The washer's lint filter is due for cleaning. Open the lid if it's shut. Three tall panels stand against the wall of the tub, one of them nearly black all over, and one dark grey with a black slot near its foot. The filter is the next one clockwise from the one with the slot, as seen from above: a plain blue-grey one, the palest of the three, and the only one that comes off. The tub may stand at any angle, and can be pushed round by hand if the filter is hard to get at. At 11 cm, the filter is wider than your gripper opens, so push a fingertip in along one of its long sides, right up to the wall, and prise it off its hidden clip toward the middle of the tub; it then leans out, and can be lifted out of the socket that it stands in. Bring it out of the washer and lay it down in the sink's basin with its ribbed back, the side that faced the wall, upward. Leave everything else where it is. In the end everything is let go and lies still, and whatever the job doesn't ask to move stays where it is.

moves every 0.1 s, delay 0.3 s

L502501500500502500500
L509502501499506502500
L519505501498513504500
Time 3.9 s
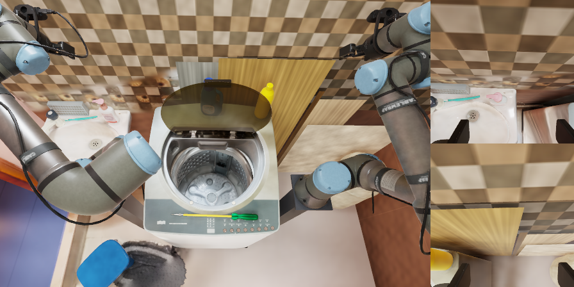C563 R630661415498587549600502500087 L369665414500589546600498503087

L530508501497520506500
L539511500497527508500
L548513499496532510500
L554514496496538512500
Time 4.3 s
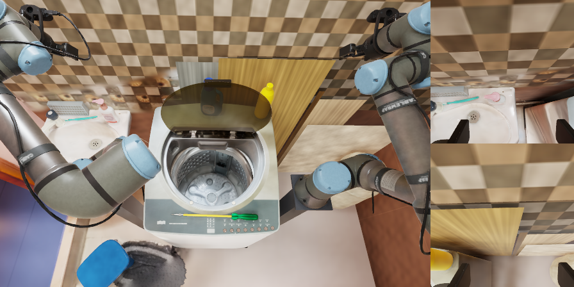C563 R630661415498587549600502500087 L373666415502590544600501493087

L559515492496543513500
L563517487496547514500
L566518481497550514500
L567518476497552515500
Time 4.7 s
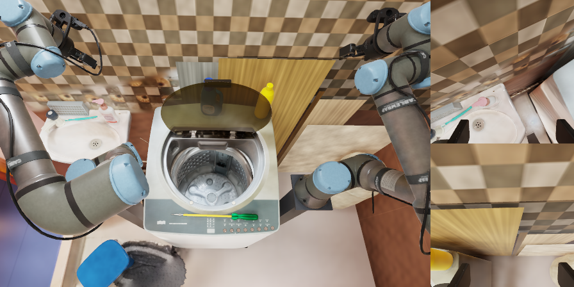C563 R630661415498587549600502500087 L390671413508592538587512453087

L567518471498555515500
L565517466499556516500
L561517461499557515500
L557516458500556515500
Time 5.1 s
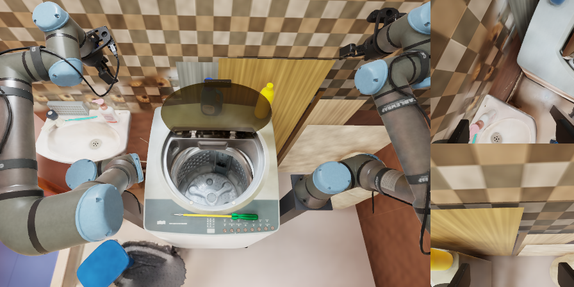C563 R630661415498587549600502500087 L414677406512595528539522411087

L552516455500555515500
L546516454501554514500
L540514454501551513500
L535513456501548512500
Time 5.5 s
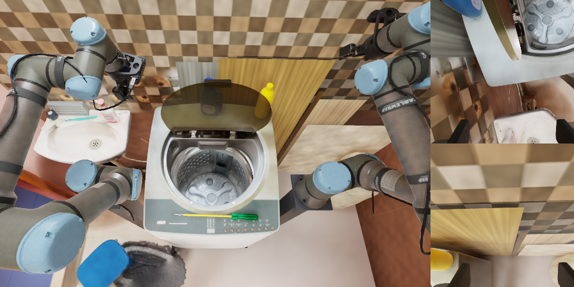C563 R630661415498587549600502500087 L435683391510597520468522408087

L529511458502544511500
L523510462502539510500
L518508467502533508500
L514506473501527507500
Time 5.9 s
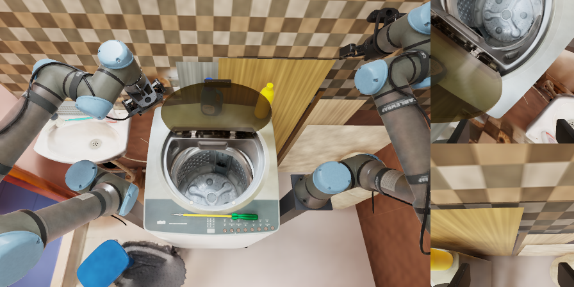C563 R630661415498587549600502500087 L449688375505598516417514447087

L510504480501520505500
L506503488501512503500
L502501494500505501500
L501501499
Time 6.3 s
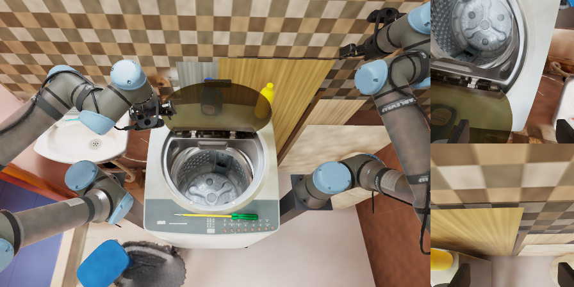C563 R630661415498587549600502500087 L456691363502599517401505484087

hold
hold
hold
L502500501500502500500
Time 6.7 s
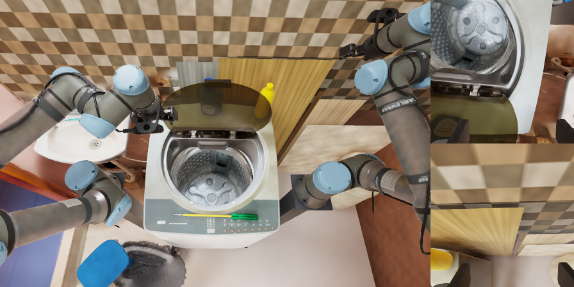C563 R630661415498587549600502500087 L456692361502599517400503492087

L509504503500507501500
L519510506500514503500
L530518509499521505500
L539525510499526506500
L547532509498531506500
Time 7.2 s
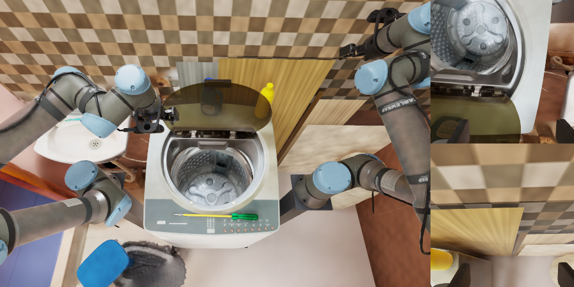C563 R630661415498587549600502500087 L458692362502599517400503497087

L553540506498536507500
L557547502498540508500
L558555496498542508500
L558559490498542508500
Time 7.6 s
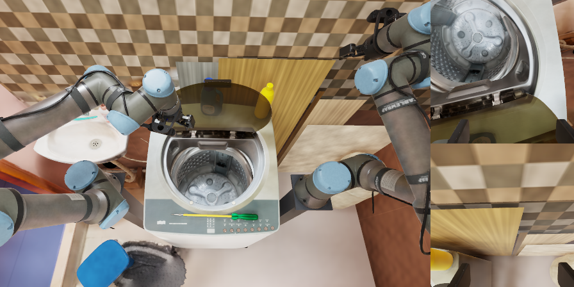C563 R630661415498587549600502500087 L473702365500599515405496530087

L556564485497542508500
L552565480497541507500
L545565477497539507500
L539562474498535506500
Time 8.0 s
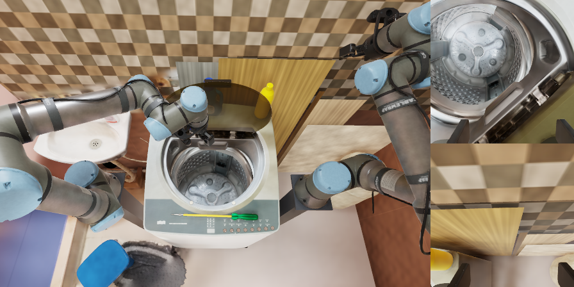C563 R630661415498587549600502500087 L493722363497599513433489573087

L532557474498531505500
L524548477498526504500
L517536481499520503500
L510523488500512502500
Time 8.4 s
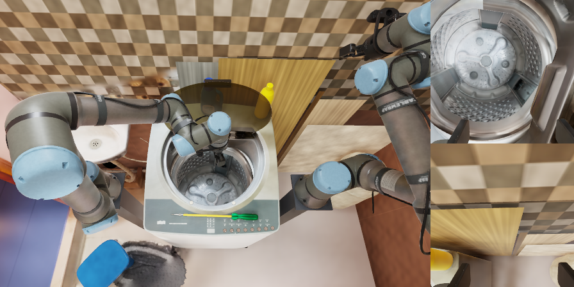C563 R630661415498587549600502500087 L509745354495599512475487596087

L505510494500505501500
L501503499
hold
hold
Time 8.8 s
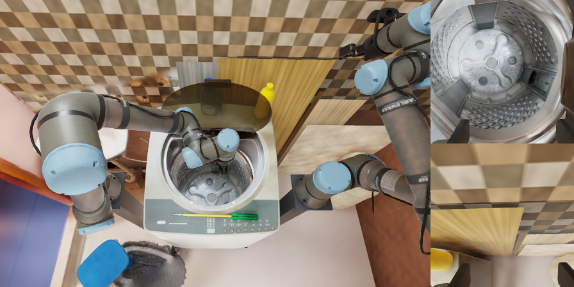C563 R630661415498587549600502500087 L515757348494599512498488599087

hold
L501503500500501500500
L503511500499505500500
L505524500498509500500
L507538499497514501500
L507549499496518501500
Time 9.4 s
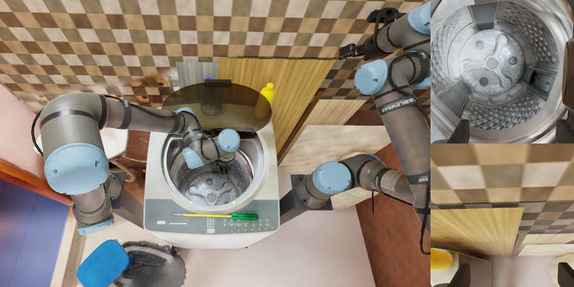C563 R630661415498587549600502500087 L515758348494599512499488599087

L507558497495522501500
L505565496495525501500
L502571494495527500500
L498574492494529500500
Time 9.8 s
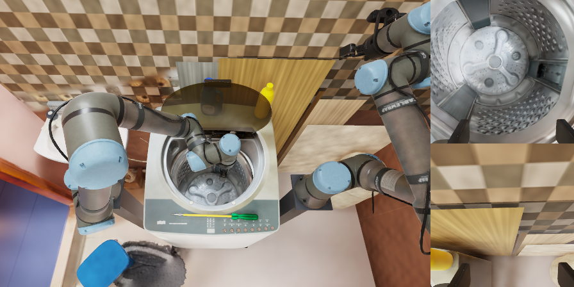C563 R630661415498587549600502500087 L518771348495600509517492598087

L494574490494529499500
L491573488494529499500
L487569486495528498500
L485564485495527498500
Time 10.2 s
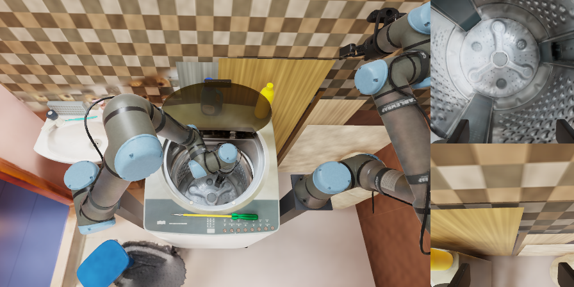C563 R630661415498587549600502500087 L519796345497600503549499587087

L483557485496524498500
L484549486496521498500
L485540487497517498500
L488529490498513498500
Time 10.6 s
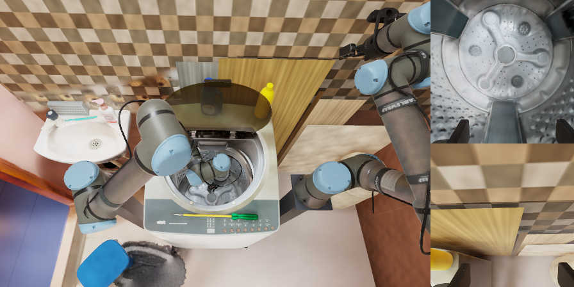C563 R630661415498587549600502500087 L515821340500600497576502565087

L491518494499508499500
L496508498499504499500
L498502499
hold
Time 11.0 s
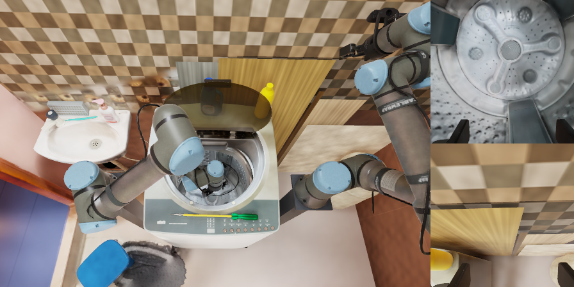C563 R630661415498587549600502500087 L510834336501600494588502547087

hold
hold
L502503495497501500479
L503505489494502499479
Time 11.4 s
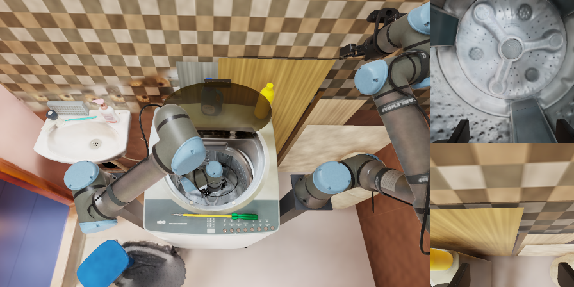C563 R630661415498587549600502500087 L509835336502600493589502545087

L504508485492502499481
L504505485492501499477
L505503485492499499479
L504500485492498499480
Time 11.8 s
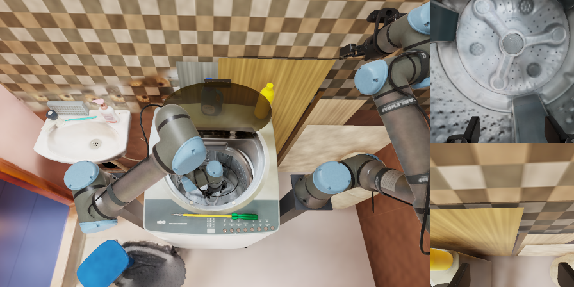C563 R630661415498587549600502500087 L510836333502599488590503544068

L504502485492498499476
L504504485492498499479
L505505484492497499481
L504505484492497500500
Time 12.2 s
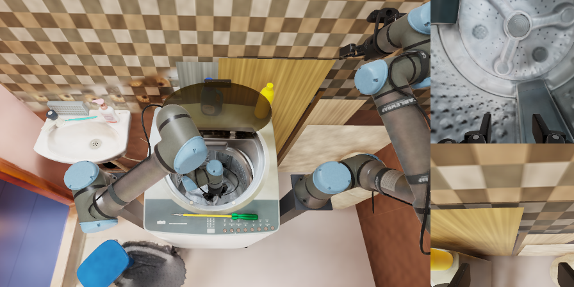C563 R630661415498587549600502500087 L511837328504598479590506544044

L503503490495498500500
L502506491496499500483
L502508491496499500483
L503512488494499500485
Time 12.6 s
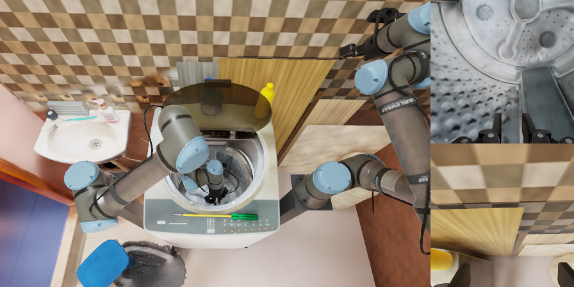C563 R630661415498587549600502500087 L513839322505595469588510546024

L504511487494499500500
L502508491496499500500
L502508491497499500493
L502510490497500500493
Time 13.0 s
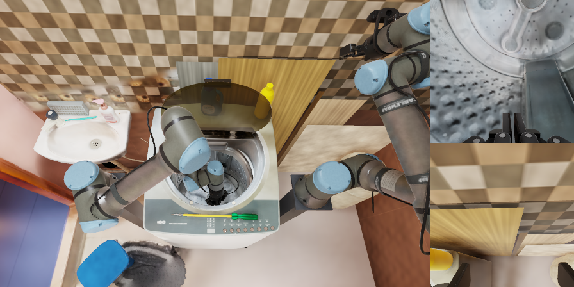C563 R630661415498587549600502500087 L514841319506593464588512546007

L504513488496500500494
L503513488495500500500
L502509492496500501500
L502509491497500501500
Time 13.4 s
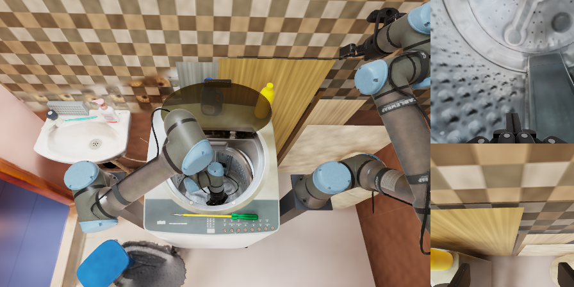C563 R630661415498587549600502500087 L515845315506591460587514547000

L503510491497500501500
L503513488496500500500
L503513489496500500500
L501509492
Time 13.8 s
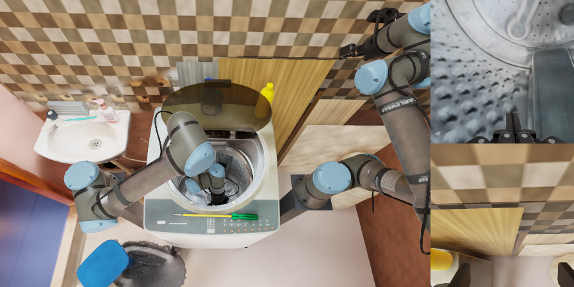C563 R630661415498587549600502500087 L516848312506590456587517546000

L502509491497500501500
L503509490496499501500
L505511487495499501500
L505511487495498500500
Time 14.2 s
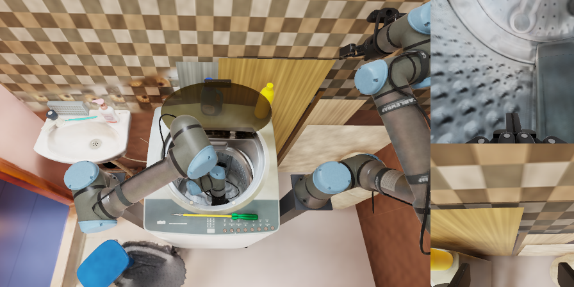C563 R630661415498587549600502500087 L516852309506588452587519545000

L503508490496499500500
L505507491496497501500
L507506490496497501500
L509508487494495501500
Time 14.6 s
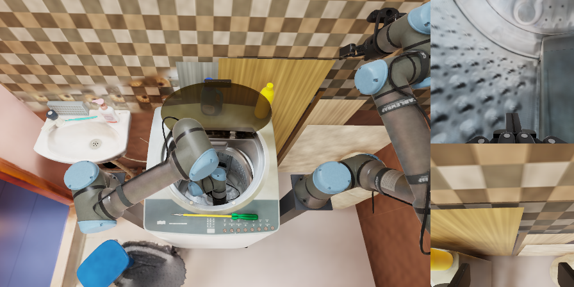C563 R630661415498587549600502500087 L518856305506585447586522546000

L508508487494495501500
L506506491495496501500
L509503496497494501500
L512501500496491501500
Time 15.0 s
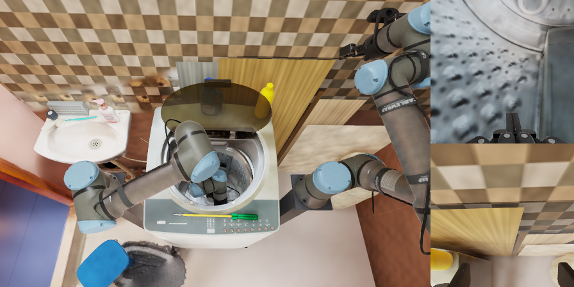C563 R630661415498587549600502500087 L520858301507582443584526548000

L517501502496488502500
L512502502497491501500
L512501503500494500500
L512501506502495498500
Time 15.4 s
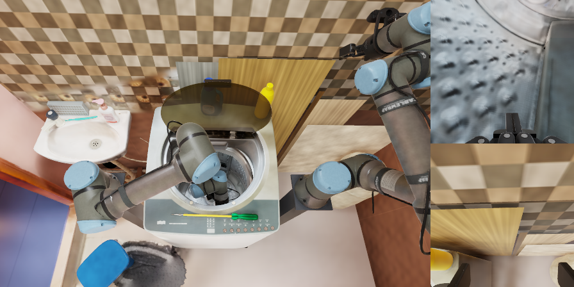C563 R630661415498587549600502500087 L524859300512579440579530554000

L515500508503494497500
L516501508503493496500
L513500506503495497500
L513500507503495497500
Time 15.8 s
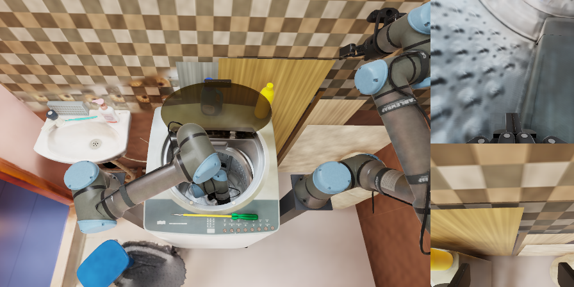C563 R630661415498587549600502500087 L528859301517579440574530560000

L513499508504495497500
L516499510505493495500
L517499511506493495500
L512499507504495497500
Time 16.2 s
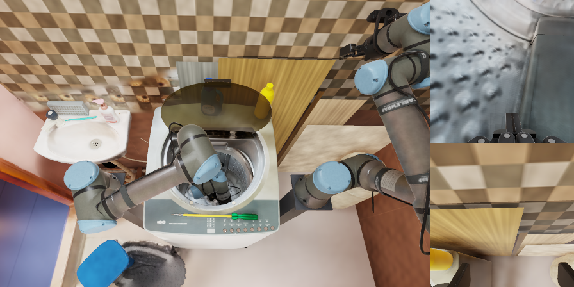C563 R630661415498587549600502500087 L533860303524580445570525566000

L511499508503494498500
L511499508503493498500
L515499512504491497500
L516499512504491498500
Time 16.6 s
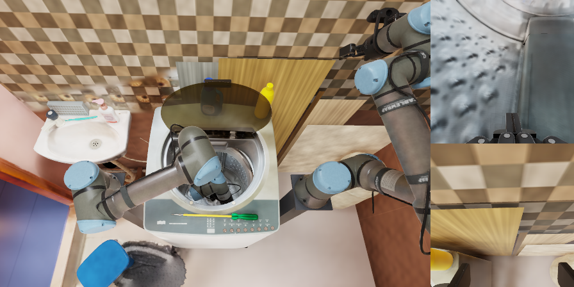C563 R630661415498587549600502500087 L537860306531582452566518573000

L511499509502494499500
L510499509503494498500
L510500510503495497500
L514500514505493496500
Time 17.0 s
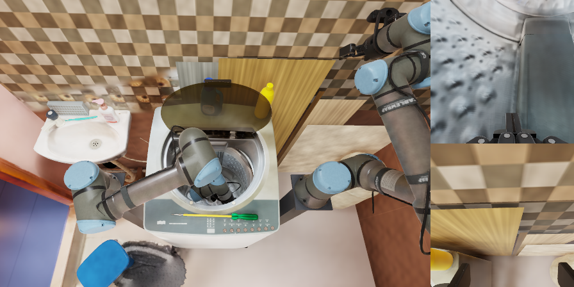C563 R630661415498587549600502500087 L541860310538583458558514580000

L514499514505494496500
L510499510504495497500
L510499510503494498500
L510499511503493498500
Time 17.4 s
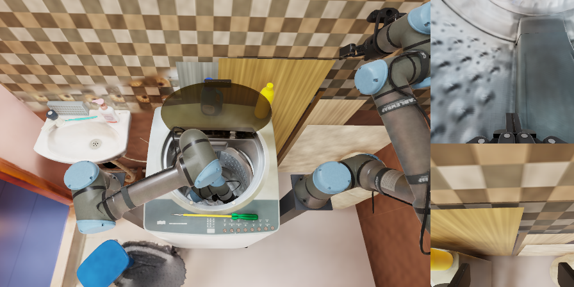C563 R630661415498587549600502500087 L545860313543583465553509584000

L512499515503492497500
L512499515503492496500
L510499511502494497500
L509498512502492498500
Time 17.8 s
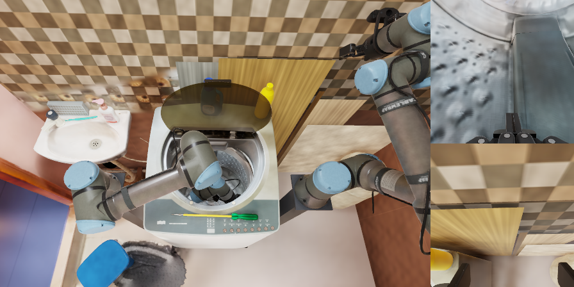C563 R630661415498587549600502500087 L548860317548583472546504589000

L508498513500490498500
L510498516500486497500
L508499512500490498500
L507499513500490498500
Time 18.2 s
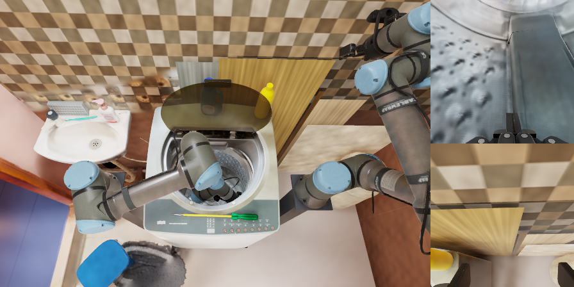C563 R630661415498587549600502500087 L551860321552582478538501593000

L507499513500490498500
L509499517500486496500
L508499518500486496500
L507499517500486496500
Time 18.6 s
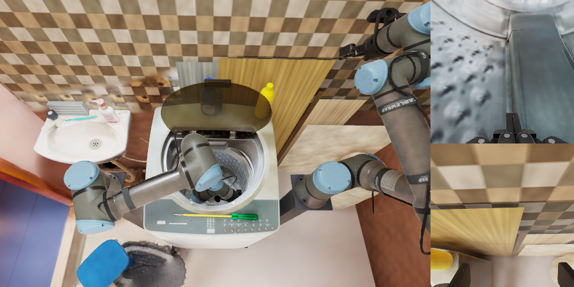C563 R630661415498587549600502500087 L553860325557581485525501597000

L507499518500486496500
L505499513500491497500
L505499513500491497500
L504499513500491497500
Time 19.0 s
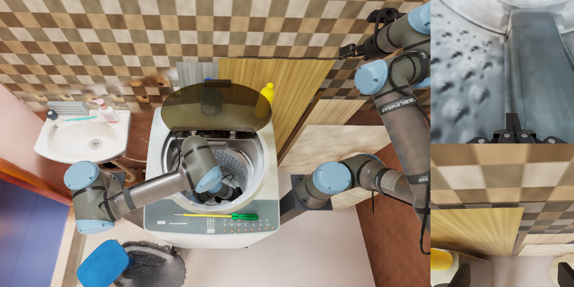C563 R630661415498587549600502500087 L556860331562578495508500600000

L505499519501487496500
L504499514501490497500
L503499514501491497500
L503499515501491498500
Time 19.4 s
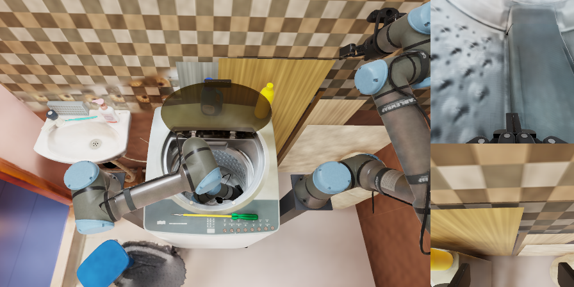C563 R630661415498587549600502500087 L557860336565576503495501600000

L503499519501489497500
L503499519501489497500
L502499517500490497500
L502499517500490499500
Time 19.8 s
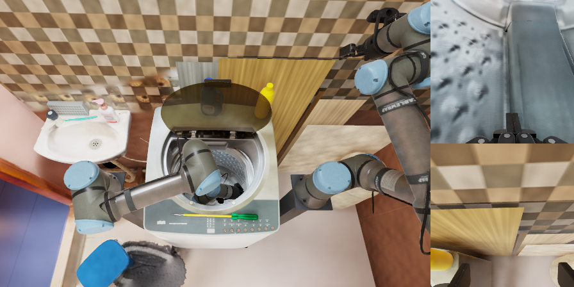C563 R630661415498587549600502500087 L558859341566574511484500599000

L501499518501490499500
L501500520501490499500
L501499514501493499500
L501499514500493499500
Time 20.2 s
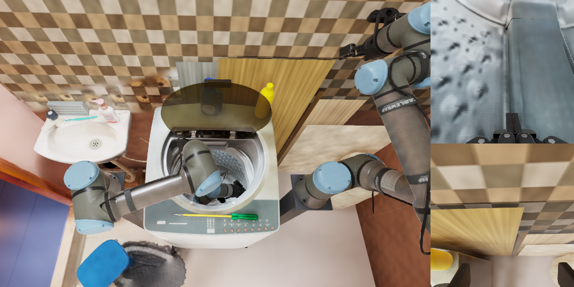C563 R630661415498587549600502500087 L559859347566572519471501596000

L500499516501492498500
L499499519501490498500
L499498520502489498500
L499499514501492499500
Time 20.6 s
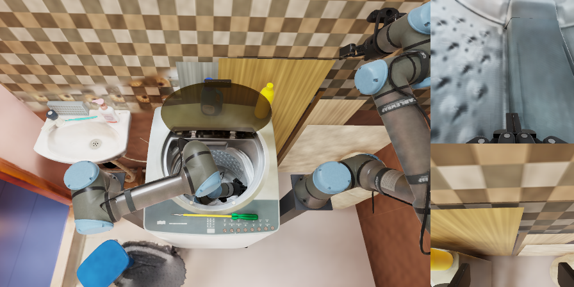C563 R630661415498587549600502500087 L559860351565572526462500593000

L496502505501496500500
L491506496
L487508493500501502500
L490507493
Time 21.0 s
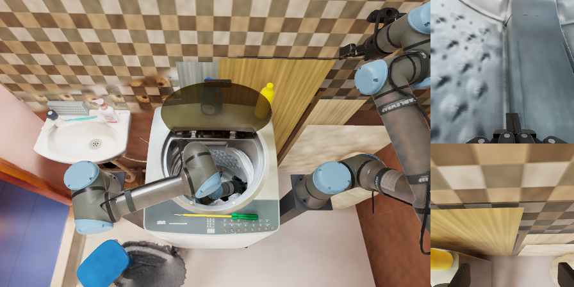C563 R630661415498587549600502500087 L559859357563570534452500588000

L493510496498501505514
L495513499497500507505
L494517499495500510500
L495515500496500510493
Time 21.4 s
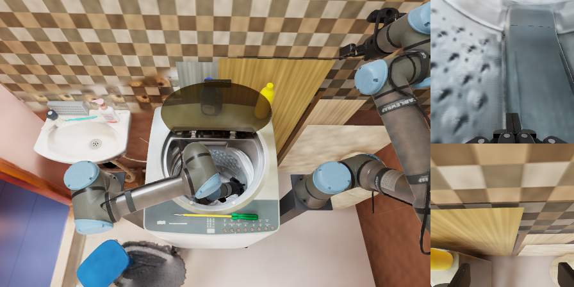C563 R630661415498587549600502500087 L555862355562571534453499588001

L497509500497500506500
L497509500498500506505
L498511500497500507505
L496515501497500510500
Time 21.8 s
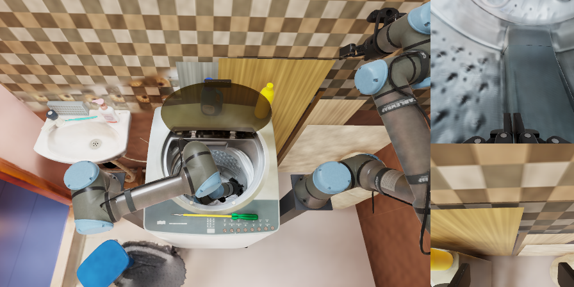C563 R630661415498587549600502500087 L553867355553579530453498588006

L496515501497500509500
L497510501498500506500
L497510501498500506508
L496511502499500507507
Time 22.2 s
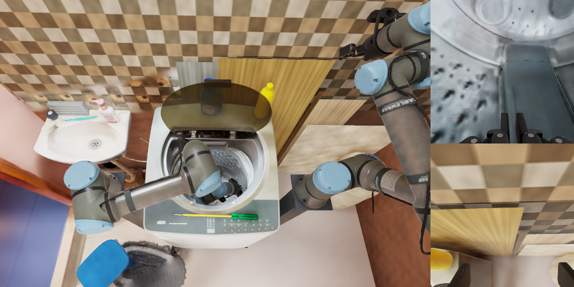C563 R630661415498587549600502500087 L551872355545585527453496588011

L495514503499500509507
L495514502499500509500
L495513501498500508500
L496507504505498501512
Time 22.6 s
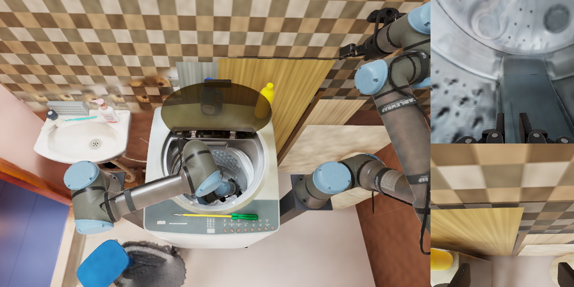C563 R630661415498587549600502500087 L549877355537589525454494589018

L495502508511497495512
L497494509514496488517
L500488507512496486506
L502489503507497489506
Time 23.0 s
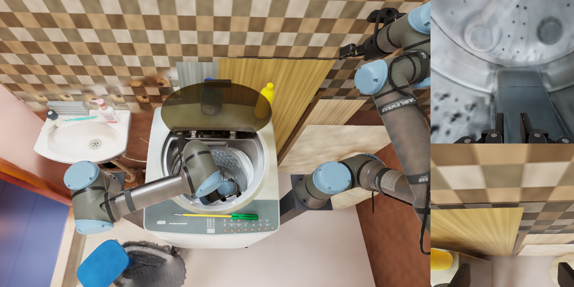C563 R630661415498587549600502500087 L547881356531591528453489588025

L502490502506497489507
L502488503506497487508
L502490502506498488507
L502493500500496489516
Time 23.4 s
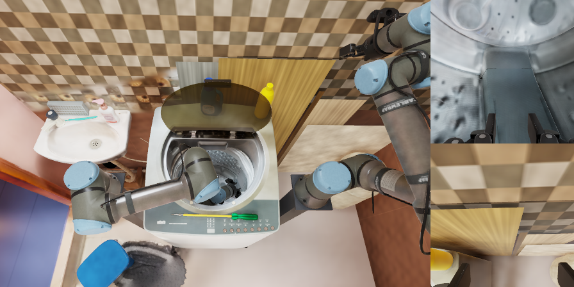C563 R630661415498587549600502500087 L547877359543581541447485584037

L503497498495494490515
L502492500493491491534
L501488503494490496523
L500487504495491499518
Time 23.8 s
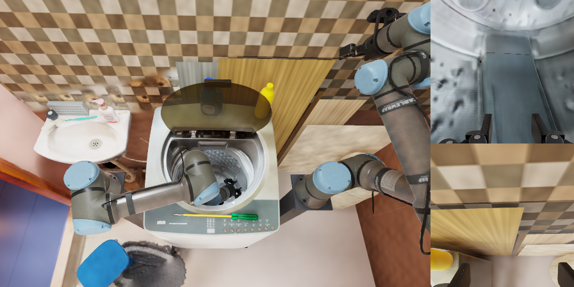C563 R630661415498587549600502500087 L548874359552572546442490581049

L502492503497495499506
L501497500
hold
hold
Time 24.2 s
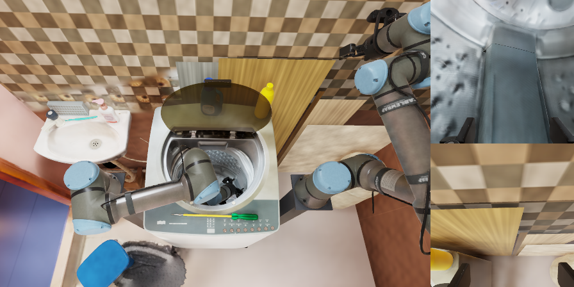C563 R630661415498587549600502500087 L548870360551572546433500574078

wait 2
L501494503502498499510
L501488505504496497510
L502483506505495496509
L502483505505496495500
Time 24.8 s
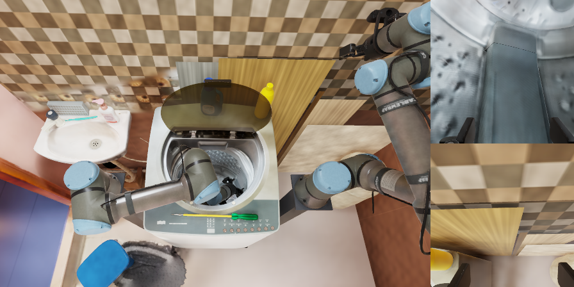C563 R630661415498587549600502500087 L549870360551572546433500574078

L502483505504496495500
L501486504504497496500
L501493502502498498500
L501497500
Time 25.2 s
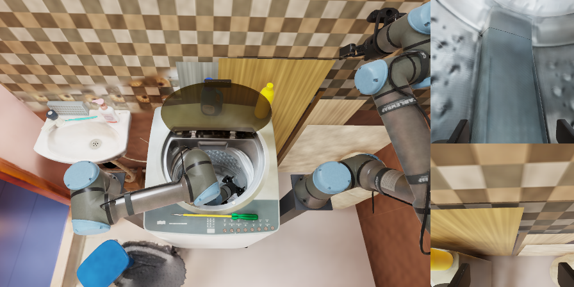C563 R630661415498587549600502500087 L549864362552567553429500570088

hold
hold
hold
L506497501504501496500
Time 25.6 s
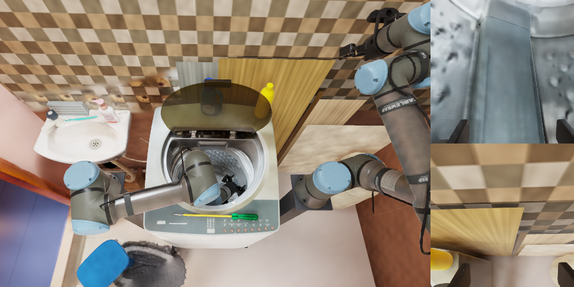C563 R630661415498587549600502500087 L549862363552564556427500568088

L511495503509502492500
L512495503510503491500
L511497504509502492500
L512497504508502493500
L509498504506501495500
L507500504502501498500
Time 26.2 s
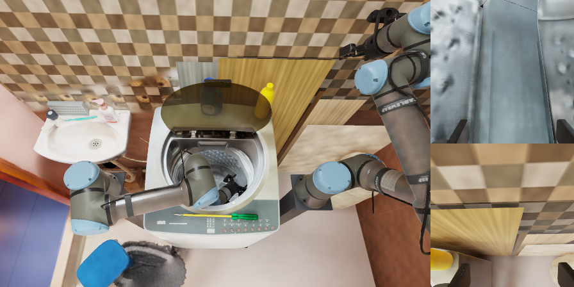C563 R630661415498587549600502500087 L553860364559554560429500570088

L506501505
L506501508
L503501509
L499501510
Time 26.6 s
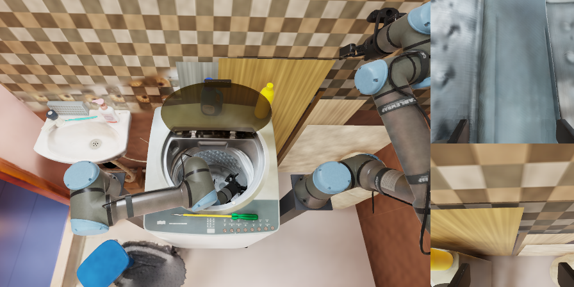C563 R630661415498587549600502500087 L557859366563547562430500571088

L500500500
L500500500
L499501495
hold
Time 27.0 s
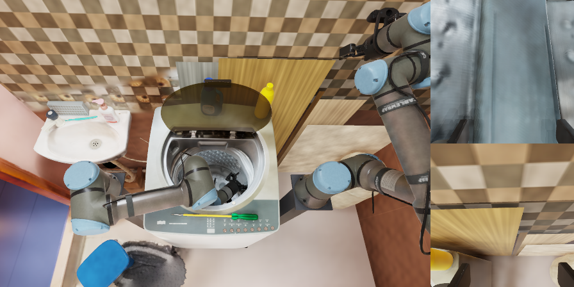C563 R630661415498587549600502500087 L557859368563547562430500571088

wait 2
L499501502
L498502503
L497502505
L497502505
L497501506
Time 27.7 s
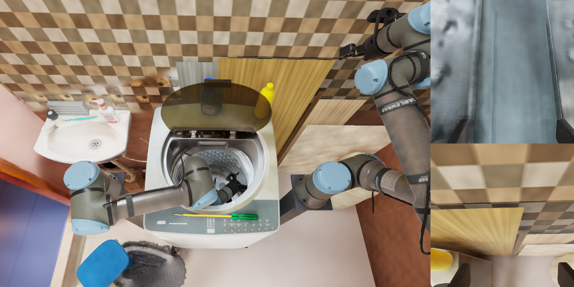C563 R630661415498587549600502500087 L557859367563547562430500571088

L497501506
L496501506
L496501507
L496501506
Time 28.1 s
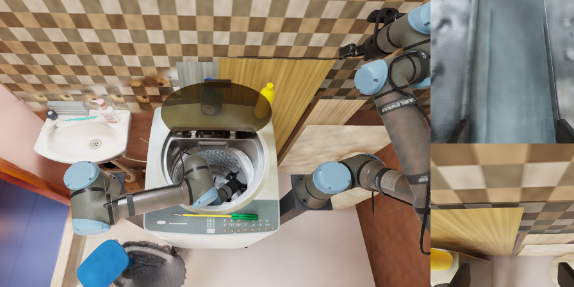C563 R630661415498587549600502500087 L557859369563547562430501571088

L496501506
L495501505
L495502505
L494502503
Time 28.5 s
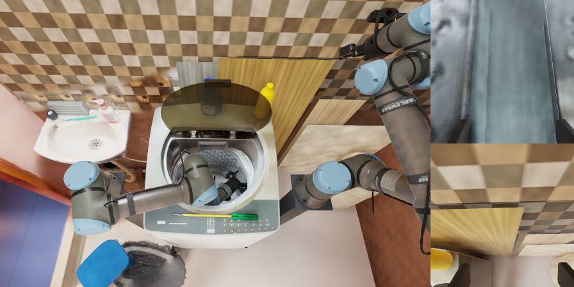C563 R630661415498587549600502500087 L556859370563547562430501571088

L495502502
L494502502
L496501500
L495501500
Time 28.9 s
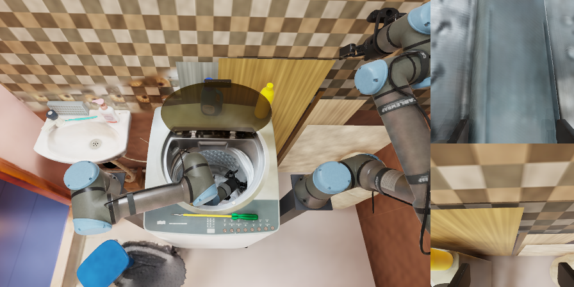C563 R630661415498587549600502500087 L555859371563547562430501571088

L497501500
L497501500
L497500500
L497500500
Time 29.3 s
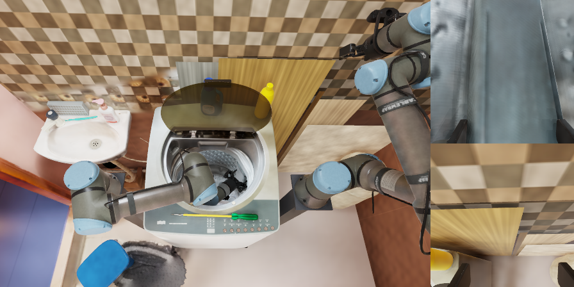C563 R630661415498587549600502500087 L554859372563547562430500571088

L497501500
L497500500
L497500499
L496500499
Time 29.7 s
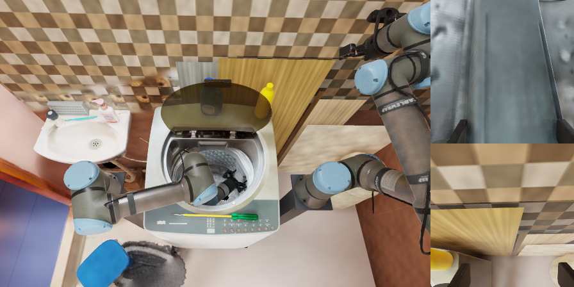C563 R630661415498587549600502500087 L553859371563547562430500571088

hold
hold
hold
hold
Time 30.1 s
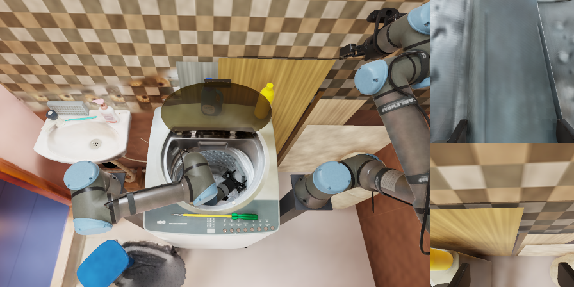C563 R630661415498587549600502500087 L552859371563547562430500571088

hold
L497496498496497504500
L493492495492495508500
L493491494492494508500
L494490494492497507500
L493490494492500507500
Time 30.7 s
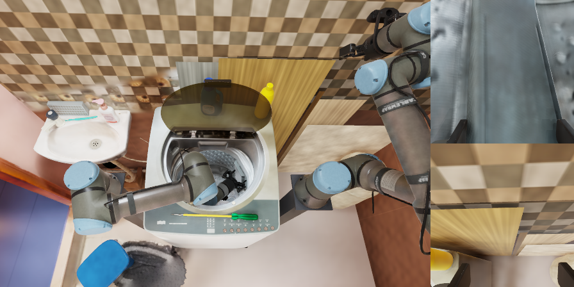C563 R630661415498587549600502500087 L551858371560550562428500570088

L492487494490502508500
L493489496493501507500
L493490496492501507500
L491490494492502508500
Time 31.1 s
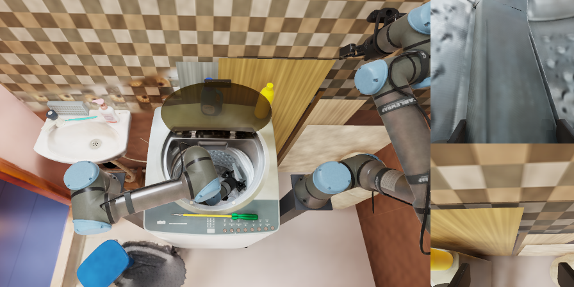C563 R630661415498587549600502500087 L548855369553563558426500568088

L490489493490503509500
L493492495493502506500
L493493496493502506500
L491493494492503507500
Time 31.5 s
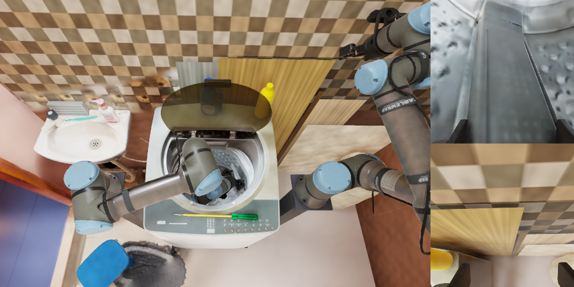C563 R630661415498587549600502500087 L545851367547573550428500569088

L488490493490503510500
L492493495493502506500
L491495495495502506500
L489498494494502506500
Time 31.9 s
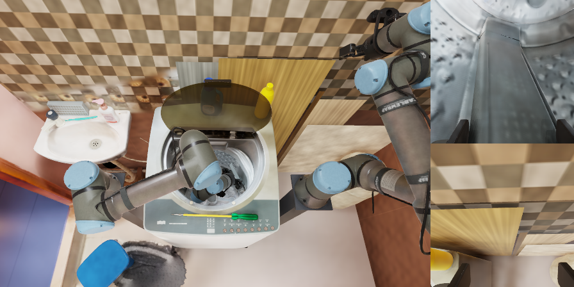C563 R630661415498587549600502500087 L542848365541581541430500571088

L485497491492502508500
L487497493493501507500
L487498492494501506500
L486499493495500506500
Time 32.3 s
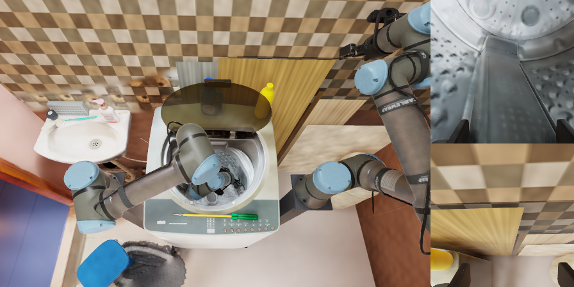C563 R630661415498587549600502500087 L538846363535588533432500573088

L485499492494499506500
L485499492495498506500
L485501492495495505500
L484502492495493505500
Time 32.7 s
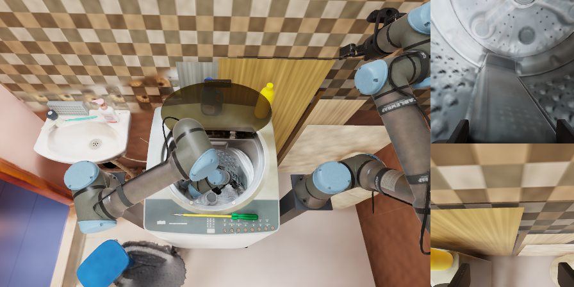C563 R630661415498587549600502500087 L533845360528593526433500574088

L484502492494491505500
L488501493495493504500
L491498494497492503500
L492494494498491502500
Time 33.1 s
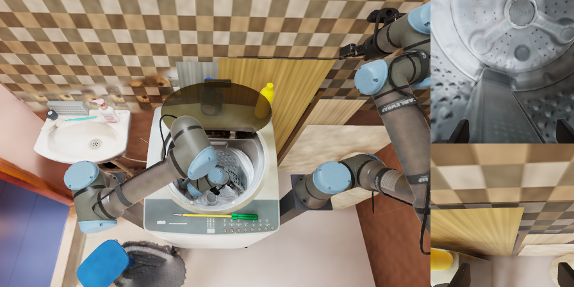C563 R630661415498587549600502500087 L528846358520596521428500569088

L495488495498494502500
L499486496498500501500
L503484498499504501500
L503484498499504501500
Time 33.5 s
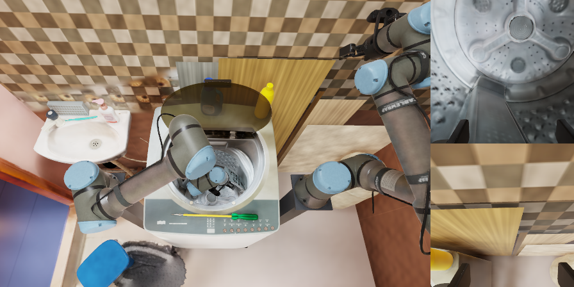C563 R630661415498587549600502500087 L524844356514597519421500562088

L503484498499503501500
L503484497499503501500
L503484498499503501500
L503484498500504501500
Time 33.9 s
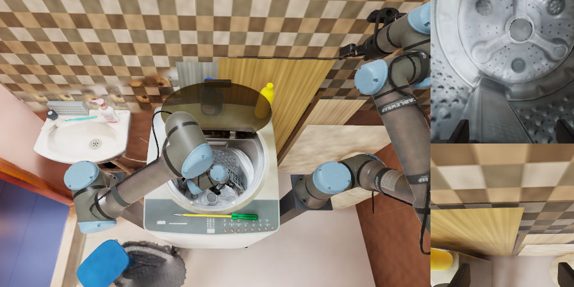C563 R630661415498587549600502500087 L525839355514598517423500564088

L502485497499503500500
L501485498500503500500
L502484498
L502483499500502501500
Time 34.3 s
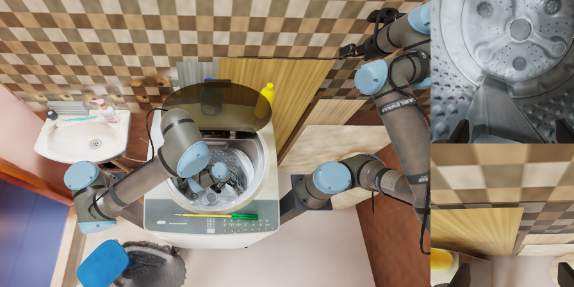C563 R630661415498587549600502500087 L526833354513598516426499567088

L502483498
L502484497499502501500
L502484497
L502485498499503501500
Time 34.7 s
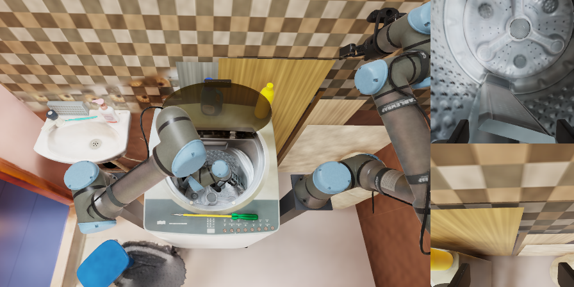C563 R630661415498587549600502500087 L527827354514598515427499569088

L500485499499500500500
L499485500500498499500
L497484500500495499500
L497483501501496499500
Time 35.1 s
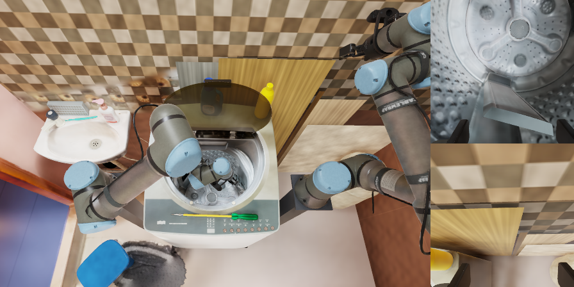C563 R630661415498587549600502500087 L527821354513598514429499570088

L497483500500496499500
L498484500500496499500
L499488500500496499500
L496489502501492498495
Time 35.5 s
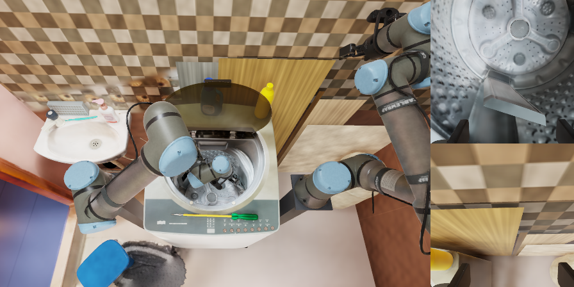C563 R630661415498587549600502500087 L527815354514598515426500567088

L492490503502488497495
L491488504502486497495
L490492505502484496500
L489495506502482496500
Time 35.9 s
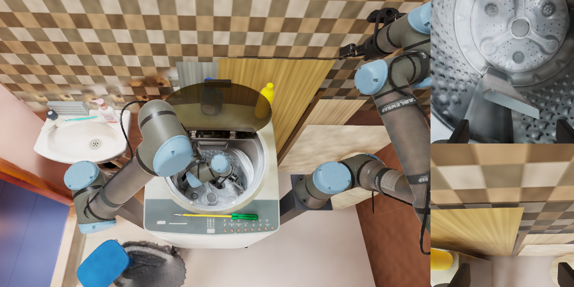C563 R630661415498587549600502500087 L526811354515598517421501561085

L486501507502479495500
L486504507502479496500
L486508507502480496500
L487510507502481496500
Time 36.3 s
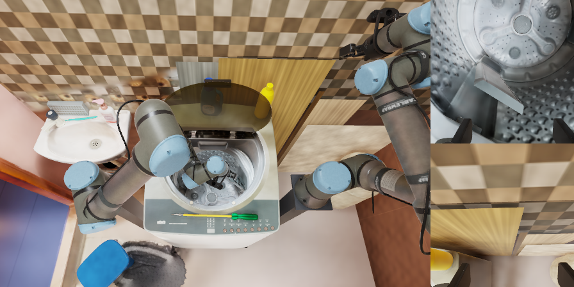C563 R630661415498587549600502500087 L522808357515596522410504543083

L490509504502487497500
L494511503501489499495
L497514502500491500495
L497518503499489500495
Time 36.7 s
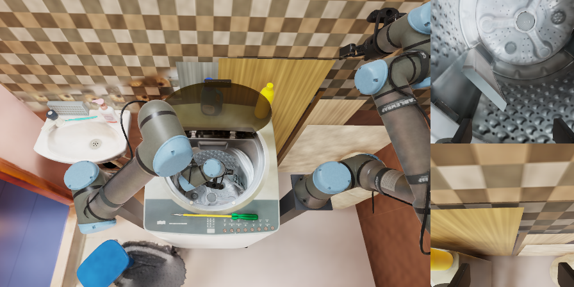C563 R630661415498587549600502500087 L517810360515595528402509520083

L498515502499491500500
L504511500498495500500
L510509497497499500500
L513509495496501500500
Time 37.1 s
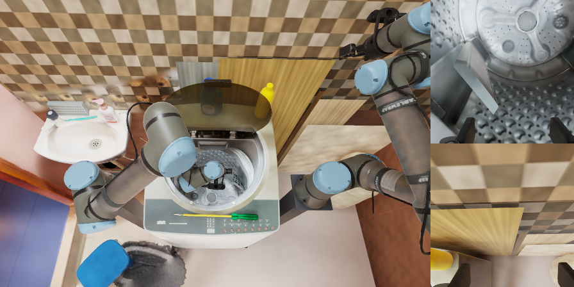C563 R630661415498587549600502500087 L516814361512595530401510508078

L513509495496500500500
L511508496496500500500
L510507496497500500500
L509506496497501501500
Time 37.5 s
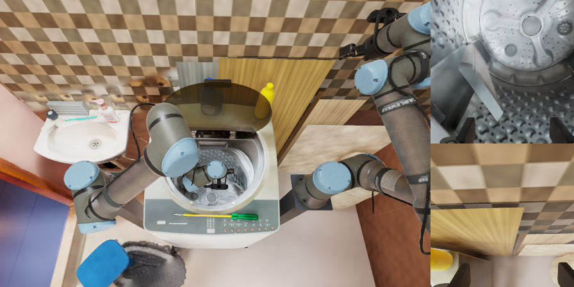C563 R630661415498587549600502500087 L519817360511596527401510505077

L508506497
L505504497
L504505497499496498495
L504505498499493496495
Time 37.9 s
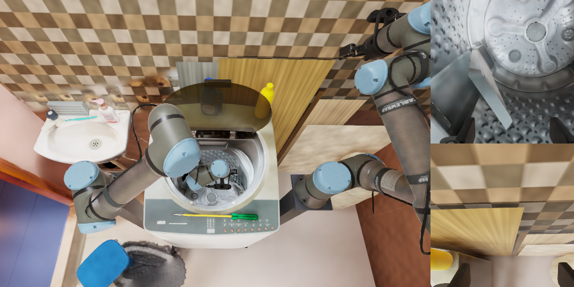C563 R630661415498587549600502500087 L523819359511597524401510505077

L506506498499491495500
L505505498499493496500
L505504497499494497500
L504505498499493497500
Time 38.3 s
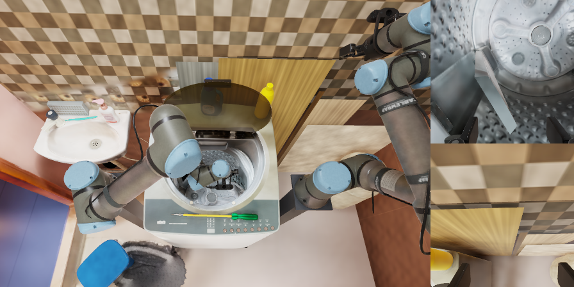C563 R630661415498587549600502500087 L525820359513596523401514498072

L503505498500491496500
L502505499500491496500
L502504499500492496500
L501504499500494497500
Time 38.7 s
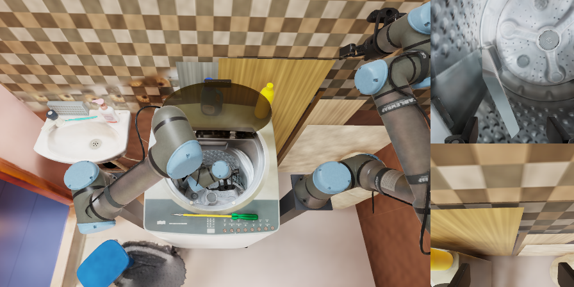C563 R630661415498587549600502500087 L527821358515596523402517490072

L501504499500493497500
L501504498500493497500
L500505499500492497500
L501505499500493497500
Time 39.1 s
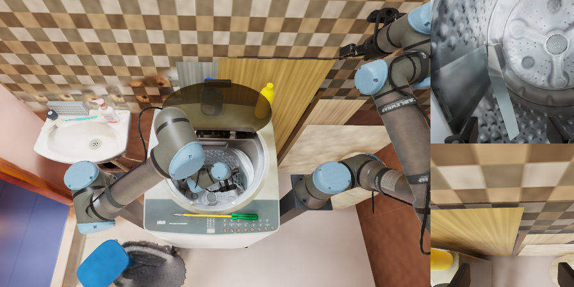C563 R630661415498587549600502500087 L527822358517595525404522481072

L500505499500493497500
L501503499500495498500
L500503499500495498500
L500504499500494497500
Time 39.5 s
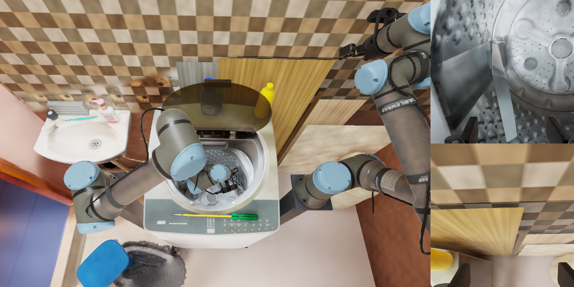C563 R630661415498587549600502500087 L528824358518595527408526472072

L500505499500492496500
L500505499500492497500
L500504499500493497500
L501503499500495498500
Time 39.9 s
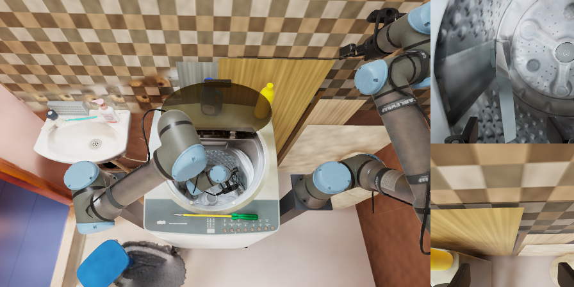C563 R630661415498587549600502500087 L528824358520594528411529465072

L500502499
L499502498
L499502499
L499502499
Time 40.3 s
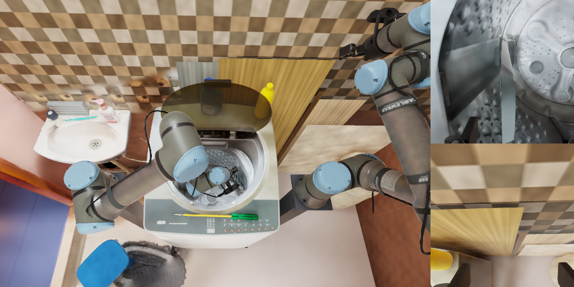C563 R630661415498587549600502500087 L528825358521593530415533458072

L499502499
hold
hold
hold
hold
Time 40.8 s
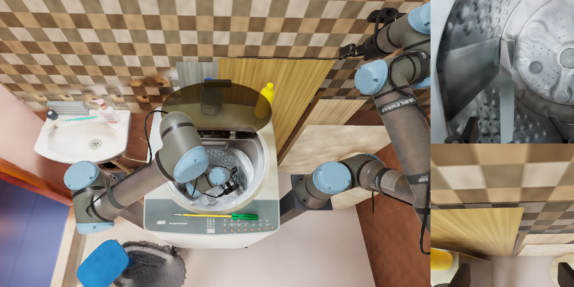C563 R630661415498587549600502500087 L528825358521593530415532458072

L502505502500500500490
L504511504500500500490
L506515506500500501490
L506514506
L505513506
L503509504
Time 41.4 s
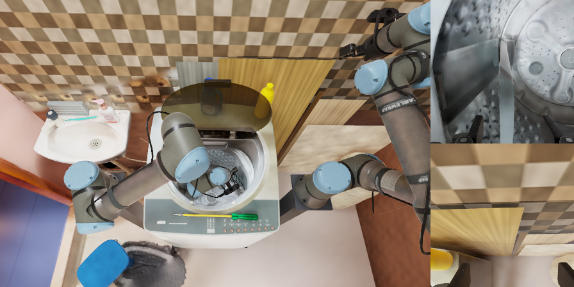C563 R630661415498587549600502500087 L529828359521593530415532458062

L502508504
L502508504
L502510505
L502509504
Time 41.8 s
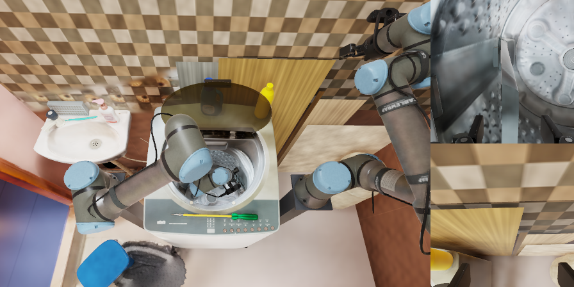C563 R630661415498587549600502500087 L530832360520593530415531458062

L502507503
L502507503
L501506503
L501506503
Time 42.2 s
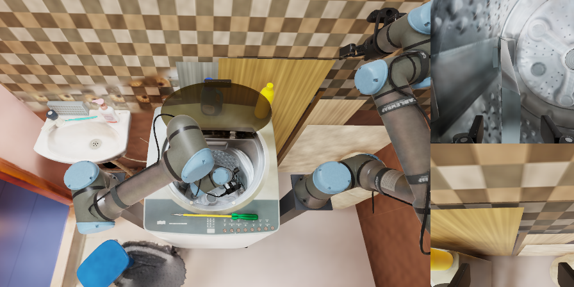C563 R630661415498587549600502500087 L531835361520593530415531458062

L501505503
L502505503
L501504503
L501502502
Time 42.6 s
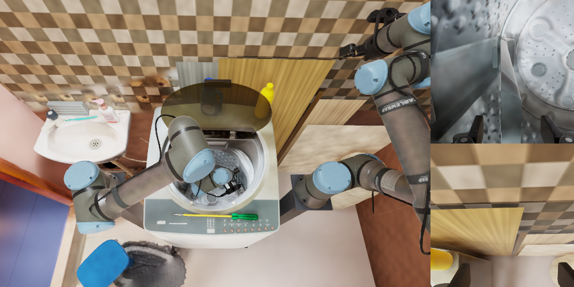C563 R630661415498587549600502500087 L532837362520593530415531458062

L500502502
L501502501
L501503502
L501503502
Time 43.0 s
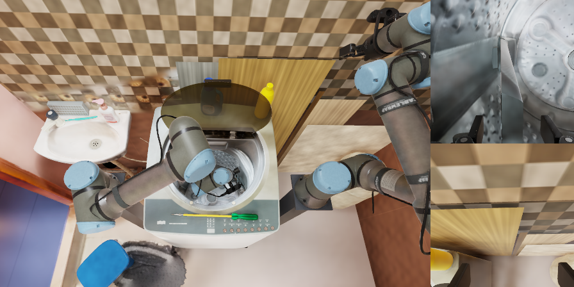C563 R630661415498587549600502500087 L532839362520593530415531458062

L501503502
L501503502
L501502502
L500502502
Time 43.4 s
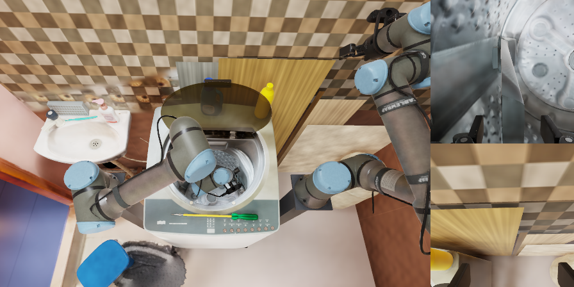C563 R630661415498587549600502500087 L532840363520593530415531458062

L500502501
L501503502
L501503502
L501503502
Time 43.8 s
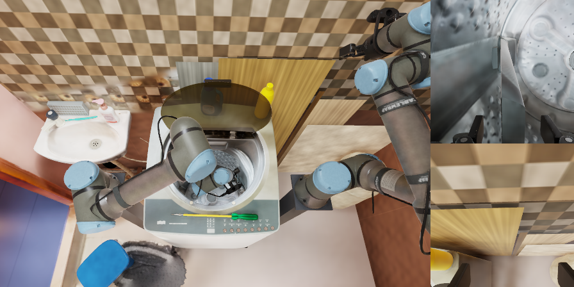C563 R630661415498587549600502500087 L532841363520593530415531458062

L500502501
L501501501499500500460
L501500501499500500460
L500500501500500500460
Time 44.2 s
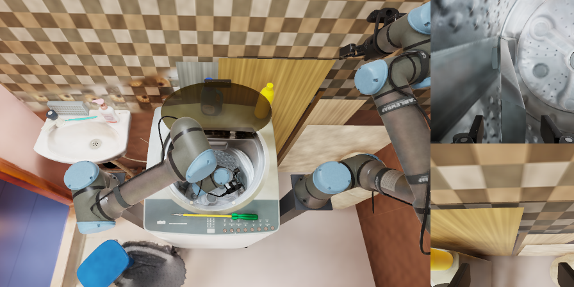C563 R630661415498587549600502500087 L532842363520593530415531458062

L501499501501500500460
L501499501500500500475
L500500500499500500481
L500500499499500500481
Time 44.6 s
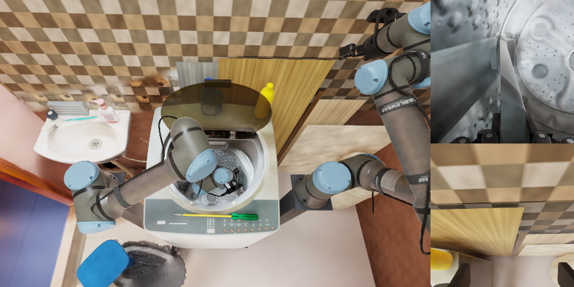C563 R630661415498587549600502500087 L533842364520594529415531458023

L499500500500500500481
hold
hold
hold
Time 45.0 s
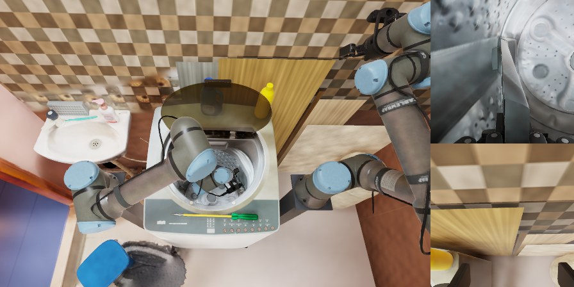C563 R630661415498587549600502500087 L533842363520594529415531458019

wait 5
L499495499
L497490499
L496485498
L496484498
L496484498
L496483498
L497483498
L497483498
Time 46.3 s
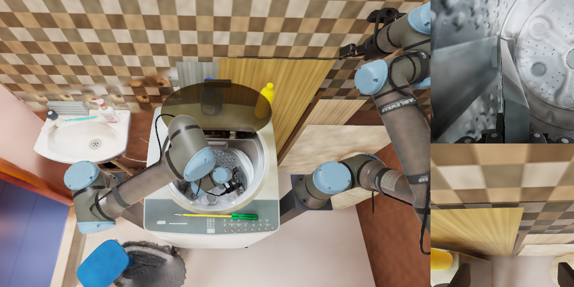C563 R630661415498587549600502500087 L531837363520594529415531458019

L496485496
L495485495499500501490
L495485493499500502490
L495485493499500503490
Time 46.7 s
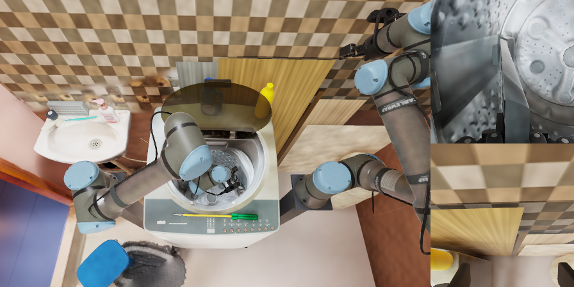C563 R630661415498587549600502500087 L529831362520594529415531458019

L495485493
L494485494499500502490
L495486494
L495487493498500502490
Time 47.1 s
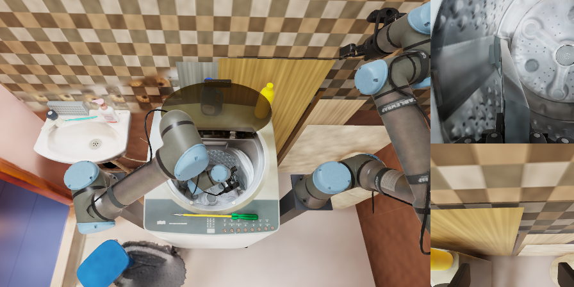C563 R630661415498587549600502500087 L527826360517594528414528458019

L495487493498500502490
L495486492498500503490
L494486492499500503490
L494486492499500503490
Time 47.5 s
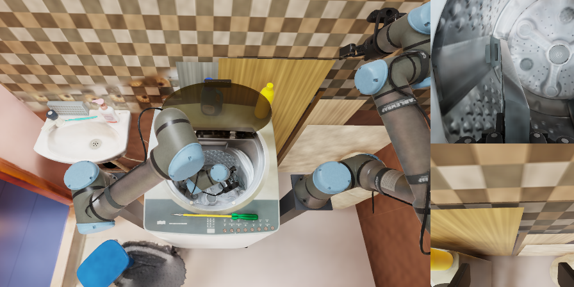C563 R630661415498587549600502500087 L525822358515595527413526457019

L494485493499500503490
L495486493498500502490
L495486492498500502490
L494487492498500502490
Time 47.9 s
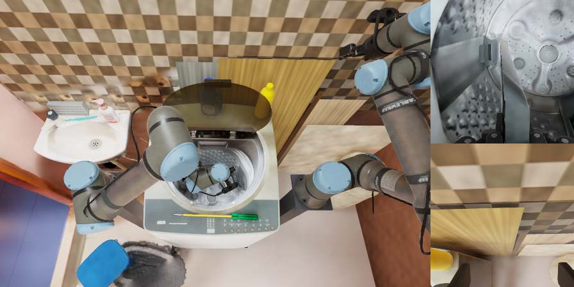C563 R630661415498587549600502500087 L522817355511596525412521457019

L494486493499500503490
L494486492499500503490
L495486492499500503490
L494486492498500503490
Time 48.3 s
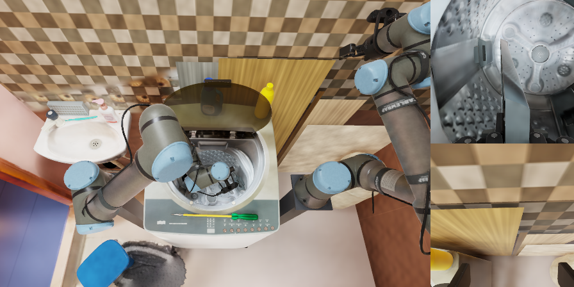C563 R630661415498587549600502500087 L520812353508597523412518457019

L495487493
L494486493498500502490
L495486492499500502490
L494485492499500503490
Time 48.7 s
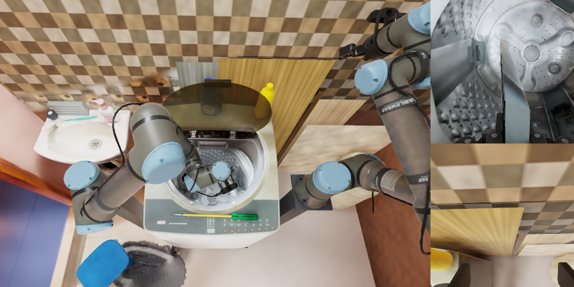C563 R630661415498587549600502500087 L517807350504598522411513456019

L494486492499500503490
L494486493498500503490
L494486492498500503490
L495487492
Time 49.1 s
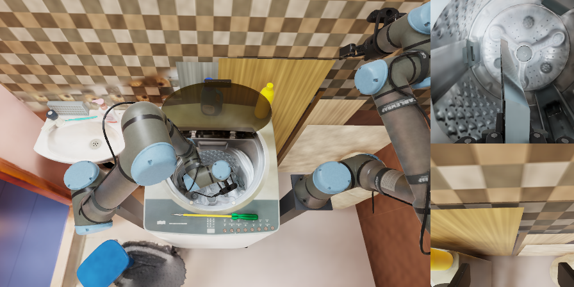C563 R630661415498587549600502500087 L515802348501598520411510456019

L496492495
L499496498
hold
hold
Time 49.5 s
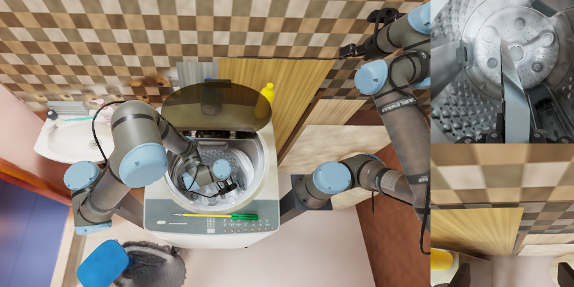C563 R630661415498587549600502500087 L513798346498598518410506456019

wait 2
L502497500
L503490502500499501490
L505479505
L507467509501498501490
L508456511502497500490
L508445513502496501490
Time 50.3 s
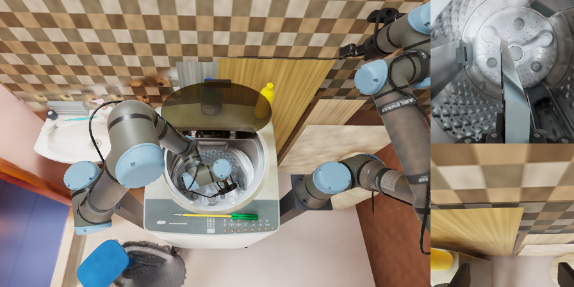C563 R630661415498587549600502500087 L513795346497598518411505456019

L505434513502495501490
L502424514503495501490
L496417512503495501490
L491410511503495501490
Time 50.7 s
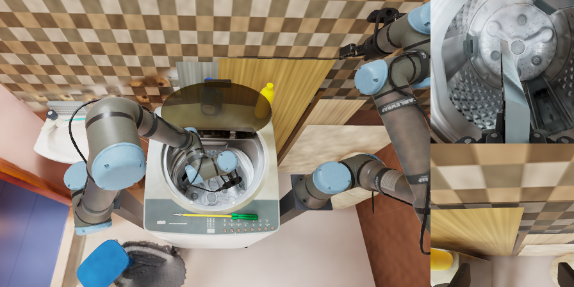C563 R630661415498587549600502500087 L516779349495598520412505453019

L483405508503495501490
L475401505504494501490
L467400501503494501490
L459402498503494501490
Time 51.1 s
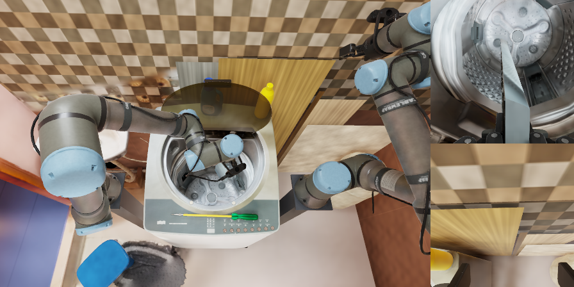C563 R630661415498587549600502500087 L514749353492597523415505447019

L452405494503495501490
L446410491504495501490
L443416488503495501490
L441425486503495501490
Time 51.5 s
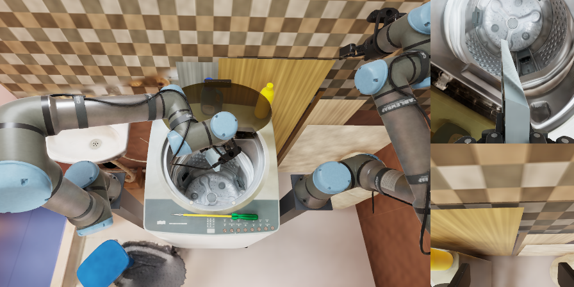C563 R630661415498587549600502500087 L501713353489596526419506442019

L441434485503495501490
L443444485503496501490
L449453486502497500490
L457463488501497500490
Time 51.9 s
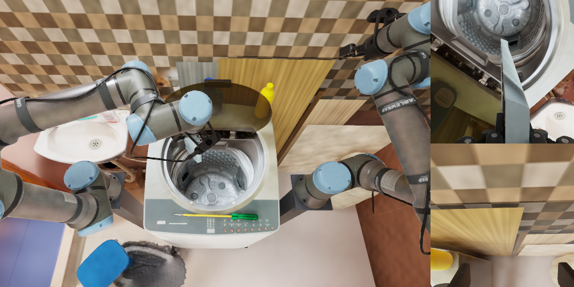C563 R630661415498587549600502500087 L481684349486595529422508437019

L468474490
L480485494
L492494498
L498498500
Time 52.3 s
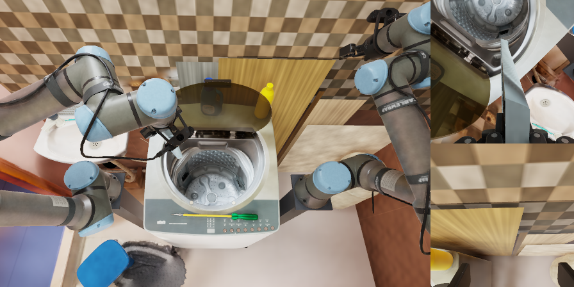C563 R630661415498587549600502500087 L463668344484594531425509435019

hold
hold
hold
L494505508502497502490
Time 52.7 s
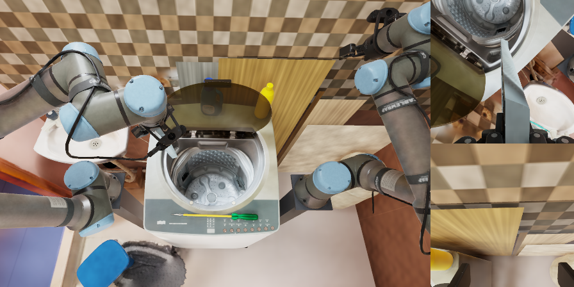C563 R630661415498587549600502500087 L459665343484594531425509434019

L474520525505488507490
L444539546508476514490
L414554557510466520490
L392560554512461525490
L381559540512461527490
L381554522511464527490
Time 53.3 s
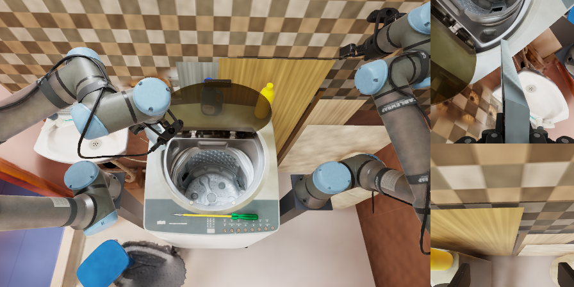C563 R630661415498587549600502500087 L447673354468589533438507422019

L394545505508470525490
L417535494505477521490
L449521492503486513490
L477510495501494506490
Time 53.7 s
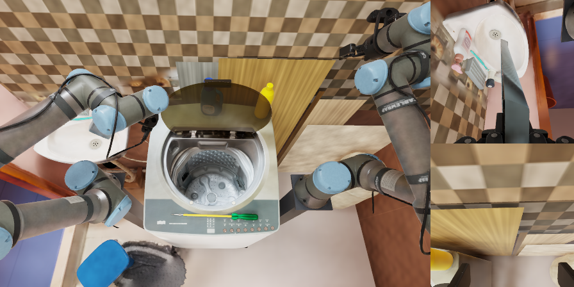C563 R630661415498587549600502500087 L406694368429568520478506403019

L494503498
hold
hold
hold
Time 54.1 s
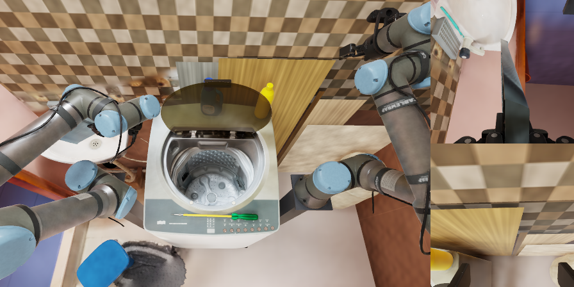C563 R630661415498587549600502500087 L389701366417555510494508401019

hold
L500502501
L500505504501498499490
L500510509504496498490
L500515513506493497490
L499520517507491496490
L498525520508489496490
L495529523510487495490
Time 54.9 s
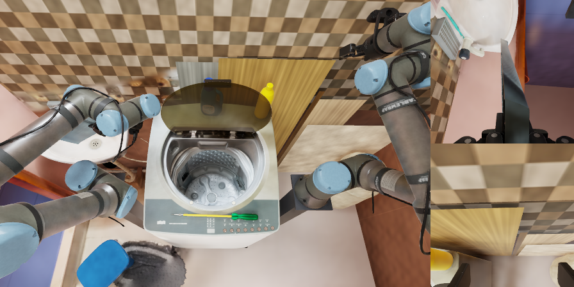C563 R630661415498587549600502500087 L389703368417556509497511401019

L493533524512486495490
L489535526513484495490
L487537526514483495490
L483538526515482495490
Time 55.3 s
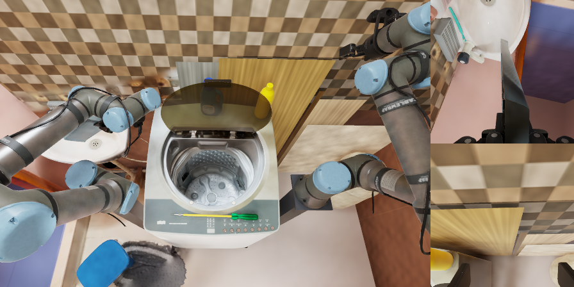C563 R630661415498587549600502500087 L388712376420560504511521403019

L480539524516482495490
L477540521516481496490
L474539519517481497490
L472538516517481497490
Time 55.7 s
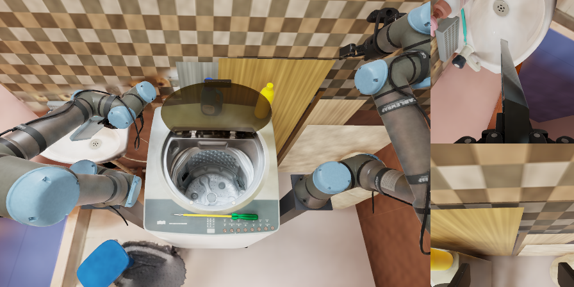C563 R630661415498587549600502500087 L383726385424565498533537413019

L470535513517481498490
L470533509516481498490
L470530506516482499490
L470527503516483499490
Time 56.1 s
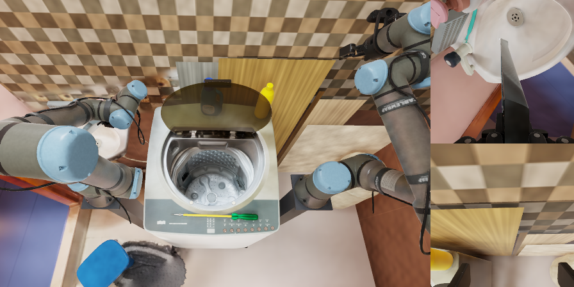C563 R630661415498587549600502500087 L374740392428569495553551433019

L471524500515484499490
L473521498514484499490
L476518496512486500490
L479515496511487501490
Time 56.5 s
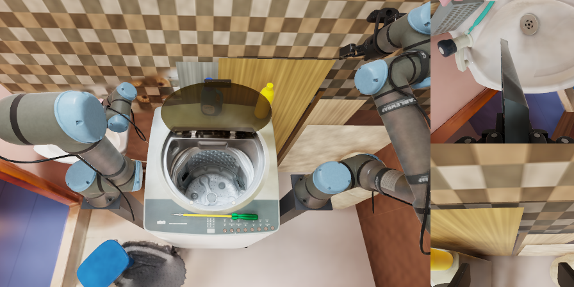C563 R630661415498587549600502500087 L363750394431572493567561458019

L482512495509490501490
L486509496508492500490
L489506496505494500490
L494504498503496500490
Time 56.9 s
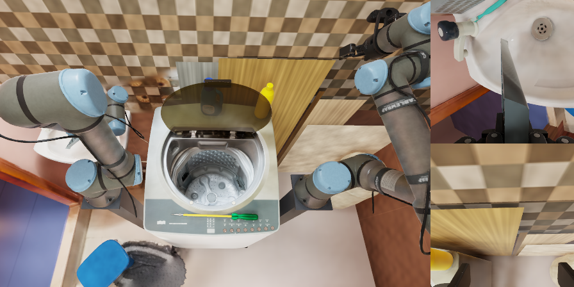C563 R630661415498587549600502500087 L355757393432573492573566479019

L497502499
hold
hold
hold
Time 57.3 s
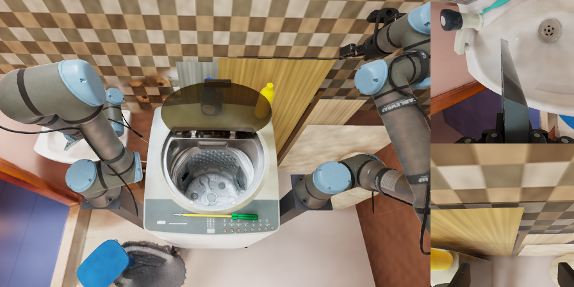C563 R630661415498587549600502500087 L351759392432573492574567489019

hold
L501505502501500502490
L503511503501500503490
L505515503501500505490
L505515503500500505490
L505515504500501505490
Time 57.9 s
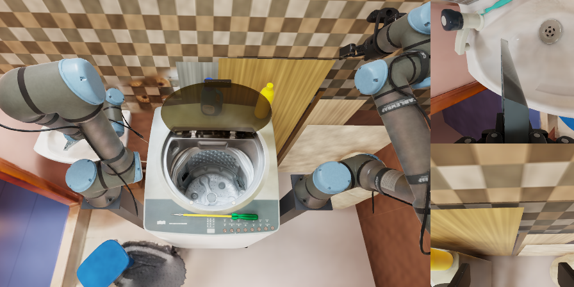C563 R630661415498587549600502500087 L351760392432573492573568489019

L505515505500501504490
L505514505501501504490
L504514504501500505490
L504515504501500505490
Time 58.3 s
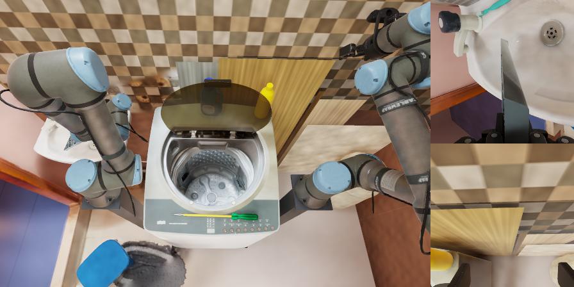C563 R630661415498587549600502500087 L353766393427568493569572489019

L504516504501500505490
L504515505501500504490
L504515504501500504490
L504515504501501504490
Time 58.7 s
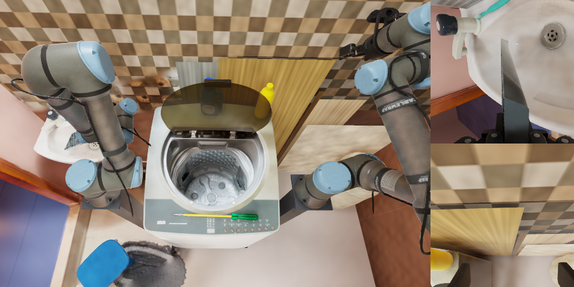C563 R630661415498587549600502500087 L354771394424564494565576490019

L503510503500501503490
L502510502500501503490
L501511502501500503490
L502516501501500504490
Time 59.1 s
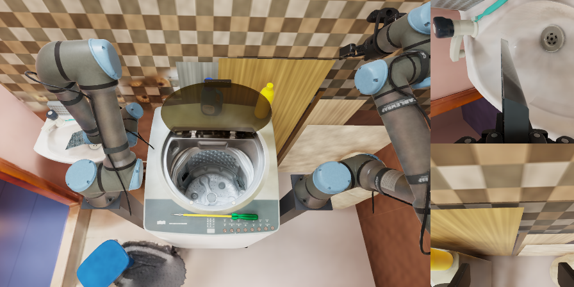C563 R630661415498587549600502500087 L356776395421561495561579490019

L501513502501500504490
L501513501500500504490
L500514500501500503490
L500515500501500503490
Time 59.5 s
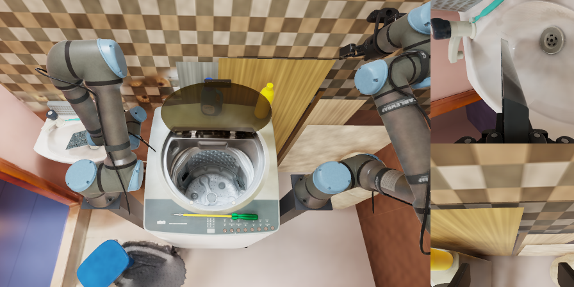C563 R630661415498587549600502500087 L356781396418557495558581491019

L497512500
L495508501
L495504500500500500514
L498501501
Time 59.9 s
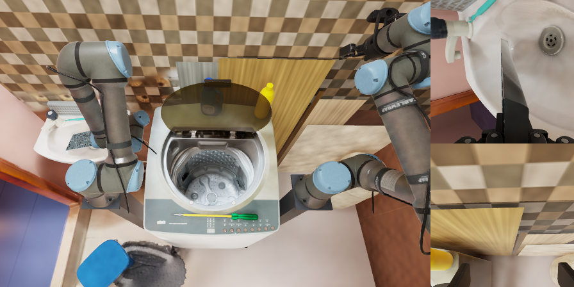C563 R630661415498587549600502500087 L356786396416554496554583492019

hold
L500500501500500500493
L500500501500500500488
L500500501500500500489
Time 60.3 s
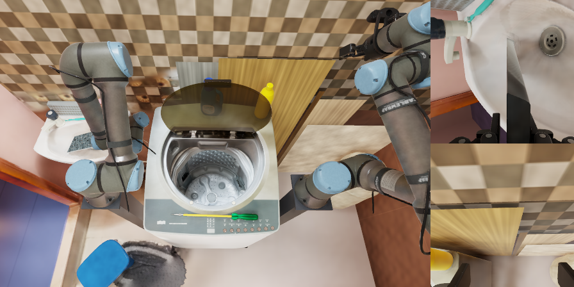C563 R630661415498587549600502500087 L355787395416554496554584492030

hold
hold
hold
hold
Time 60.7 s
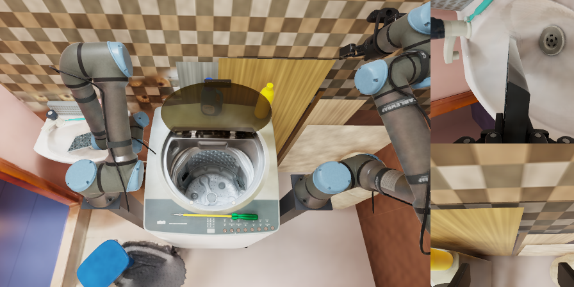C563 R630661415498587549600502500087 L355787396416554495554584491021

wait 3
L499501500500500496515
L498502500499501491515
L498504500499501487530
L498506500499501487517
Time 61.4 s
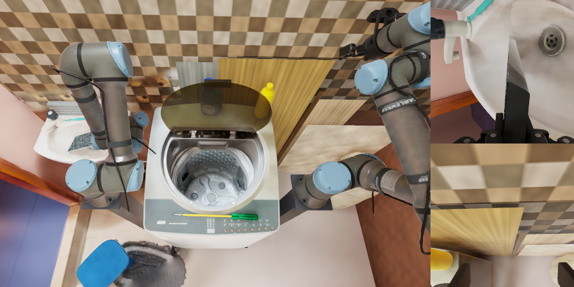C563 R630661415498587549600502500087 L355787396416554495554583491021

L498508500499501487533
L497509500499501487519
L496510500499501487534
L496511500499501487521
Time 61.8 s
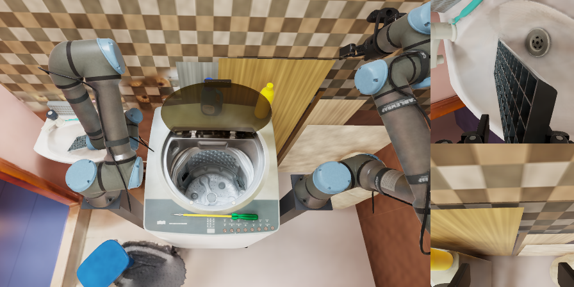C563 R630661415498587549600502500087 L354789396425566496566575490052

L499511499499501489517
L503510499499501491500
L505509499500500493500
L504508499500500494500
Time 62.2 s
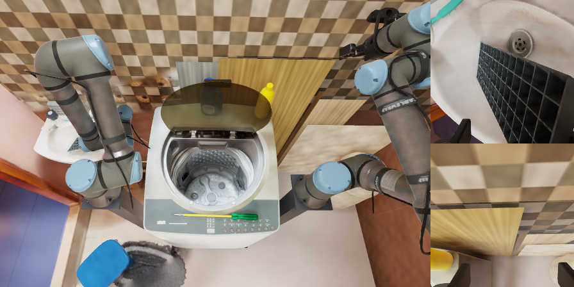C563 R630661415498587549600502500087 L353793396436577496577563488086

L504508498500500495500
L504507499500501495500
L504507498499500495500
L503506499499500495500
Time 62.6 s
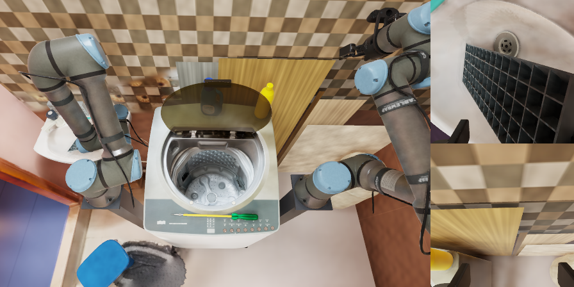C563 R630661415498587549600502500087 L355796396443582496582556487087

L503506499499500496500
L502505500500501497500
L502504499
L501504499500500498500
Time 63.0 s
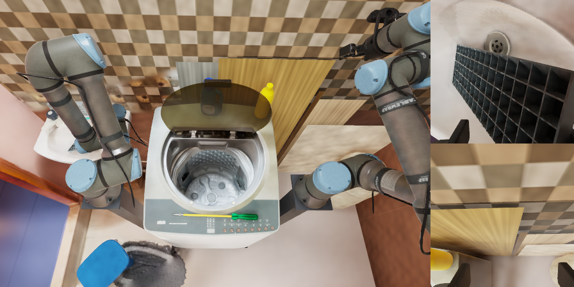C563 R630661415498587549600502500087 L356798396448585495585551487087

L502504498500500497500
L502504499500500497500
L502503499
L501503499500500498500
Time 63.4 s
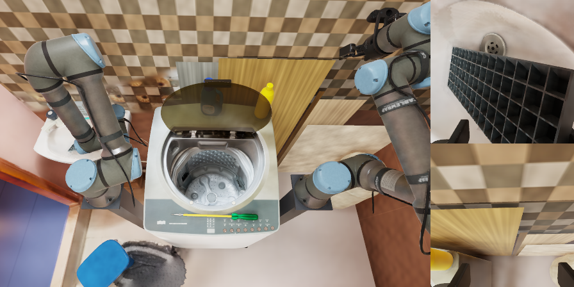C563 R630661415498587549600502500087 L357799396451587496586548486087

L501504499
L501504499500500497500
L502503499
L502503499499500498500
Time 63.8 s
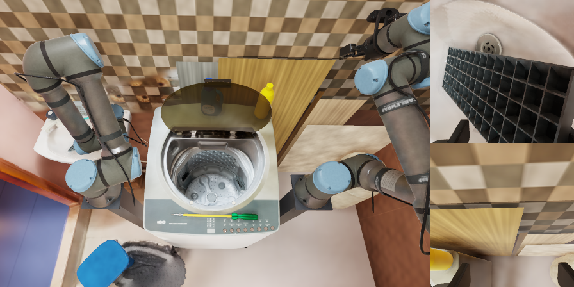C563 R630661415498587549600502500087 L357800396453588496588546486087

L502503499
L502503500500500498500
L501503500
L501503499500500497500
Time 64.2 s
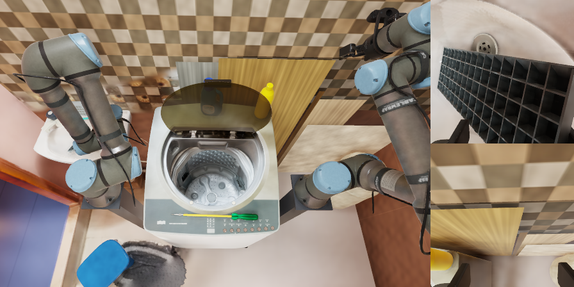C563 R630661415498587549600502500087 L358801396455589495589544486087

L501503498
L501502498
hold
hold
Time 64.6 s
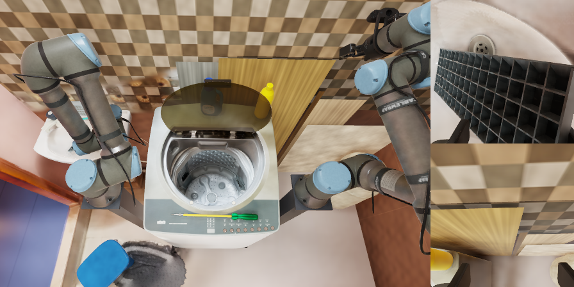C563 R630661415498587549600502500087 L358802396457590496590542486087

hold
L503495500
L505489500
L506486501
L506486501
L507486501
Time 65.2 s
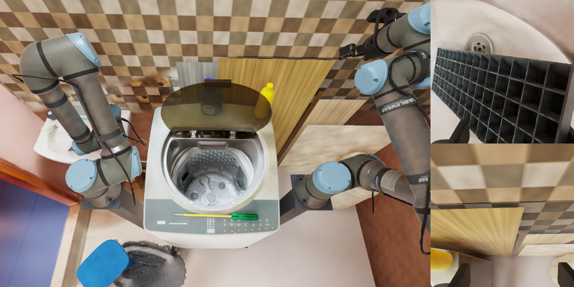C563 R630661415498587549600502500087 L359802396458591495590541486087

L507486501
L506486500
L505486500
L506484500
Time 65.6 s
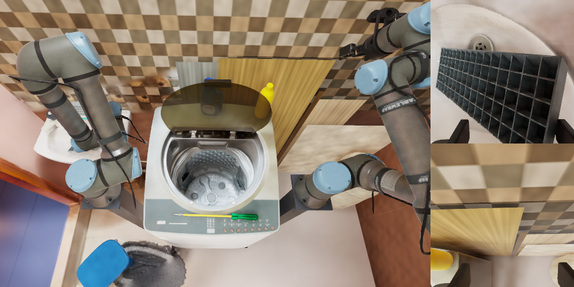C563 R630661415498587549600502500087 L361797396458591495590541486087

L506484500
L506484500
L506484500
L506485500
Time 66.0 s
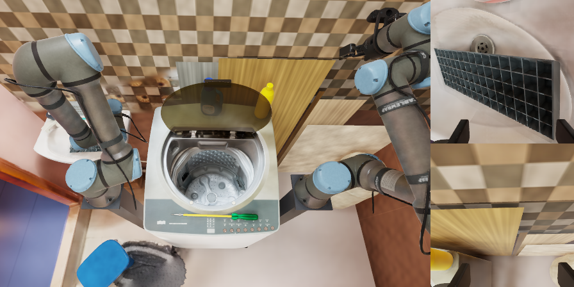C563 R630661415498587549600502500087 L363792396458591495590541486087

L505485499
L503485497
L502484496
L502483496
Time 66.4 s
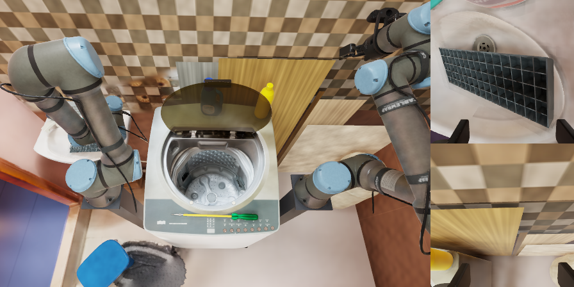C563 R630661415498587549600502500087 L365786396458591495590541486087

L502483496
L502483496
L502484496
L503485496
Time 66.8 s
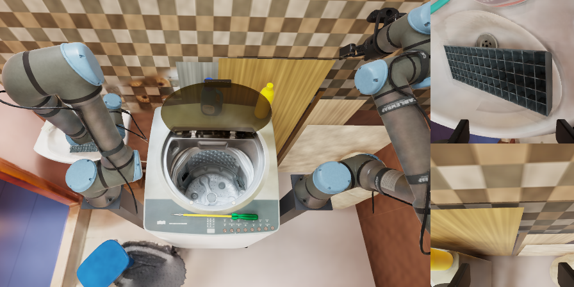C563 R630661415498587549600502500087 L366781395458591495590541486087

L502490498
L501496499
hold
hold
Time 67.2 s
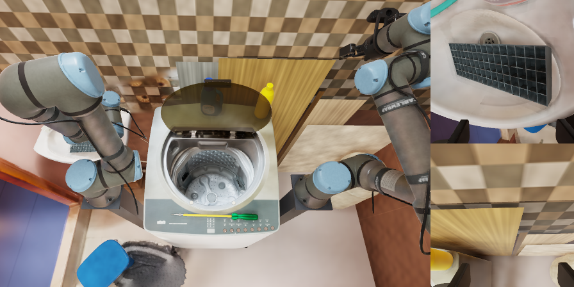C563 R630661415498587549600502500087 L367775393458591495590541486087

hold
hold
hold
hold
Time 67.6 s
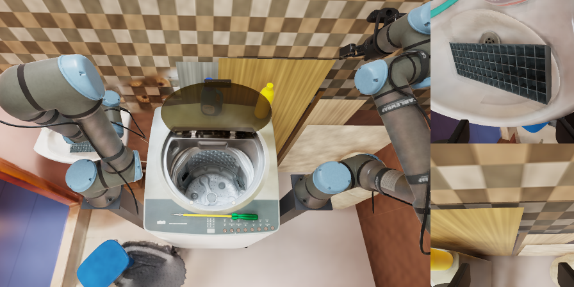C563 R630661415498587549600502500087 L367775393458591495590541486087

hold
hold
hold
hold
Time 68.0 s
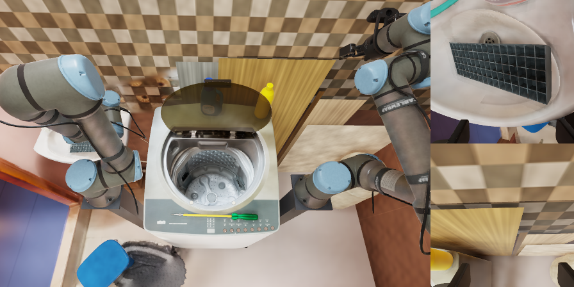C563 R630661415498587549600502500087 L367775393458591495590541486087

hold
hold
hold
hold
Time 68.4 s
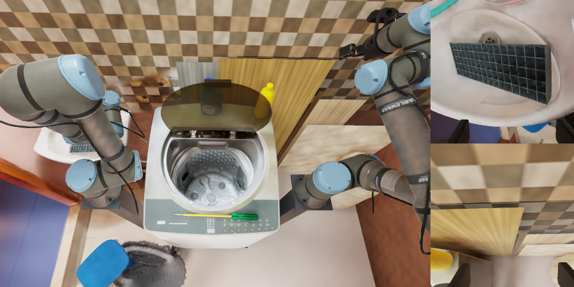C563 R630661415498587549600502500087 L367775393458591495590541486087

done
